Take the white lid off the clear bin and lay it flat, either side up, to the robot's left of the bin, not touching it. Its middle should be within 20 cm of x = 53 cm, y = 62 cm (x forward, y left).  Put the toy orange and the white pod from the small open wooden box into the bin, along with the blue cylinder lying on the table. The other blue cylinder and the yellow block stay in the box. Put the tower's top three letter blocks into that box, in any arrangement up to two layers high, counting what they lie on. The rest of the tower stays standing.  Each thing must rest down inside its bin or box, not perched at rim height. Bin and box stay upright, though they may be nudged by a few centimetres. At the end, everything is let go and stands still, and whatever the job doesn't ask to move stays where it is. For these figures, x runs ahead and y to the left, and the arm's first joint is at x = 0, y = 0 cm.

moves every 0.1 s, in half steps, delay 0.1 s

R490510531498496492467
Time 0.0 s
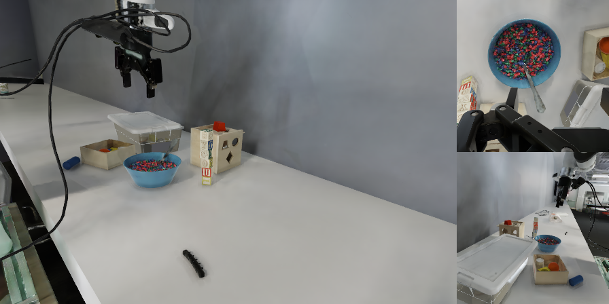C518 R441518431491596525416479550088e344449352

R480518562495492487467
R462534607490486474469
R447546638486482464479
R438554655484480459489
R434556659483478457500
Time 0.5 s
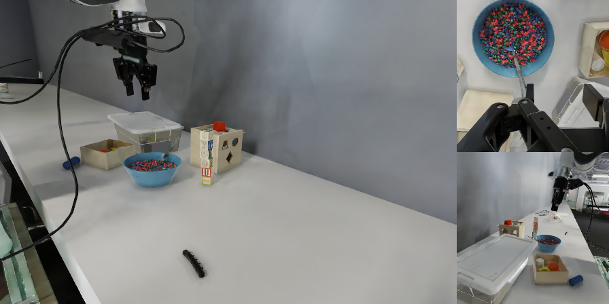C518 R436521445498598522411488544056e345448354

R437556657484480456500
R442556657485480458500
R443556659485478458500
R442556662485478458500
R437552653487480461500
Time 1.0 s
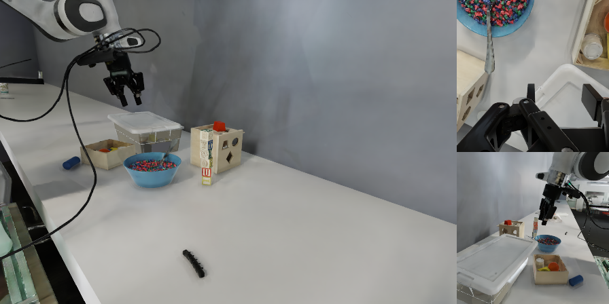C518 R421532475522597512406518529055e347445365

R432550644489482465500
R438542618485476458500
R444536596481470446500
R445532573479466438500
R442530556477464435500
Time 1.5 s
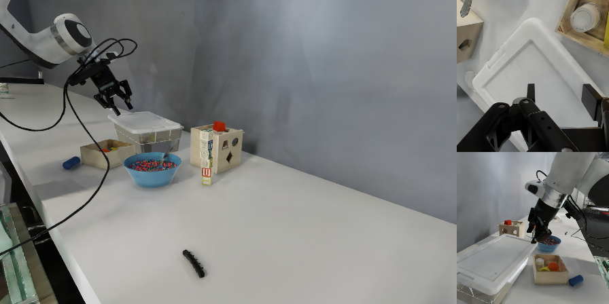C518 R406542498548588508412547509055e352444382

R437528547479464434500
R433526545478462432500
R431526544480464436500
R431528544481466437500
R453520538488478459500
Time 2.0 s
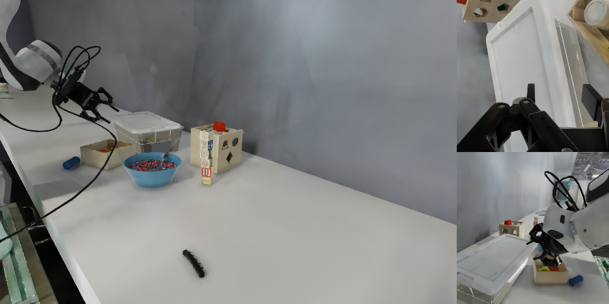C518 R391549504581557514448581475055e357446396

R477512532495490480500
R498502524501498493500
R508490518
R508486514
R508486509
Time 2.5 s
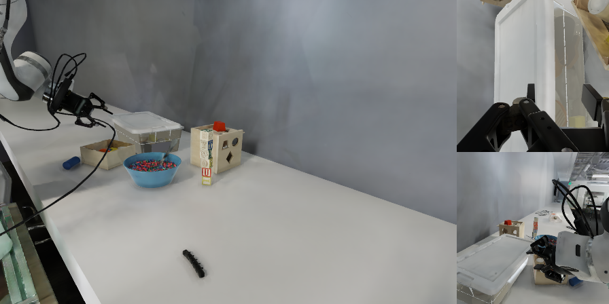C518 R385553508586547518460586467055e360449405

R507492508
R505496504
hold
hold
hold
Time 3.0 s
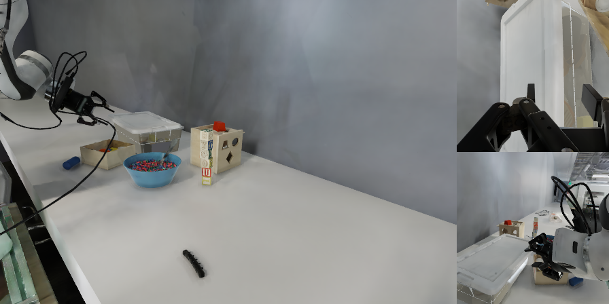C518 R387551509587546518461586468055e361449406

hold
hold
hold
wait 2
R519508505
R535516510
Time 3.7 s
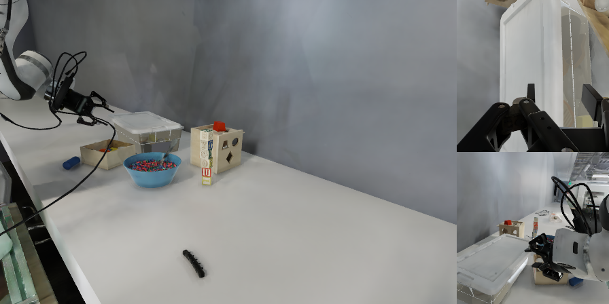C518 R386551509587546518461586468055e361449406

R545524511
R546530513
R542532513
R536530514
R521522513
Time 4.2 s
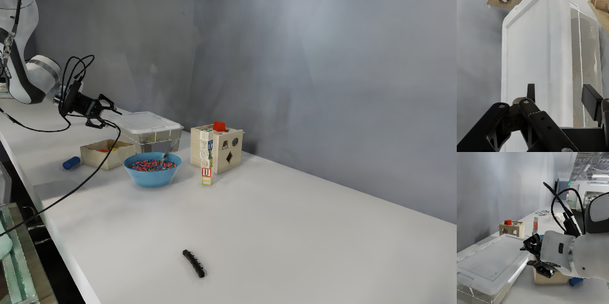C518 R395554510588544517462587469055e364450408

R510516510
R500510509500498504460
R498506508500498504460
R497504506500498504460
R498506505500498504460
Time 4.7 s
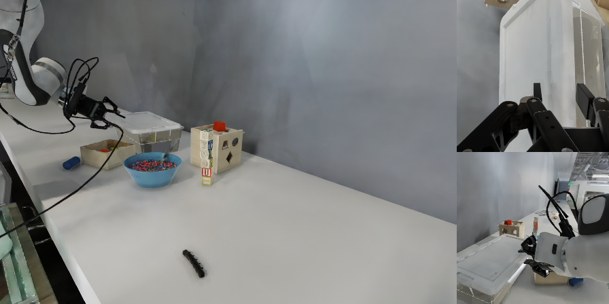C518 R397556511588545517462587469043e365451410

R499506503499498503467
R499506503499498503475
R499506503499498503475
R499506503499498503475
R498506501
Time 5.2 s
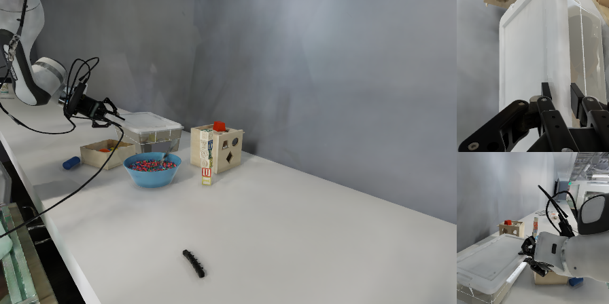C518 R397556511588545517462587469025e365451410

R497506499
R497506499
R497504499
R496504498
R496504498
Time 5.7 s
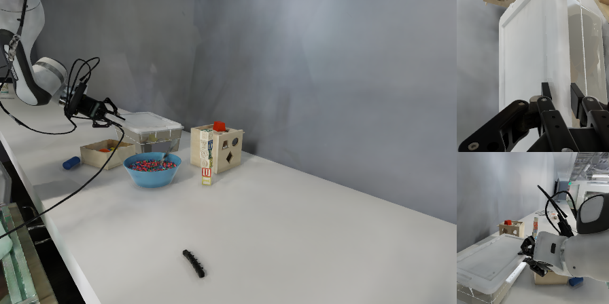C518 R397556512587545518461587469025e365451410

R496504498
R496504498
R499476498501498497490
R503446501505498493490
R501412506508498486490
R503382505512500481490
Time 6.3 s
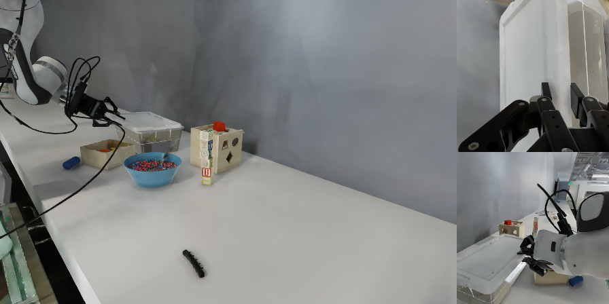C518 R397554513587545519461587469025e364450408

R474374531515478482490
R444378555517454486478
R418402579519436485479
R408424585518428483481
R406454590518424483483
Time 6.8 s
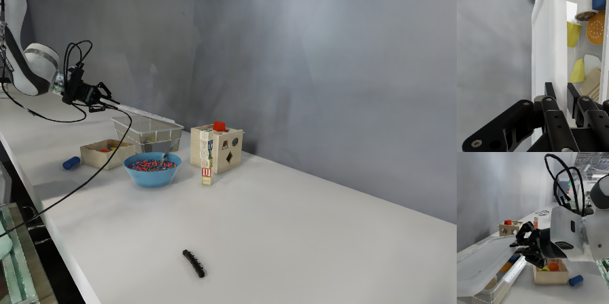C518 R386539525580540545472591468017e359447400

R406478597521424488484
R410490604520426491484
R410496613522428494484
R409502623521428497490
R405504637523426501490
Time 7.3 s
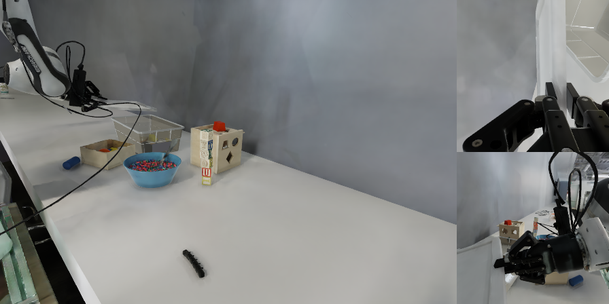C518 R367539540550532581495594466017e359447399

R406516650513444502490
R406528659504462502490
R409548660495482503490
R409564655490492499490
R434582627487498498490
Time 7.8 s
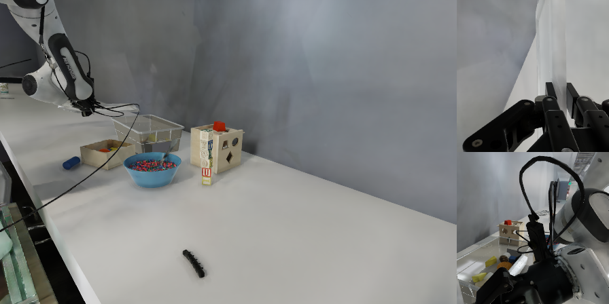C518 R348549561517533593510593465017e369456418

R460592601487502498490
R488584569490504499490
R507570549494506497490
R512552533495506496490
R513556515493506495490
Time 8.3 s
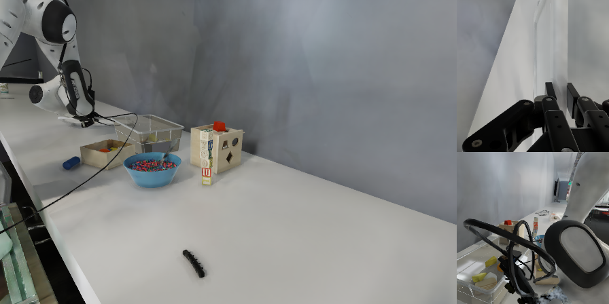C518 R340566571515542589512589456017e373469434

R513560506493506495490
R511562503493506495490
R513550499487506494520
R514536497484506493520
R515524494482506492519
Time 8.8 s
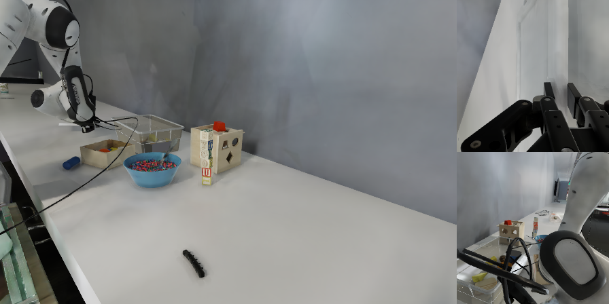C518 R341573570516546587513587452020e373472437

R517504497484506493512
R514486508494506494500
R513476515502506496500
R513472518505508497500
R514472520506508499500
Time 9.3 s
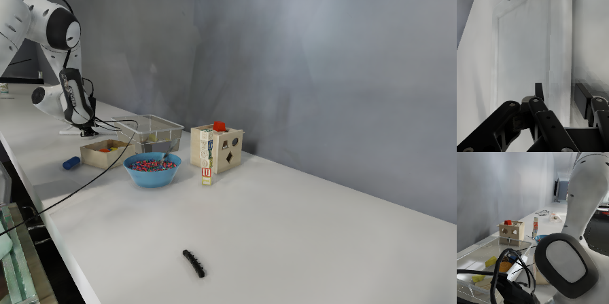C518 R341580566517557581517579441039e374473437

R514472520506508499500
R514470520508508498500
R512474516507508496500
R510480510505506497500
R506488506503504498500
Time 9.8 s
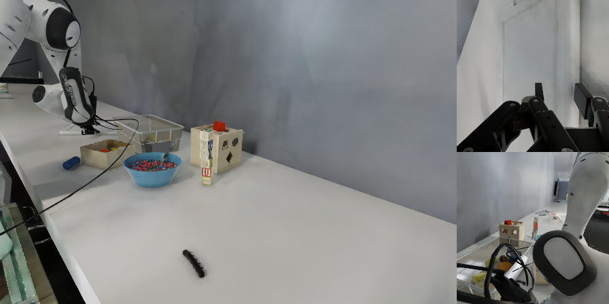C518 R342577568518555581515580442039e373473437

R505494502
R504500500
hold
hold
hold
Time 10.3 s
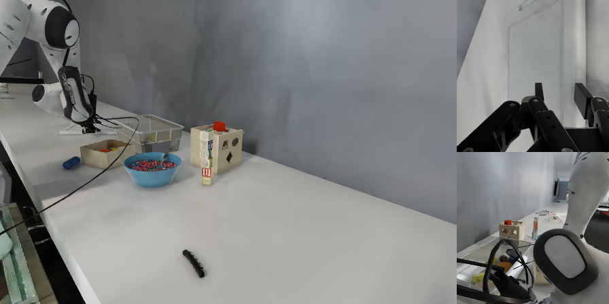C518 R343576569520554582516581443039e373472437

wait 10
R502472492
R505446481
R518428455498512505522
R531416429495522512522
R547422397490538524520
R559434377488550532510
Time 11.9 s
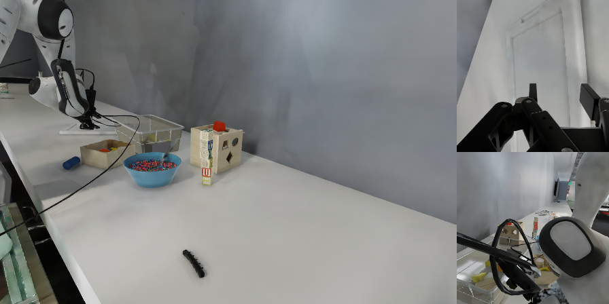C518 R344570566523555580509581442051e372468433

R565446364486558536500
R567452359487562537500
R567458359488562539500
R565460360489562538500
R565462360489562538500
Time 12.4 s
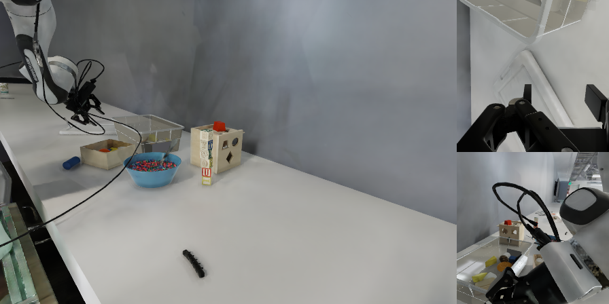C518 R358561543538570560461571441061e366453413

R563464361489560538500
R562468366490560540500
R562470370492558539500
R562474375492558539500
R564478378493558536500
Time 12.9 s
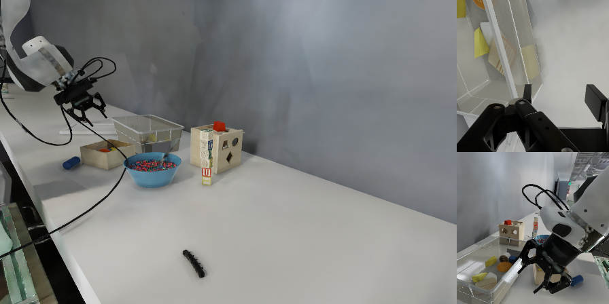C518 R370558518538586534421549463061e358446394

R567482379490558535500
R563486379490558535500
R557490382491558537500
R557492385489558538500
R555496386489558538500
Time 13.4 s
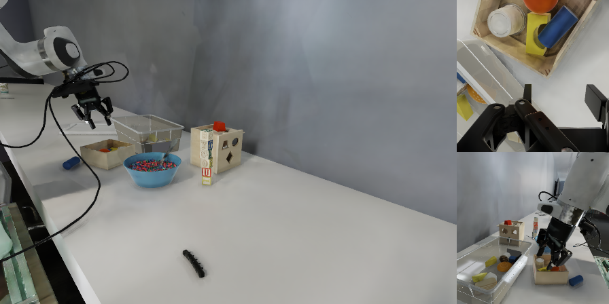C518 R384558494524596513403524501061e353444380

R554496389489558538500
R548498399492552534500
R545498410493548532500
R530496444497530520500
R517492474501514511500
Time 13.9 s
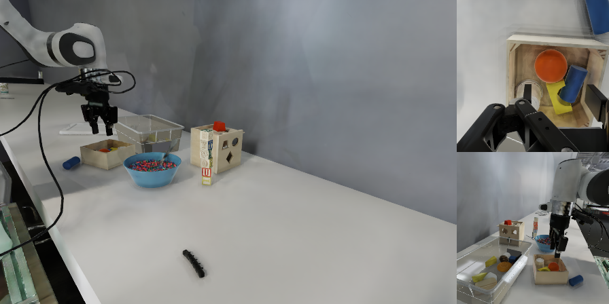C518 R394560473503600499408503538061e352444372

R504490495
R499488503
R501488506
R501488506
R503490505
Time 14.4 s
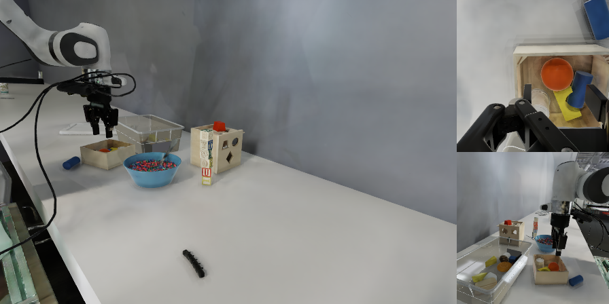C518 R395560470499600499410500543061e352444371

R503492505
R504496502
R504498502
hold
hold
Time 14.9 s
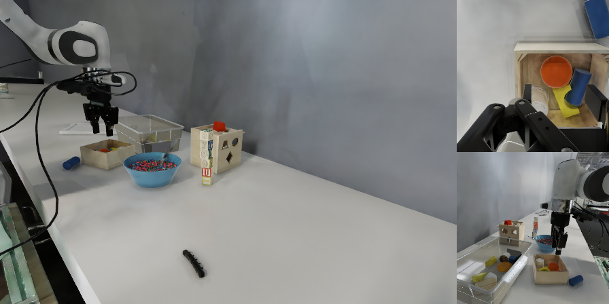C518 R395559470500600500409499542061e351444370

hold
hold
R495514512500476500500
R492530518500450500500
R489546520500442500500
R488560523500442500500
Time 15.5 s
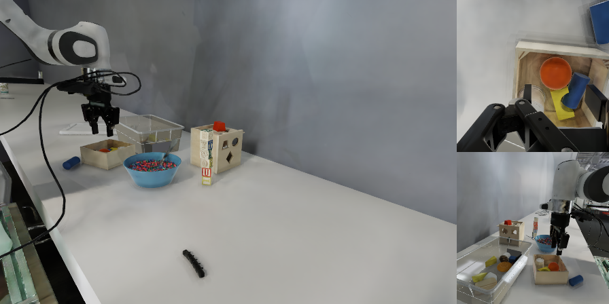C518 R395559470499600500405500533061e351444370

R493568520502460499500
R499574514501478497500
R503574510501490497500
R506574506502494496500
R505570504502496496500
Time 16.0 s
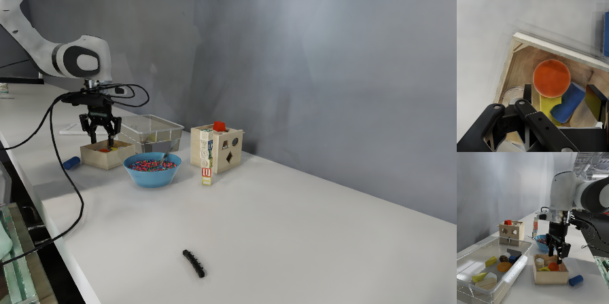C518 R393570473498600499401498510061e356444378

R504566502502496496500
R502558499502496495500
R501552497502496495500
R502538499502498495500
R503526501
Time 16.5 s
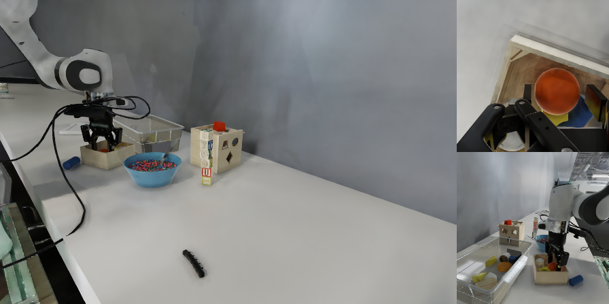C518 R393579472498600498400498509061e359444383

R502518503504498495500
R502514503504498495500
R503512501504498495460
R503512501502498496460
R502510499502498496460
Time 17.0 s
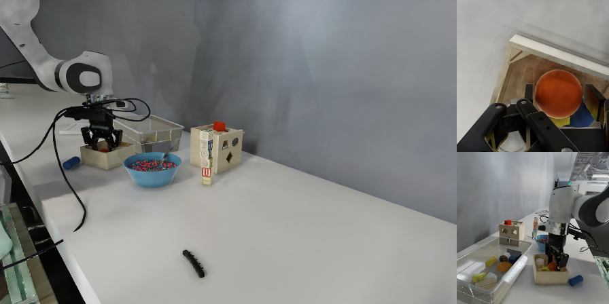C518 R393580472498600499400498508054e360444384

R500508500501500497460
R499508498501502497460
R501508497499502498460
R501508497
R500508496
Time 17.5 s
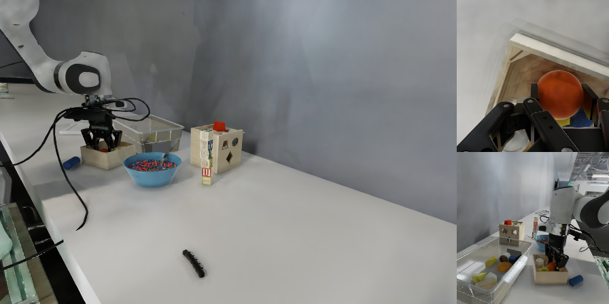C518 R393580473500600500400500507048e360444384

R500508496
R500508496
R500506496
R500506496
R500506496
R500506496
R500506496
R498488488
R494468478
R494436478
R494404481
R499376514505500502490
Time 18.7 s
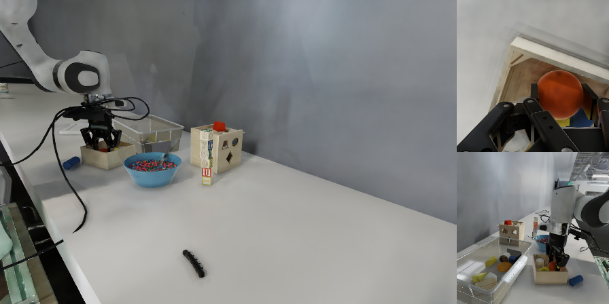C518 R393578472500600499400500508048e359444382

R503360549510500501490
R508356595515500503490
R510360628518500504490
R515378657517500506490
R518398674518500508490
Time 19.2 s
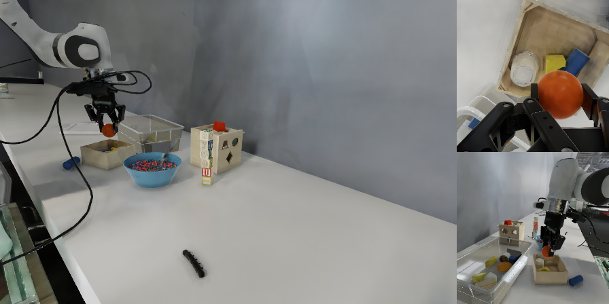C518 R396556484504599510400503508048e356444376

R520436693517500509490
R523468707515500510490
R524504716517500509490
R525528723518500508490
R526552720520500507490
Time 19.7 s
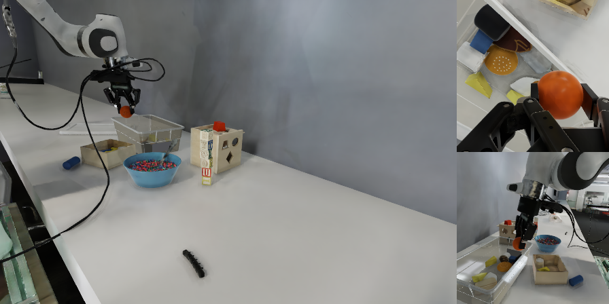C518 R401547516503597523400501508048e365446393

R527562714519500505490
R523578682514500504490
R517590656511500503490
R510590614506500503490
R506584584
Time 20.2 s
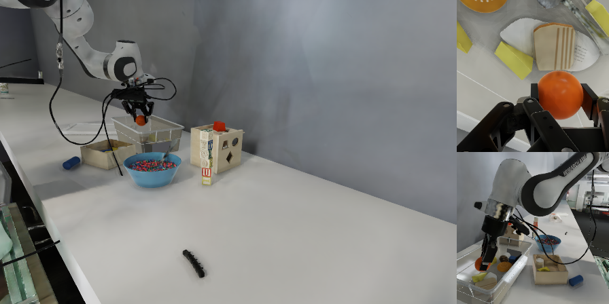C518 R405564547501595533400498507048e376458419

R504564560
R506548547
R504520532503500501514
R504500523502500499514
R501498513500500500514
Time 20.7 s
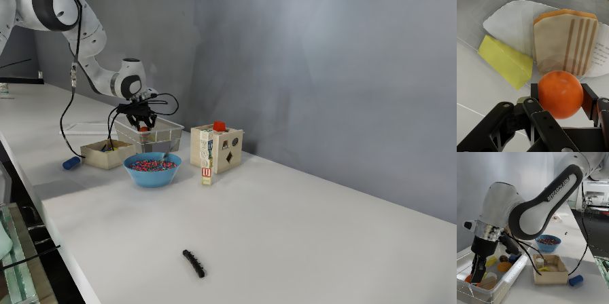C518 R405577554500594534400498507048e380467429

R501496511500500500509
R502490512
R504486511
R504484511
R503486510
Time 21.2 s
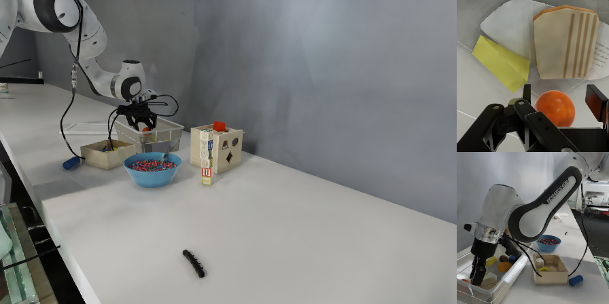C518 R405578555500594534400498507062e380467430

R501490506
R501496502
hold
R498502497
R498502497
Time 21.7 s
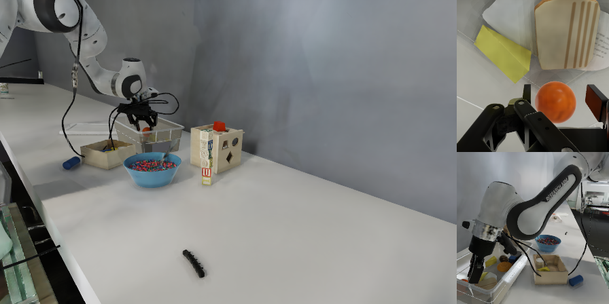C518 R406577556501594535400498507062e380467430

hold
hold
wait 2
R497476483
R496450465
R496412452
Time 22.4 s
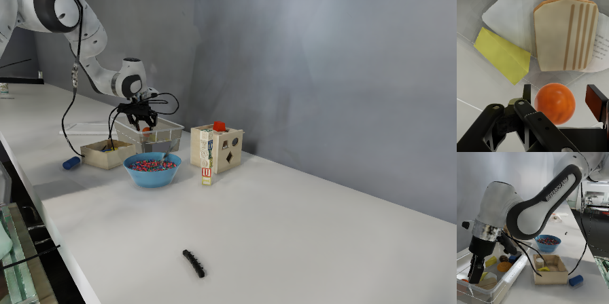C518 R405576556500594534400498507062e380467429

R494380437
R490372398498520501485
R487380363499538503485
R479408326498556501487
R477430301497568499500
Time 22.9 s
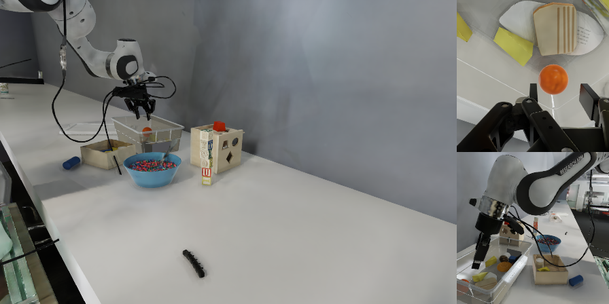C518 R406557547504594534402498519048e375457418

R474456287497576499500
R471472282500578500500
R473502283500580500500
R475524286502580499500
R478550294502580499500
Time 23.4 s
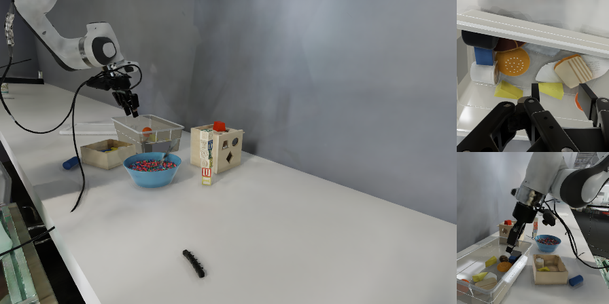C518 R404550516520594526422499563047e364446394

R479568300501578497500
R480570323501568497500
R482564342501558497500
R488540390502536496500
R493518431502520496500
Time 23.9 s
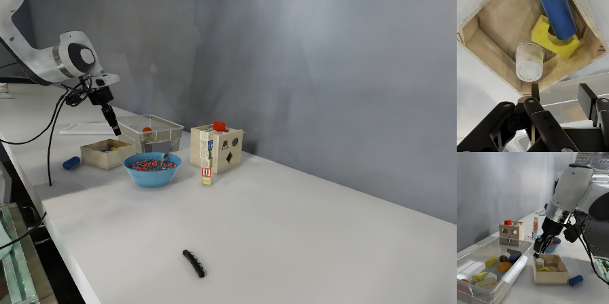C518 R401561488529595514456500590047e357444379

R498504460502508496500
R500498475
R500500479
R501502481
R499502482
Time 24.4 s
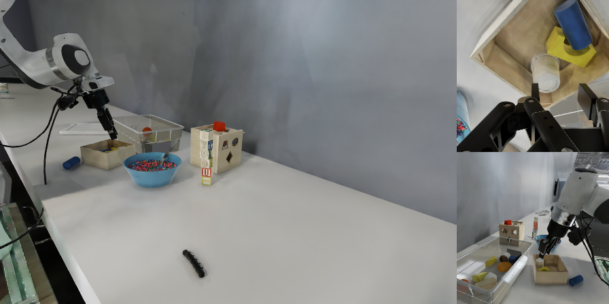C518 R400564482531594511464501593047e355444375

R499500489
R498498497
hold
R498500505
R498502505
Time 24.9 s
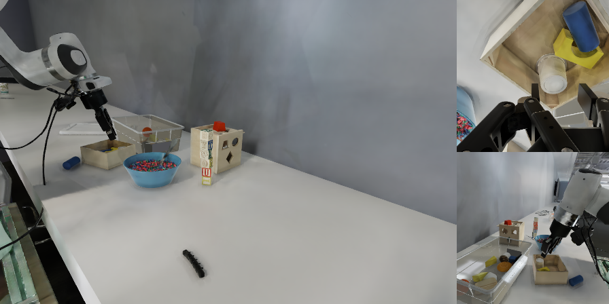C518 R400563479532594512464501593047e353444373

R498502505
R499502503
R499502503
R499502503
R499502503
R499502503
R508520509
R517536518
R522548518
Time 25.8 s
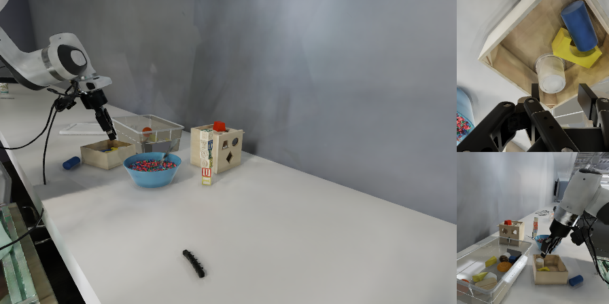C518 R400563480532594513463500593047e353444373

R523554517
R521552516
R519548517
R517542518
R517538518
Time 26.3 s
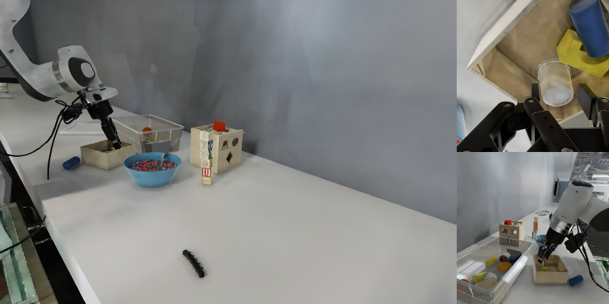C518 R403572480531594513463500593047e357444381

R515534514
R512532514
R509522511
R507512512
R506504510
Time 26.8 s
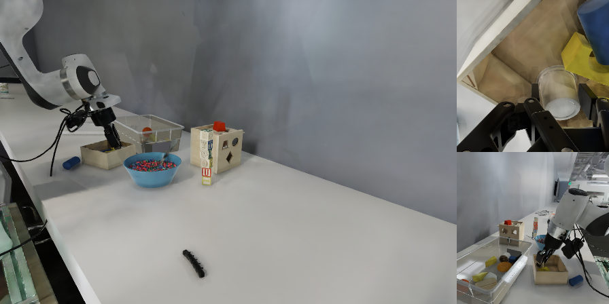C518 R405578481531594512463500593047e361444387

R506500510
R506498510501500497460
R506498510501500497460
R505498509501500497460
R503500505500500500465
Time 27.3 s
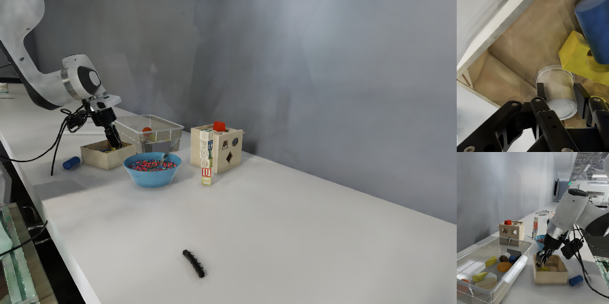C518 R405578482531594513463500593036e361444388

R504500502500500500465
R503500501500500500465
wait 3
R490478490
R479456480
R467426475
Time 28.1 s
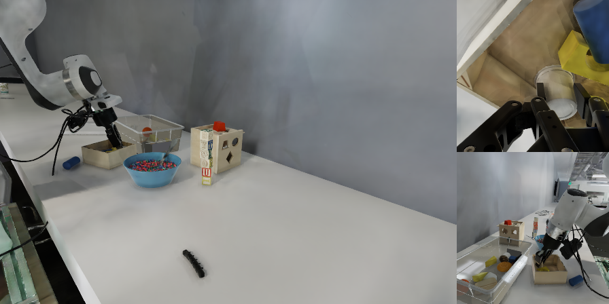C518 R406578483531594513463499593036e361444387

R458400466
R454380464
R452370460
R464364497500494500490
R474360535498490501490
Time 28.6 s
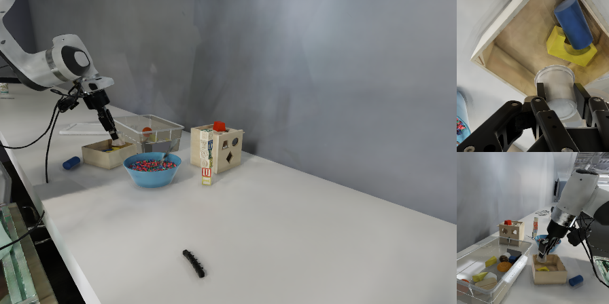C518 R400561482532594513464499593036e354444376

R483376592498488504490
R486396634496486505490
R486436666493486508490
R483472689492484509490
R485510704491484508490
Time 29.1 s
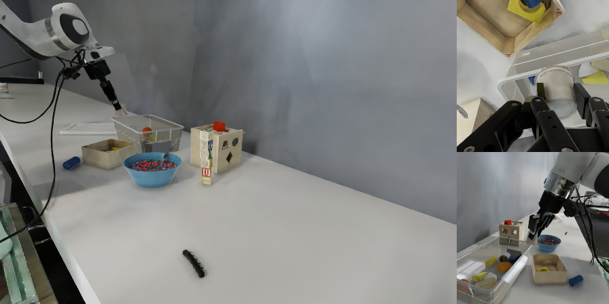C518 R399539498534592518459498591036e353444375

R490532713490484506490
R492576689490486506490
R493610665491488505490
R500634610493492504490
R506640572495494503490
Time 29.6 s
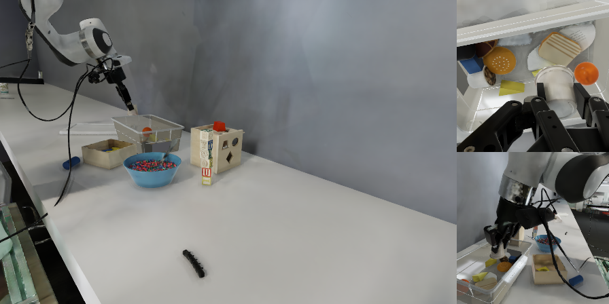C518 R398548533530594519449499586036e368450407

R512622541
R517600525
R514574517
R510558513
R500534509502500499517
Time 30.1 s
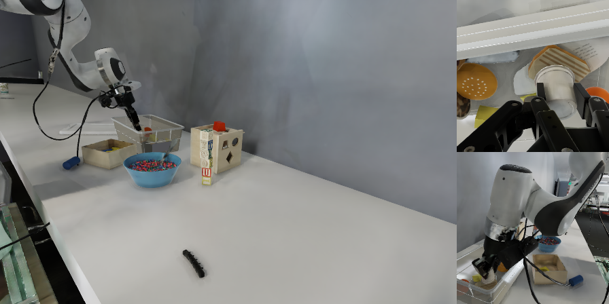C518 R403571540528594517448500585036e376459421

R493516504501500497517
R490502503501500497517
R489494504501498497511
R490494503
R492494502
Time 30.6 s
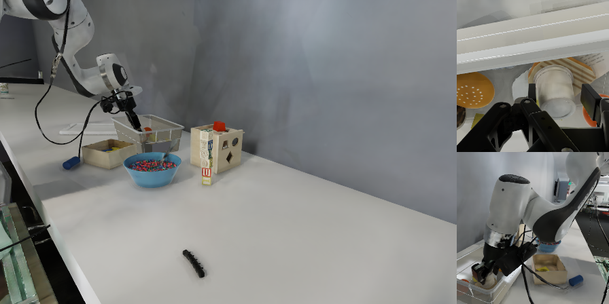C518 R403575540528594517448500585053e376461424

R493496499
R493496499
R495496498
R496496498
R501494497
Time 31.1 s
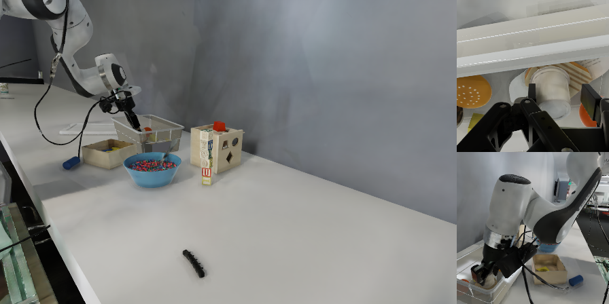C518 R402575541529594518447500585053e376461424

R501494497
R501496497
R500496496
R498498497
R497500495
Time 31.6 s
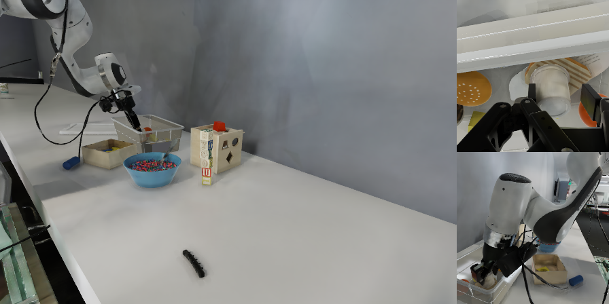C518 R402574541529594518447500585053e375461424

R497502495
R497502495
R497502495
R487476482
R478450469
R465410462
R457380457
R451380426492484502494
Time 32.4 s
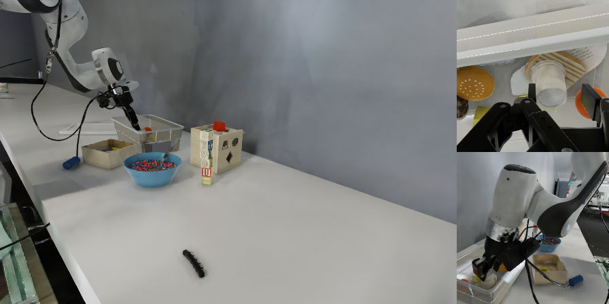C518 R400567540529594519448498586053e373457419

R450392395489468504494
R449432354485454506495
R451462325482446505500
R451486305482440505500
R448494299485438506500
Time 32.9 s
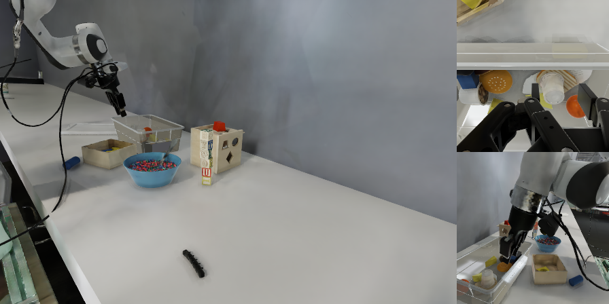C518 R390551521521596518431501572046e364447399

R448496302489436504500
R449494304491436505500
R447498309491434505500
R445502310491434508500
R445522317489434509500
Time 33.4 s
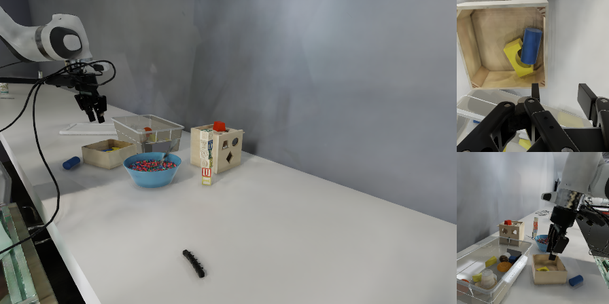C518 R381552490511598515410503544046e354444372

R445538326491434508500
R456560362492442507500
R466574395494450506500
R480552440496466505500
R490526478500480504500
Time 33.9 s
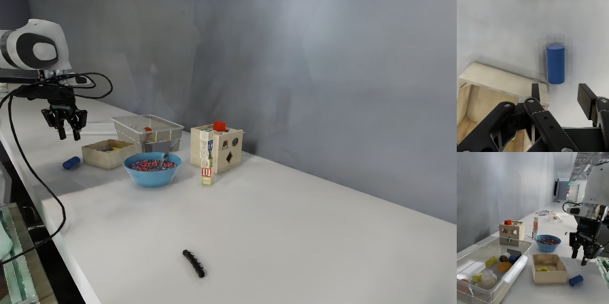C518 R372561460502600508400501508046e352450346

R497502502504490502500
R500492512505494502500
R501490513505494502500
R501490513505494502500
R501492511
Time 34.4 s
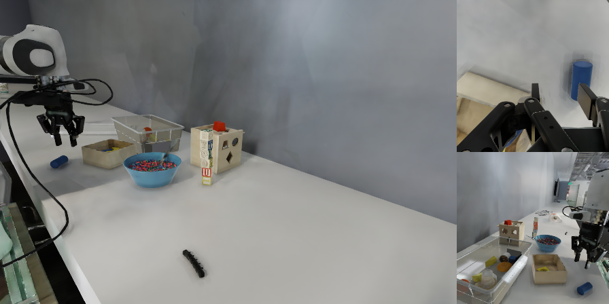C518 R371565456500600508400500501046e352451344

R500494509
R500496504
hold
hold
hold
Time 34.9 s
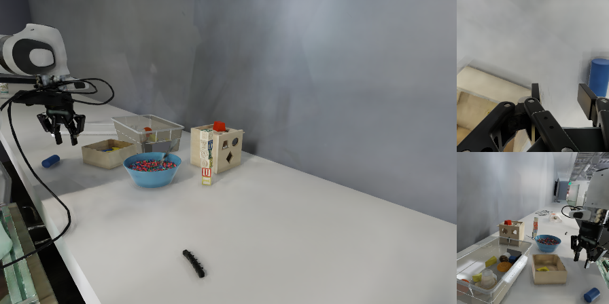C518 R371564457499600509400500499046e352451343

R474506510496500500510
R447514521491498500510
R414524530486498499508
R393532538483498498500
R401548536483500498500
R419560532485500497500
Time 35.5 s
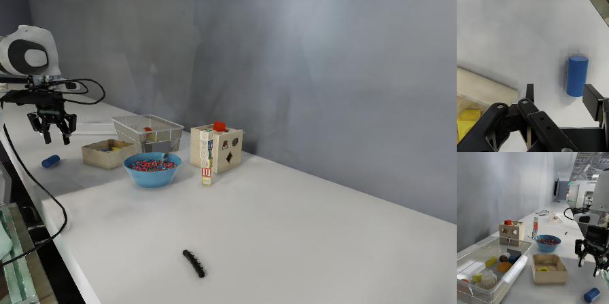C518 R360566460499600506400499496057e353449349

R449572524488502500500
R470578517491504500500
R485574511493506499500
R490570506493506499500
R493560499495504498500
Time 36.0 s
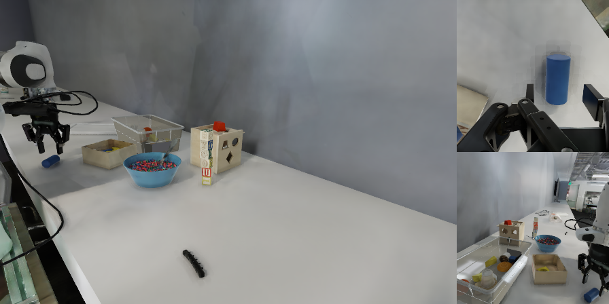C518 R352577463499600502400499496057e355445364

R494552494
R498536492
R499524494
R500516496
R500512496
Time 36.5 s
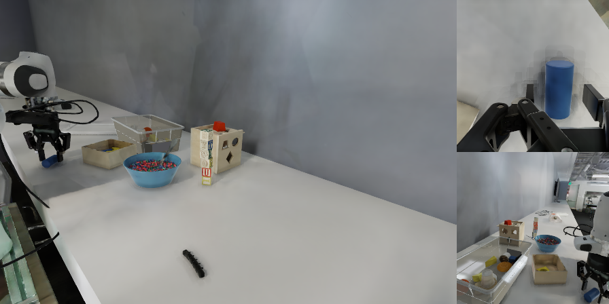C518 R352583463498600500400498496057e355444371

R500510496498504497460
R500508496498504497460
R502508495499502498460
R502506496499502498460
R503506498499502498466
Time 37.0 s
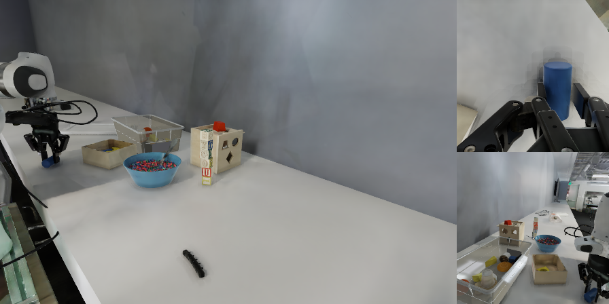C518 R351583463499600500400499497032e355444371

R503506498499502498472
R502506496499500498472
R502506496499500498472
R502506496
R502506496
R502506496
R502506496
R502506496
R502506496
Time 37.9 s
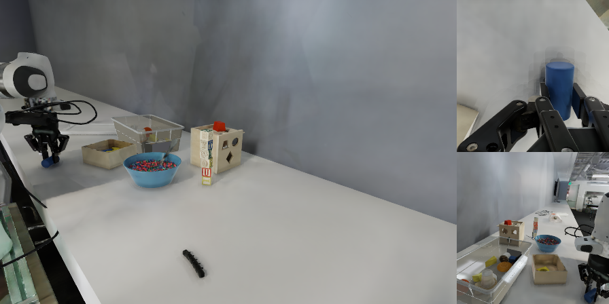C518 R351584463499600500400499498029e355444371

R502506496
R505474488
R504444479
R518404495
R531366514500502500490
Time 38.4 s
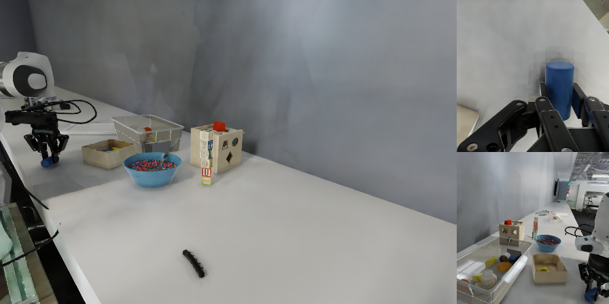C518 R352582462500600499400500498029e354444370

R556342554503504501490
R573336580504506502490
R588348602502506503490
R594364612498506504490
R601386625496504505490
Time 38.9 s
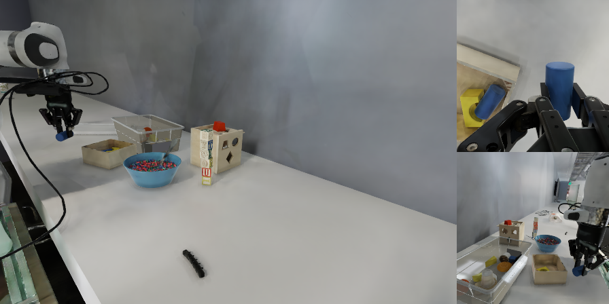C518 R362562471502600502400501503029e354445362

R602404635494504506490
R608430646494504506490
R614448652492504507490
R617468657491502505490
R618482659491502505490
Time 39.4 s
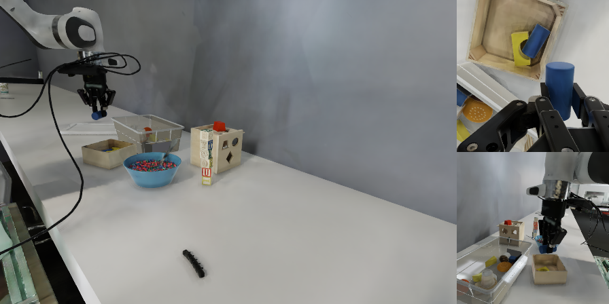C518 R385546496502600503401501511029e360444382

R619500660493502504490
R617514661494504506490
R607544648496504505490
R600568639496504505490
R566590600
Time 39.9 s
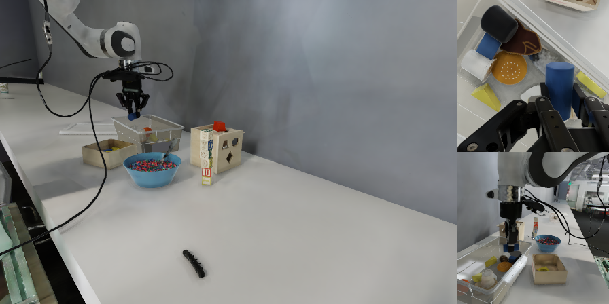C518 R406551519501600502401501517029e371451408

R539600572
R512590546
R500572528502494499490
R495546516502494499490
R493530508502494499490
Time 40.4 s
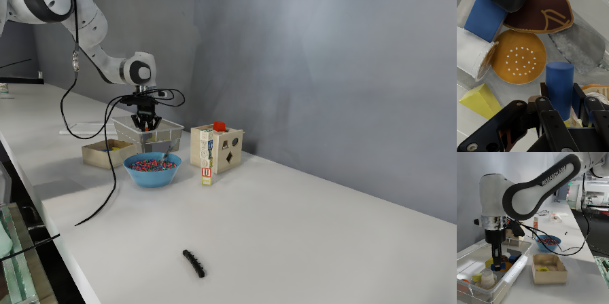C518 R415577530499600499402499519029e379464426

R491508505503494498515
R492490502503494498515
R491484500502494499515
R491480500502494499509
R493476504502494499500
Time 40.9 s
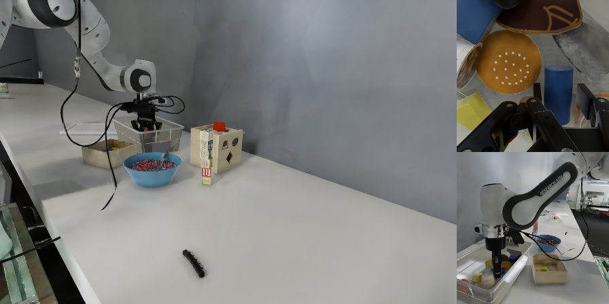C518 R415583530499600499402499519043e380466428

R493474504503494498500
R493474504503494498500
R493474504
R494476501
R496480498
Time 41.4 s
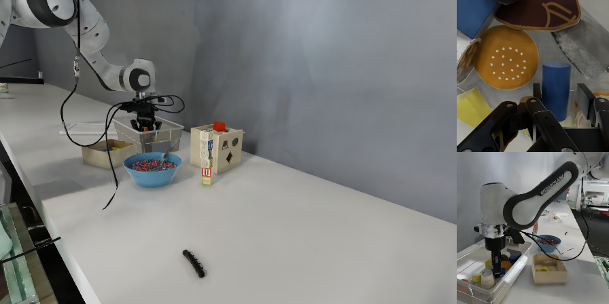C518 R415582531500600500402500517043e379466428

R497490495
R498498492
R498502492
R497504495
R496502498
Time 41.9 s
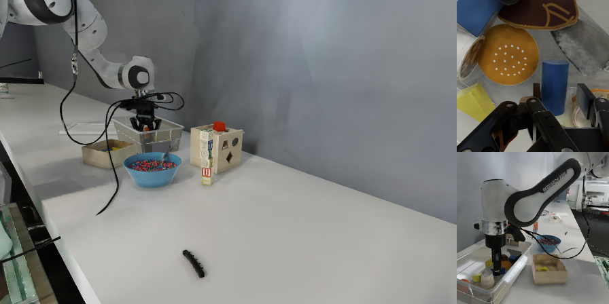C518 R415580531501600500401501516043e378464427

R496500500
hold
hold
hold
hold
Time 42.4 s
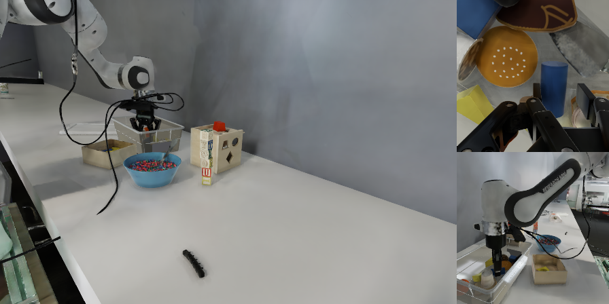C518 R414580530500600500401500517043e378464427

hold
R496474493
R494448485
R494410485
R497384486
R516370468500504500512
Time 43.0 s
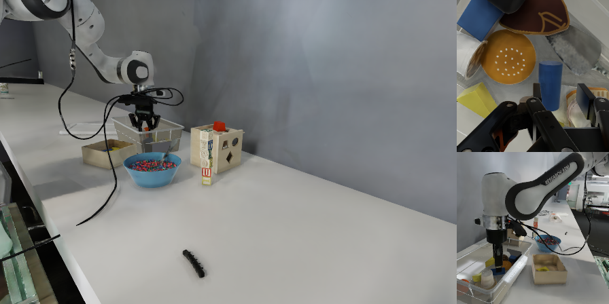C518 R414575529500600500401500517043e377462425

R538366449500506500512
R566376426500510500510
R585388410501512502500
R595404396501514502500
R595416388500514500500
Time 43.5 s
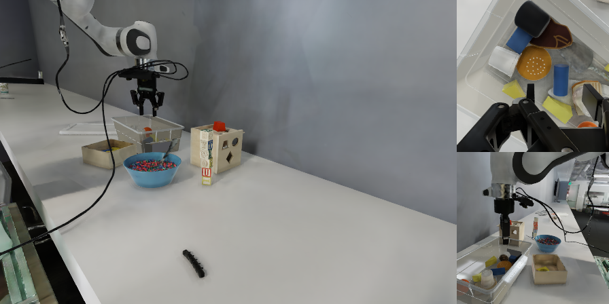C518 R420549520500600499402500520055e375454413

R597428383500514500500
R594436382502514499500
R599450379502514499500
R603460377502514499500
R605476374502514499500
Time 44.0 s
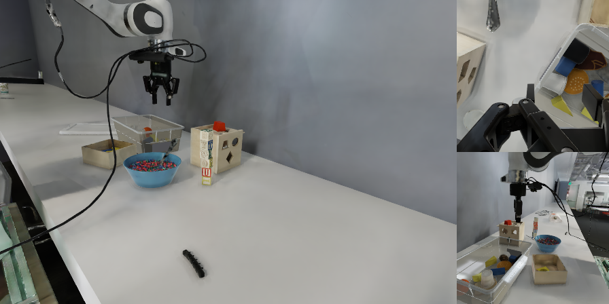C518 R440534498499600499404500529055e374448399

R607490373500514500500
R607500373500514500500
R609506372500514500500
R610510373502514499500
R610512373501514497500
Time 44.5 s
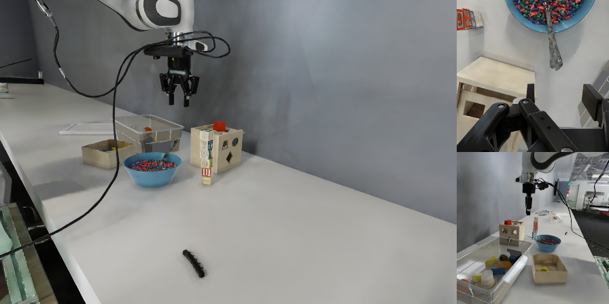C518 R463530470499600499408499539055e375447391

R609514376501514497500
R608516379501514497500
R597516399502512496500
R587518418502510495500
R563518457500506496500
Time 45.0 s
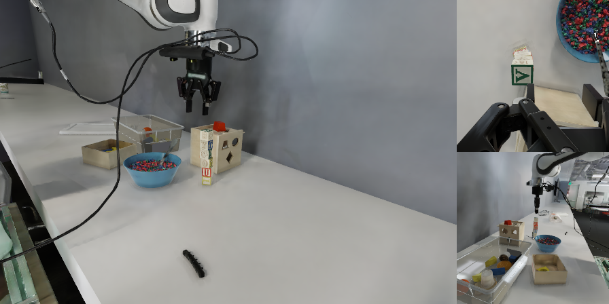C518 R481531444497600500412498547055e378447387

R544516489500502496500
R533512509
R531508514499500494500
R531506514501502493500
R531506514501502493500
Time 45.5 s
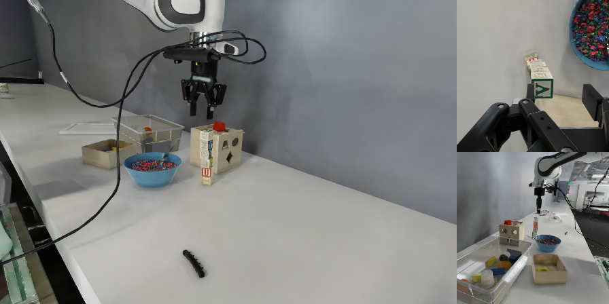C518 R484533439496600500412497548055e379447387

R527506510
R520504507
R514502504
R507498501
hold
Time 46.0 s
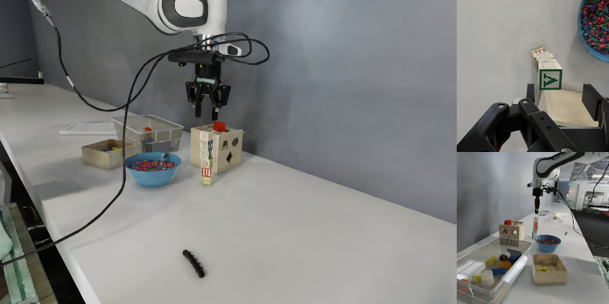C518 R488534441499600500412499548055e381448389

R498496497
R496498498
R495498498
R493500499
R495500498
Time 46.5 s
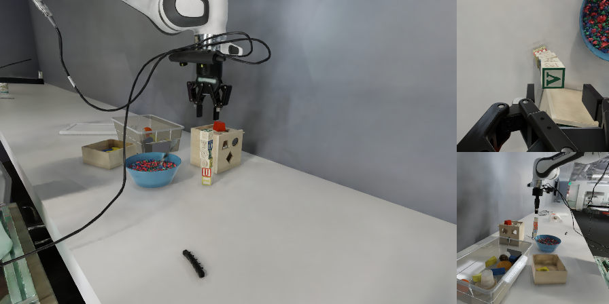C518 R488533441500600500413500549055e381448389

R495500498
R495500498
R495500498
R502520499500494500500
R507542501500490500500
R507560501500490500500
R509572500500490500500
R506574499500492500500
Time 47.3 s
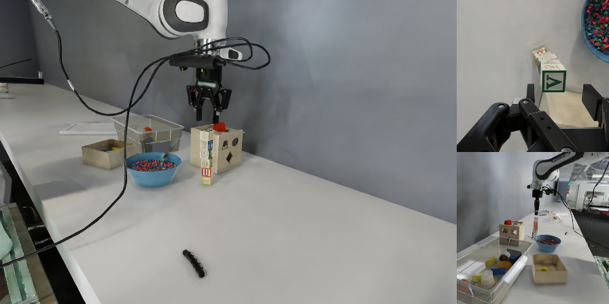C518 R488537441499600500412500547055e382448389

R506572499500494500500
R503564498502494499500
R502556499502494499500
R499548498502494499500
R498540497
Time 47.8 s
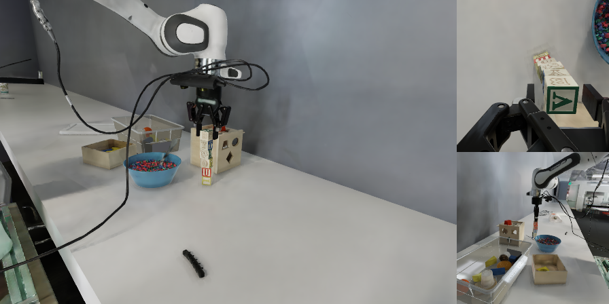C518 R488549441499600499411499547055e384449392

R499528498
R502518499
R503512501
R504508500
R504508500502494499460
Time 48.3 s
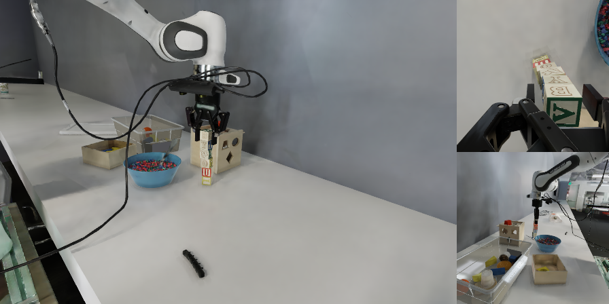C518 R488552441499600499411499546055e384449392

R504506500502494499460
R503506501502496499460
R503504501500498500460
R501504502500498500467
R500504500500498500471
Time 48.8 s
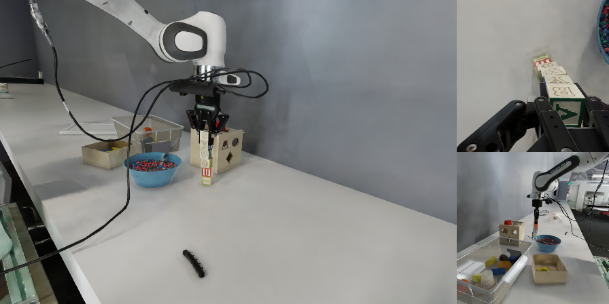C518 R488553441499600500411499545030e384449392

R500504500500498500471
R500504500500500500471
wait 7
R496480498
R491454496
R465444511500486500490
R439434523500472500490
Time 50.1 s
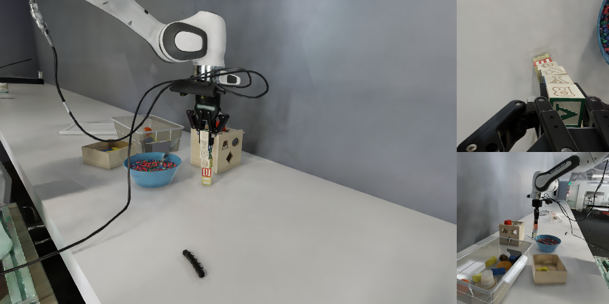C518 R488552441499600500410499544030e384449392

R394438540498450501490
R357448549497432499490
R333458551497420499490
R322466548497414499490
R324470542496414498490
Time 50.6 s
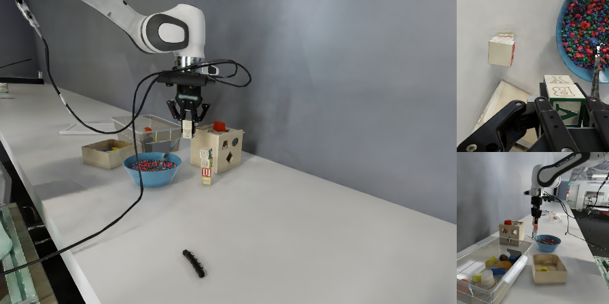C518 R469547453499600501401499510030e376446387

R329472539498414497490
R335480541498412497490
R340488542500412496490
R346504544500412496490
R352518547502412495490
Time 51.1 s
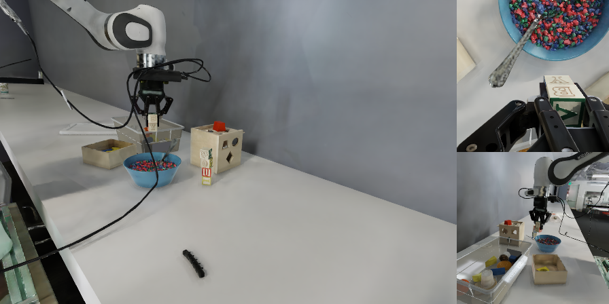C518 R440547465497600500408497461030e366444379

R356532547502412495490
R358540546502414495490
R377538535502424495490
R395532525502434496490
R438514512502456496490
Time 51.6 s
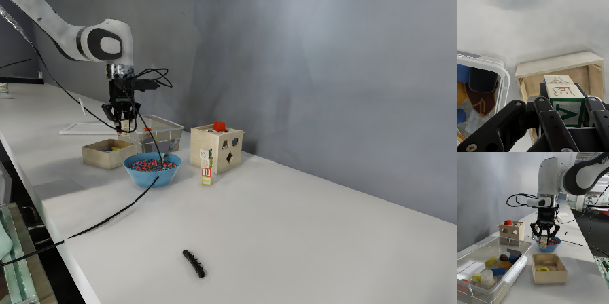C518 R410556477498600499443498418030e362444378

R474498503502476496490
R497486499503488498490
R506480499503494498490
R506480499
R506480499
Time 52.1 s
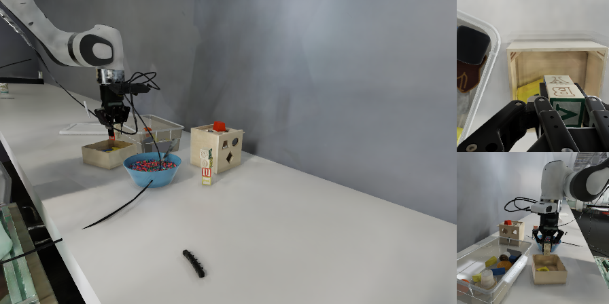C518 R402560479499600499458498409030e361444378

R505482497
R502484496
R500490496
R497496495
R497502495
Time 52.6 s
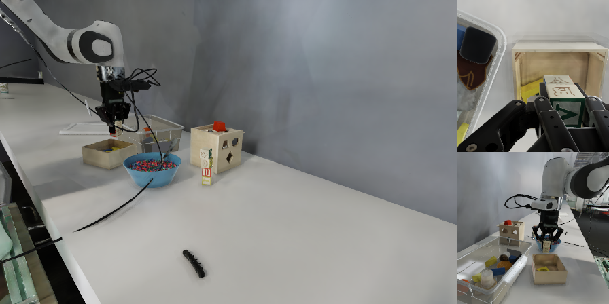C518 R403557479500600501459501409030e361444376

R499504494
R500502496
hold
hold
hold
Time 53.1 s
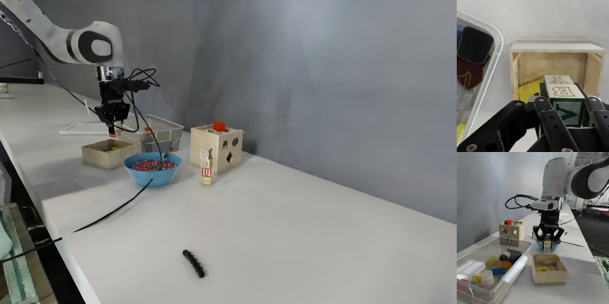C518 R403557478500600501460500409030e361444376

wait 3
R501520506
R501542511
R500564509
R501580511
R501588511
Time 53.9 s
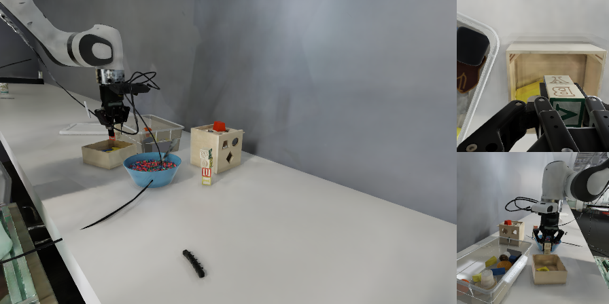C518 R402561478499600499460499408030e362444378

R501588511
R501582511
R502578508
R500568504
R499560503
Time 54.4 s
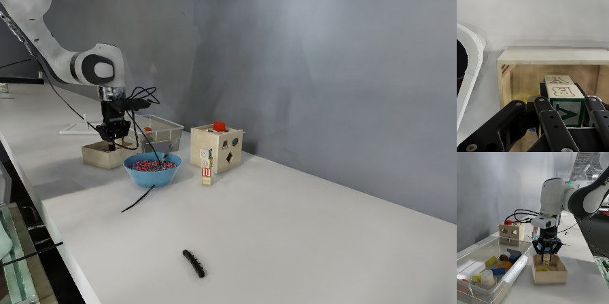C518 R402575478499600498460498408030e365444385

R499542503
R500526504
R502516508503504498514
R502512508503504498514
R502512508503502498514
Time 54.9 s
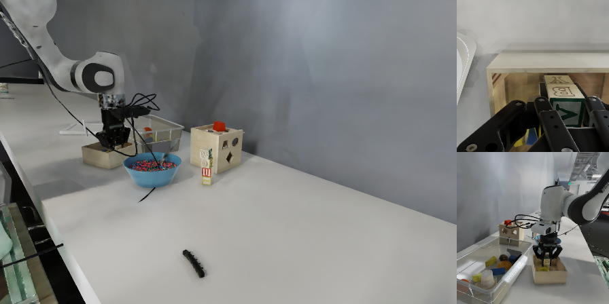C518 R402580477499600498459498409033e366445389

R502512508503502498508
R501512506
R501510502
R501508502
hold
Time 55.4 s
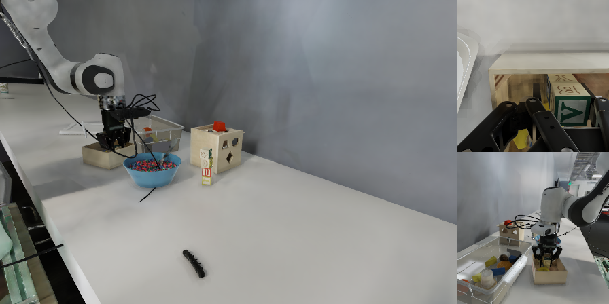C518 R402581478500600499458500409044e366445390

hold
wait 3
R498480497
R495462491
R495444491
R493430488
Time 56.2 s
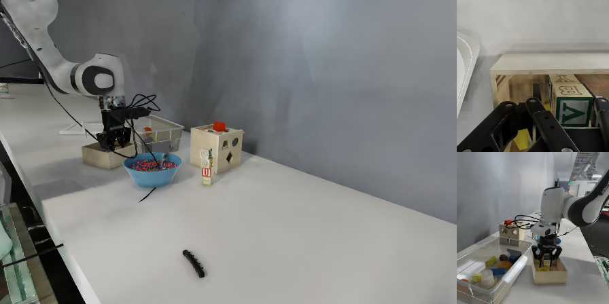C518 R402580478501600500458500409044e366445389

R494412485
R494400485
R523392476498514501511
R552388466498528501511
R593394449497546502509
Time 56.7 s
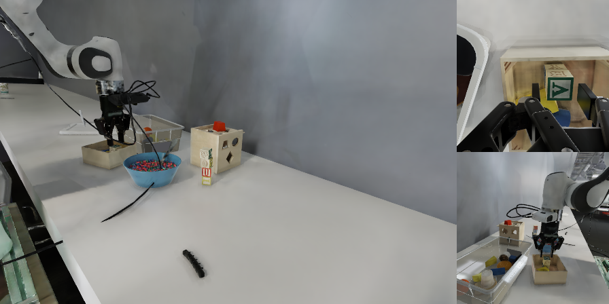C518 R403566477501600501455501411050e363444380

R624402439497560502500
R642416433498568504500
R646426433498572504500
R646440433498572504500
R648450437496572505500
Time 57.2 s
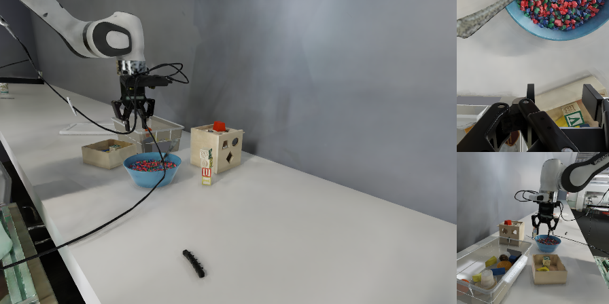C518 R428551466501600502424502435055e362444373

R651466437496572505500
R657482441494574506500
R660496441494574506500
R661504443494574506500
R657510445495572507500
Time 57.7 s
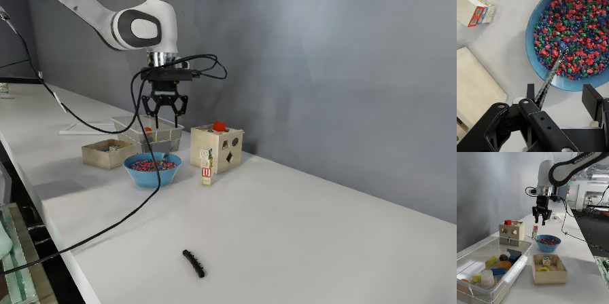C518 R458545453503600502402503479055e367444377

R655514449496572509500
R630514458499562510500
R610514467499552510500
R567508488499532510500
R533502502499518507500
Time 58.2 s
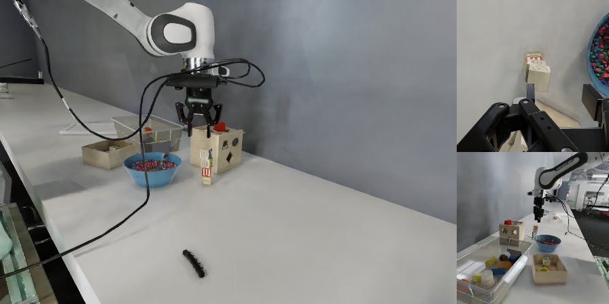C518 R483548441503600500402503517055e379447387

R510496513499508507500
R496492514502504508500
R494490513502502508500
R493492511502500508500
R494494510501500506500
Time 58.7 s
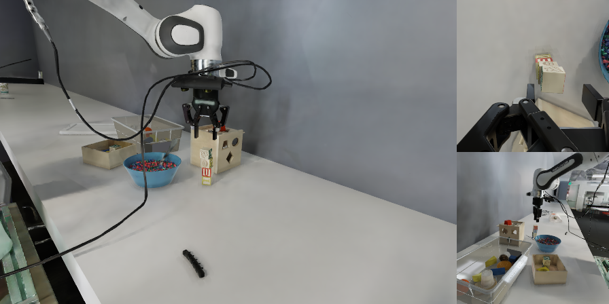C518 R487549440502600499403502525055e382448390

R497498506
hold
hold
hold
hold
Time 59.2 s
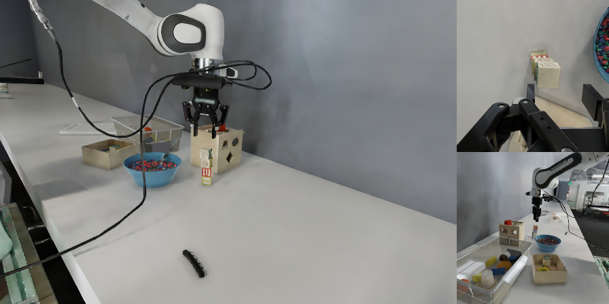C518 R487548442499600499403500525055e383449391

hold
hold
hold
hold
hold
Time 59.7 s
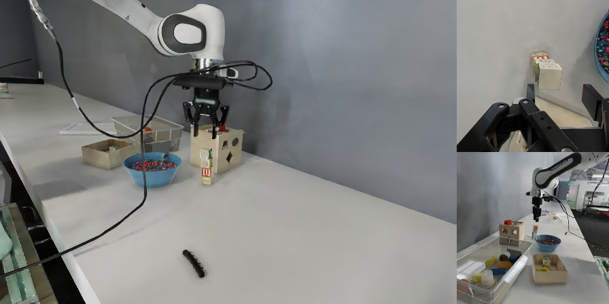C518 R487548442499600499403500525055e383449391

hold
R505516502502504499500
R513534502502508499500
R513550499500508500500
R513560499499506498500
R512558500
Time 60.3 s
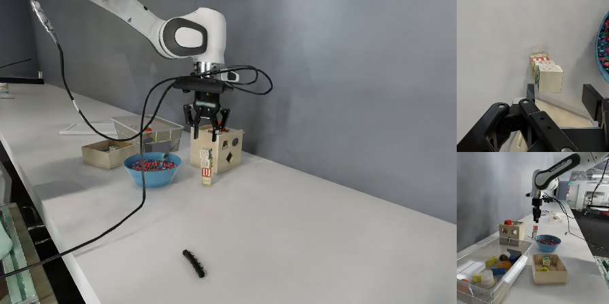C518 R487551441498600500404498526055e384449392

R507552501
R503542501502502495500
R499536498502502495500
R497524499504502495500
R497516499504502495500
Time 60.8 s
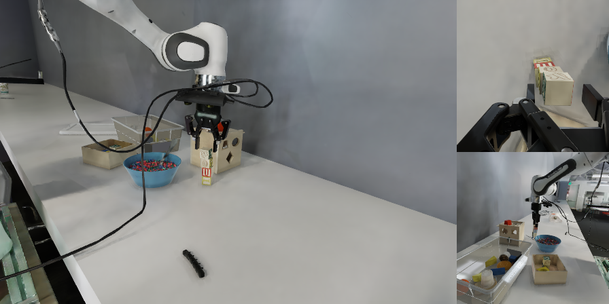C518 R488559441497600499404498527055e387451395

R500510500
R500508500
R500506500502500495460
R500506500502500495460
R497504499501500497460
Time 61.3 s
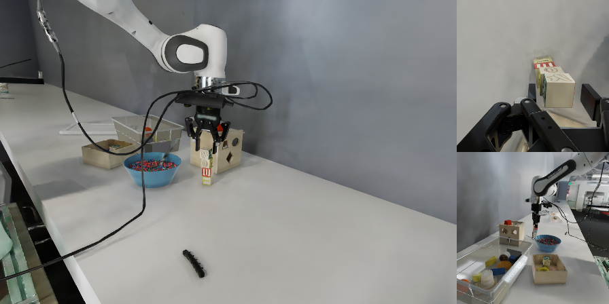C518 R488560441498600499404498528048e387451395

R497502499501500497460
R497498499501500497467
R496498498499500498471
R495498498500500500471
R496498498500500500471
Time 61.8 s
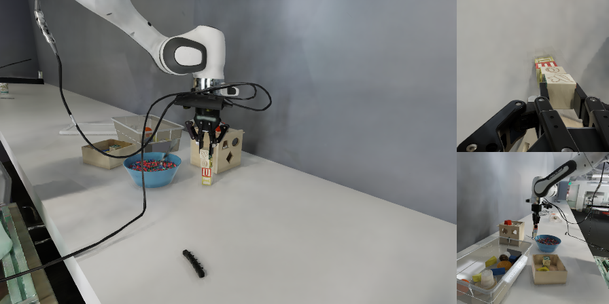C518 R488561441500600500404500528030e387451394

hold
hold
hold
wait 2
R496474498
R491450496
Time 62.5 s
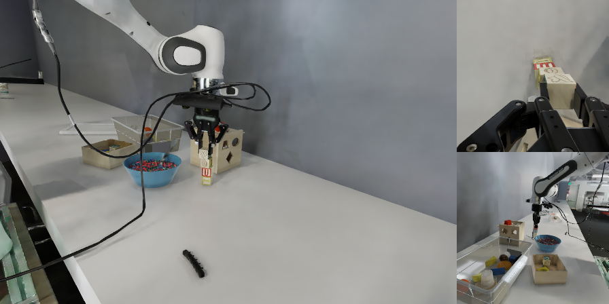C518 R487561441499600501404499528030e386450394

R465442506498502501490
R437442515
R389458531498506504490
R351476541498508504490
R321488546498510504490
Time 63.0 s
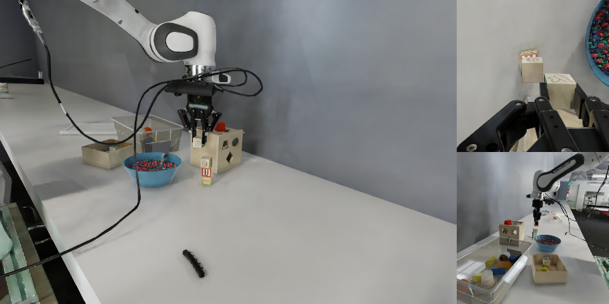C518 R480552445501600501404500528030e379447389

R311492543497510502490
R310492539498510501490
R314492537500510500490
R318496536500512500490
R324502538499512498490
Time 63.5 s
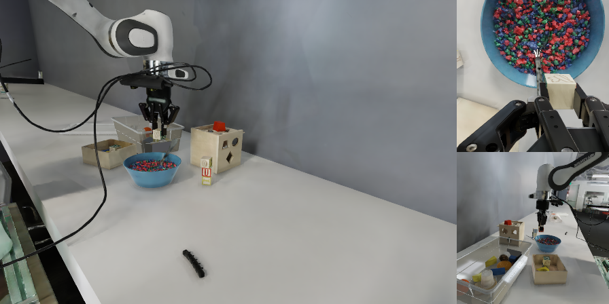C518 R448551456499600500405499532030e367444378

R327510540499512498490
R329516544501512497490
R330522546502512499490
R331526547503514501490
R354526539502512503490
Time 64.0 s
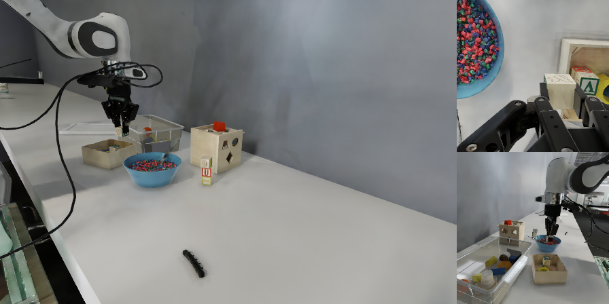C518 R414553465501600499407501536030e356444370

R377524531502512503490
R426514519502510503490
R463506512502508503490
R488498507502506503490
R497496506503506505490
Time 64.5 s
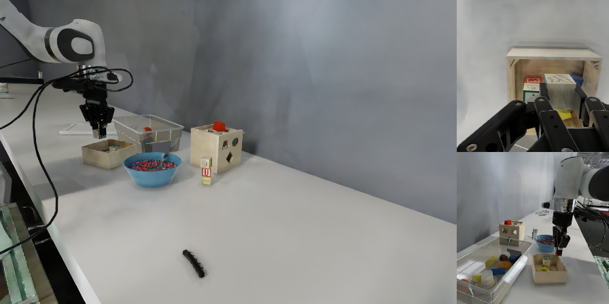C518 R392558470502600499408502539030e353444368

R497496506503506505490
R498496505503506505490
R500496504
R502496503
R504498502
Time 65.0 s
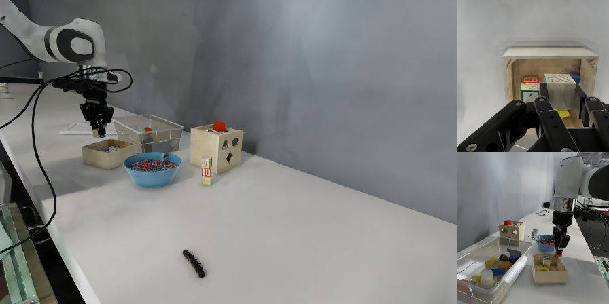C518 R391558471500600500409500541030e353444368

hold
hold
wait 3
R502520508
R507542512
R506564510
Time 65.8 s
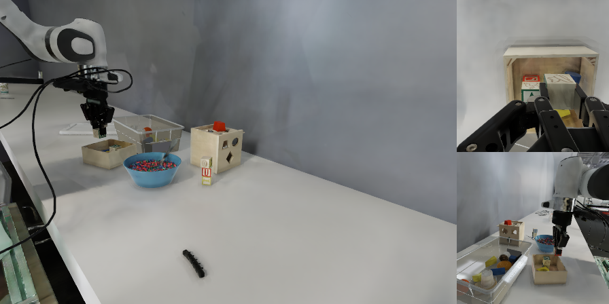C518 R392558471500600501409499542030e354444368

R505582504
R503588501
R501588497
R498582497
R497576495
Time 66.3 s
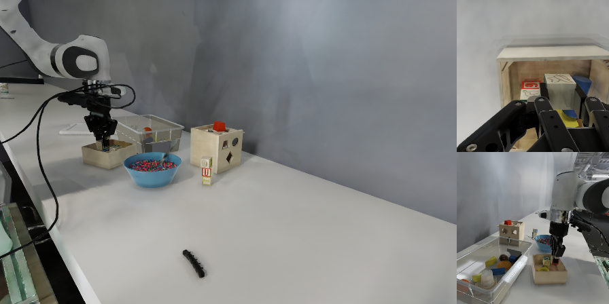C518 R393568473499600501409499542030e357444375

R497566490
R496558489
R497540490
R498526492
R497518495498496497514
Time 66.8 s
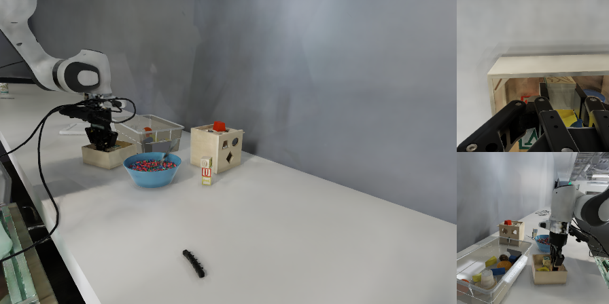C518 R393579472498600501409498542030e360444382

R497514495498496497511
R499514494498496497511
R499512494496496498505
R502508495
R502506496
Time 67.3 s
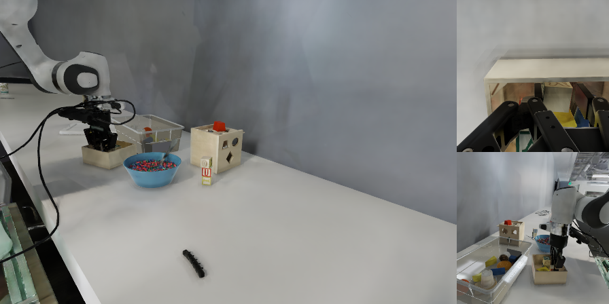C518 R392580472499600501409499541041e360444383

R503504498
hold
hold
hold
hold
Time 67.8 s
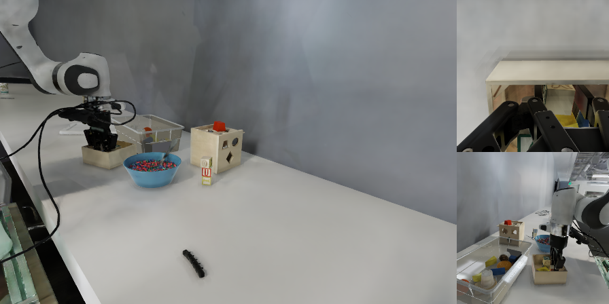C518 R392581471499600500409500541041e360444383

hold
R498482497
R495464491
R496438489
R494414485
R493390483
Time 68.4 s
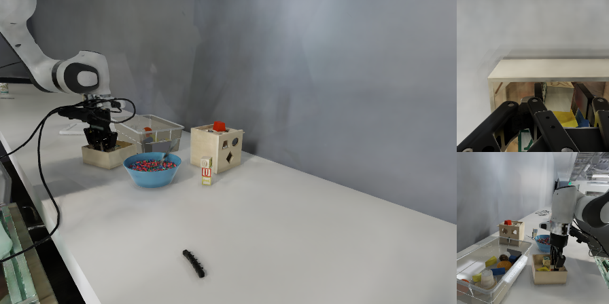C518 R392578471500600500409500541041e359444381

R491376484
R491358484
R490346487
R492356498502500503540
R494372506502500503540
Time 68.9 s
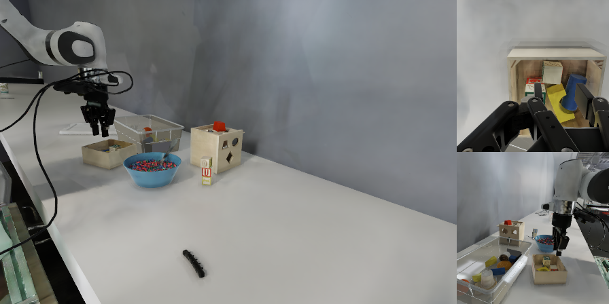C518 R393557471502600500409502541042e353444368

R495418503501500506540
R493456499499500507536
R493482495498500508527
R491492492498500508517
R490492494498500508508
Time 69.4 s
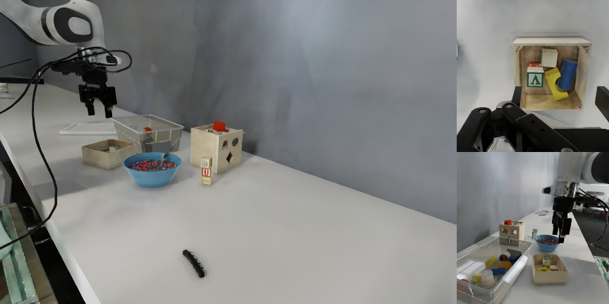C518 R394544472503600501409502541084e350445363

R490492494498500508500
R489492497498500508500
R491492500
R492494502
R495498503
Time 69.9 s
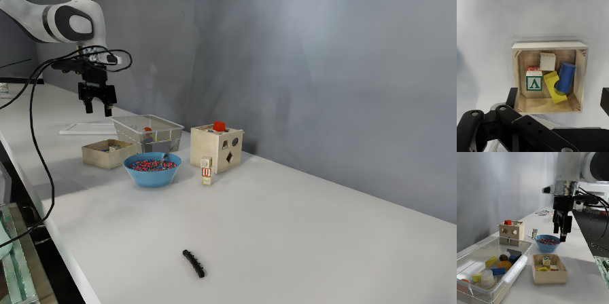C518 R393543471500600500409500542088e351445363

R497502502
hold
hold
hold
hold
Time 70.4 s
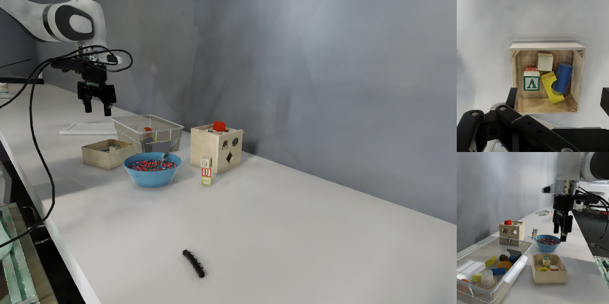C518 R392543471499600500409499541088e351445363

hold
hold
hold
hold
hold
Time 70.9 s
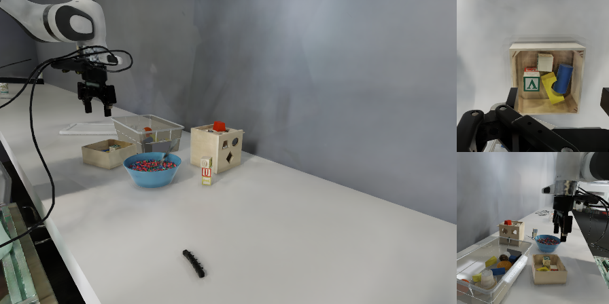C518 R392544471499600500409499541088e351445363

hold
hold
hold
hold
hold
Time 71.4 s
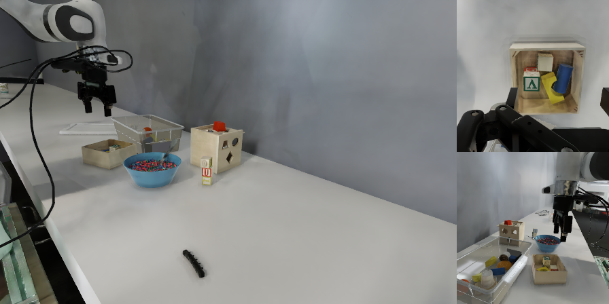C518 R392544471499600500409499541088e351445363

hold
hold
hold
hold
hold
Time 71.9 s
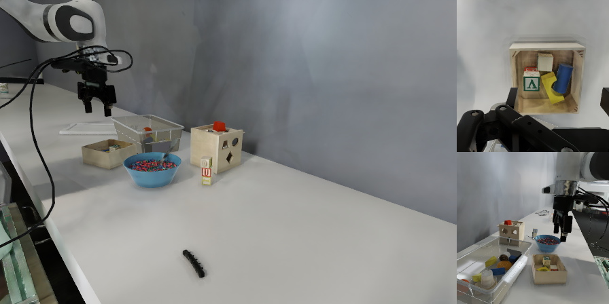C518 R392544471499600500409499541088e351445363

done
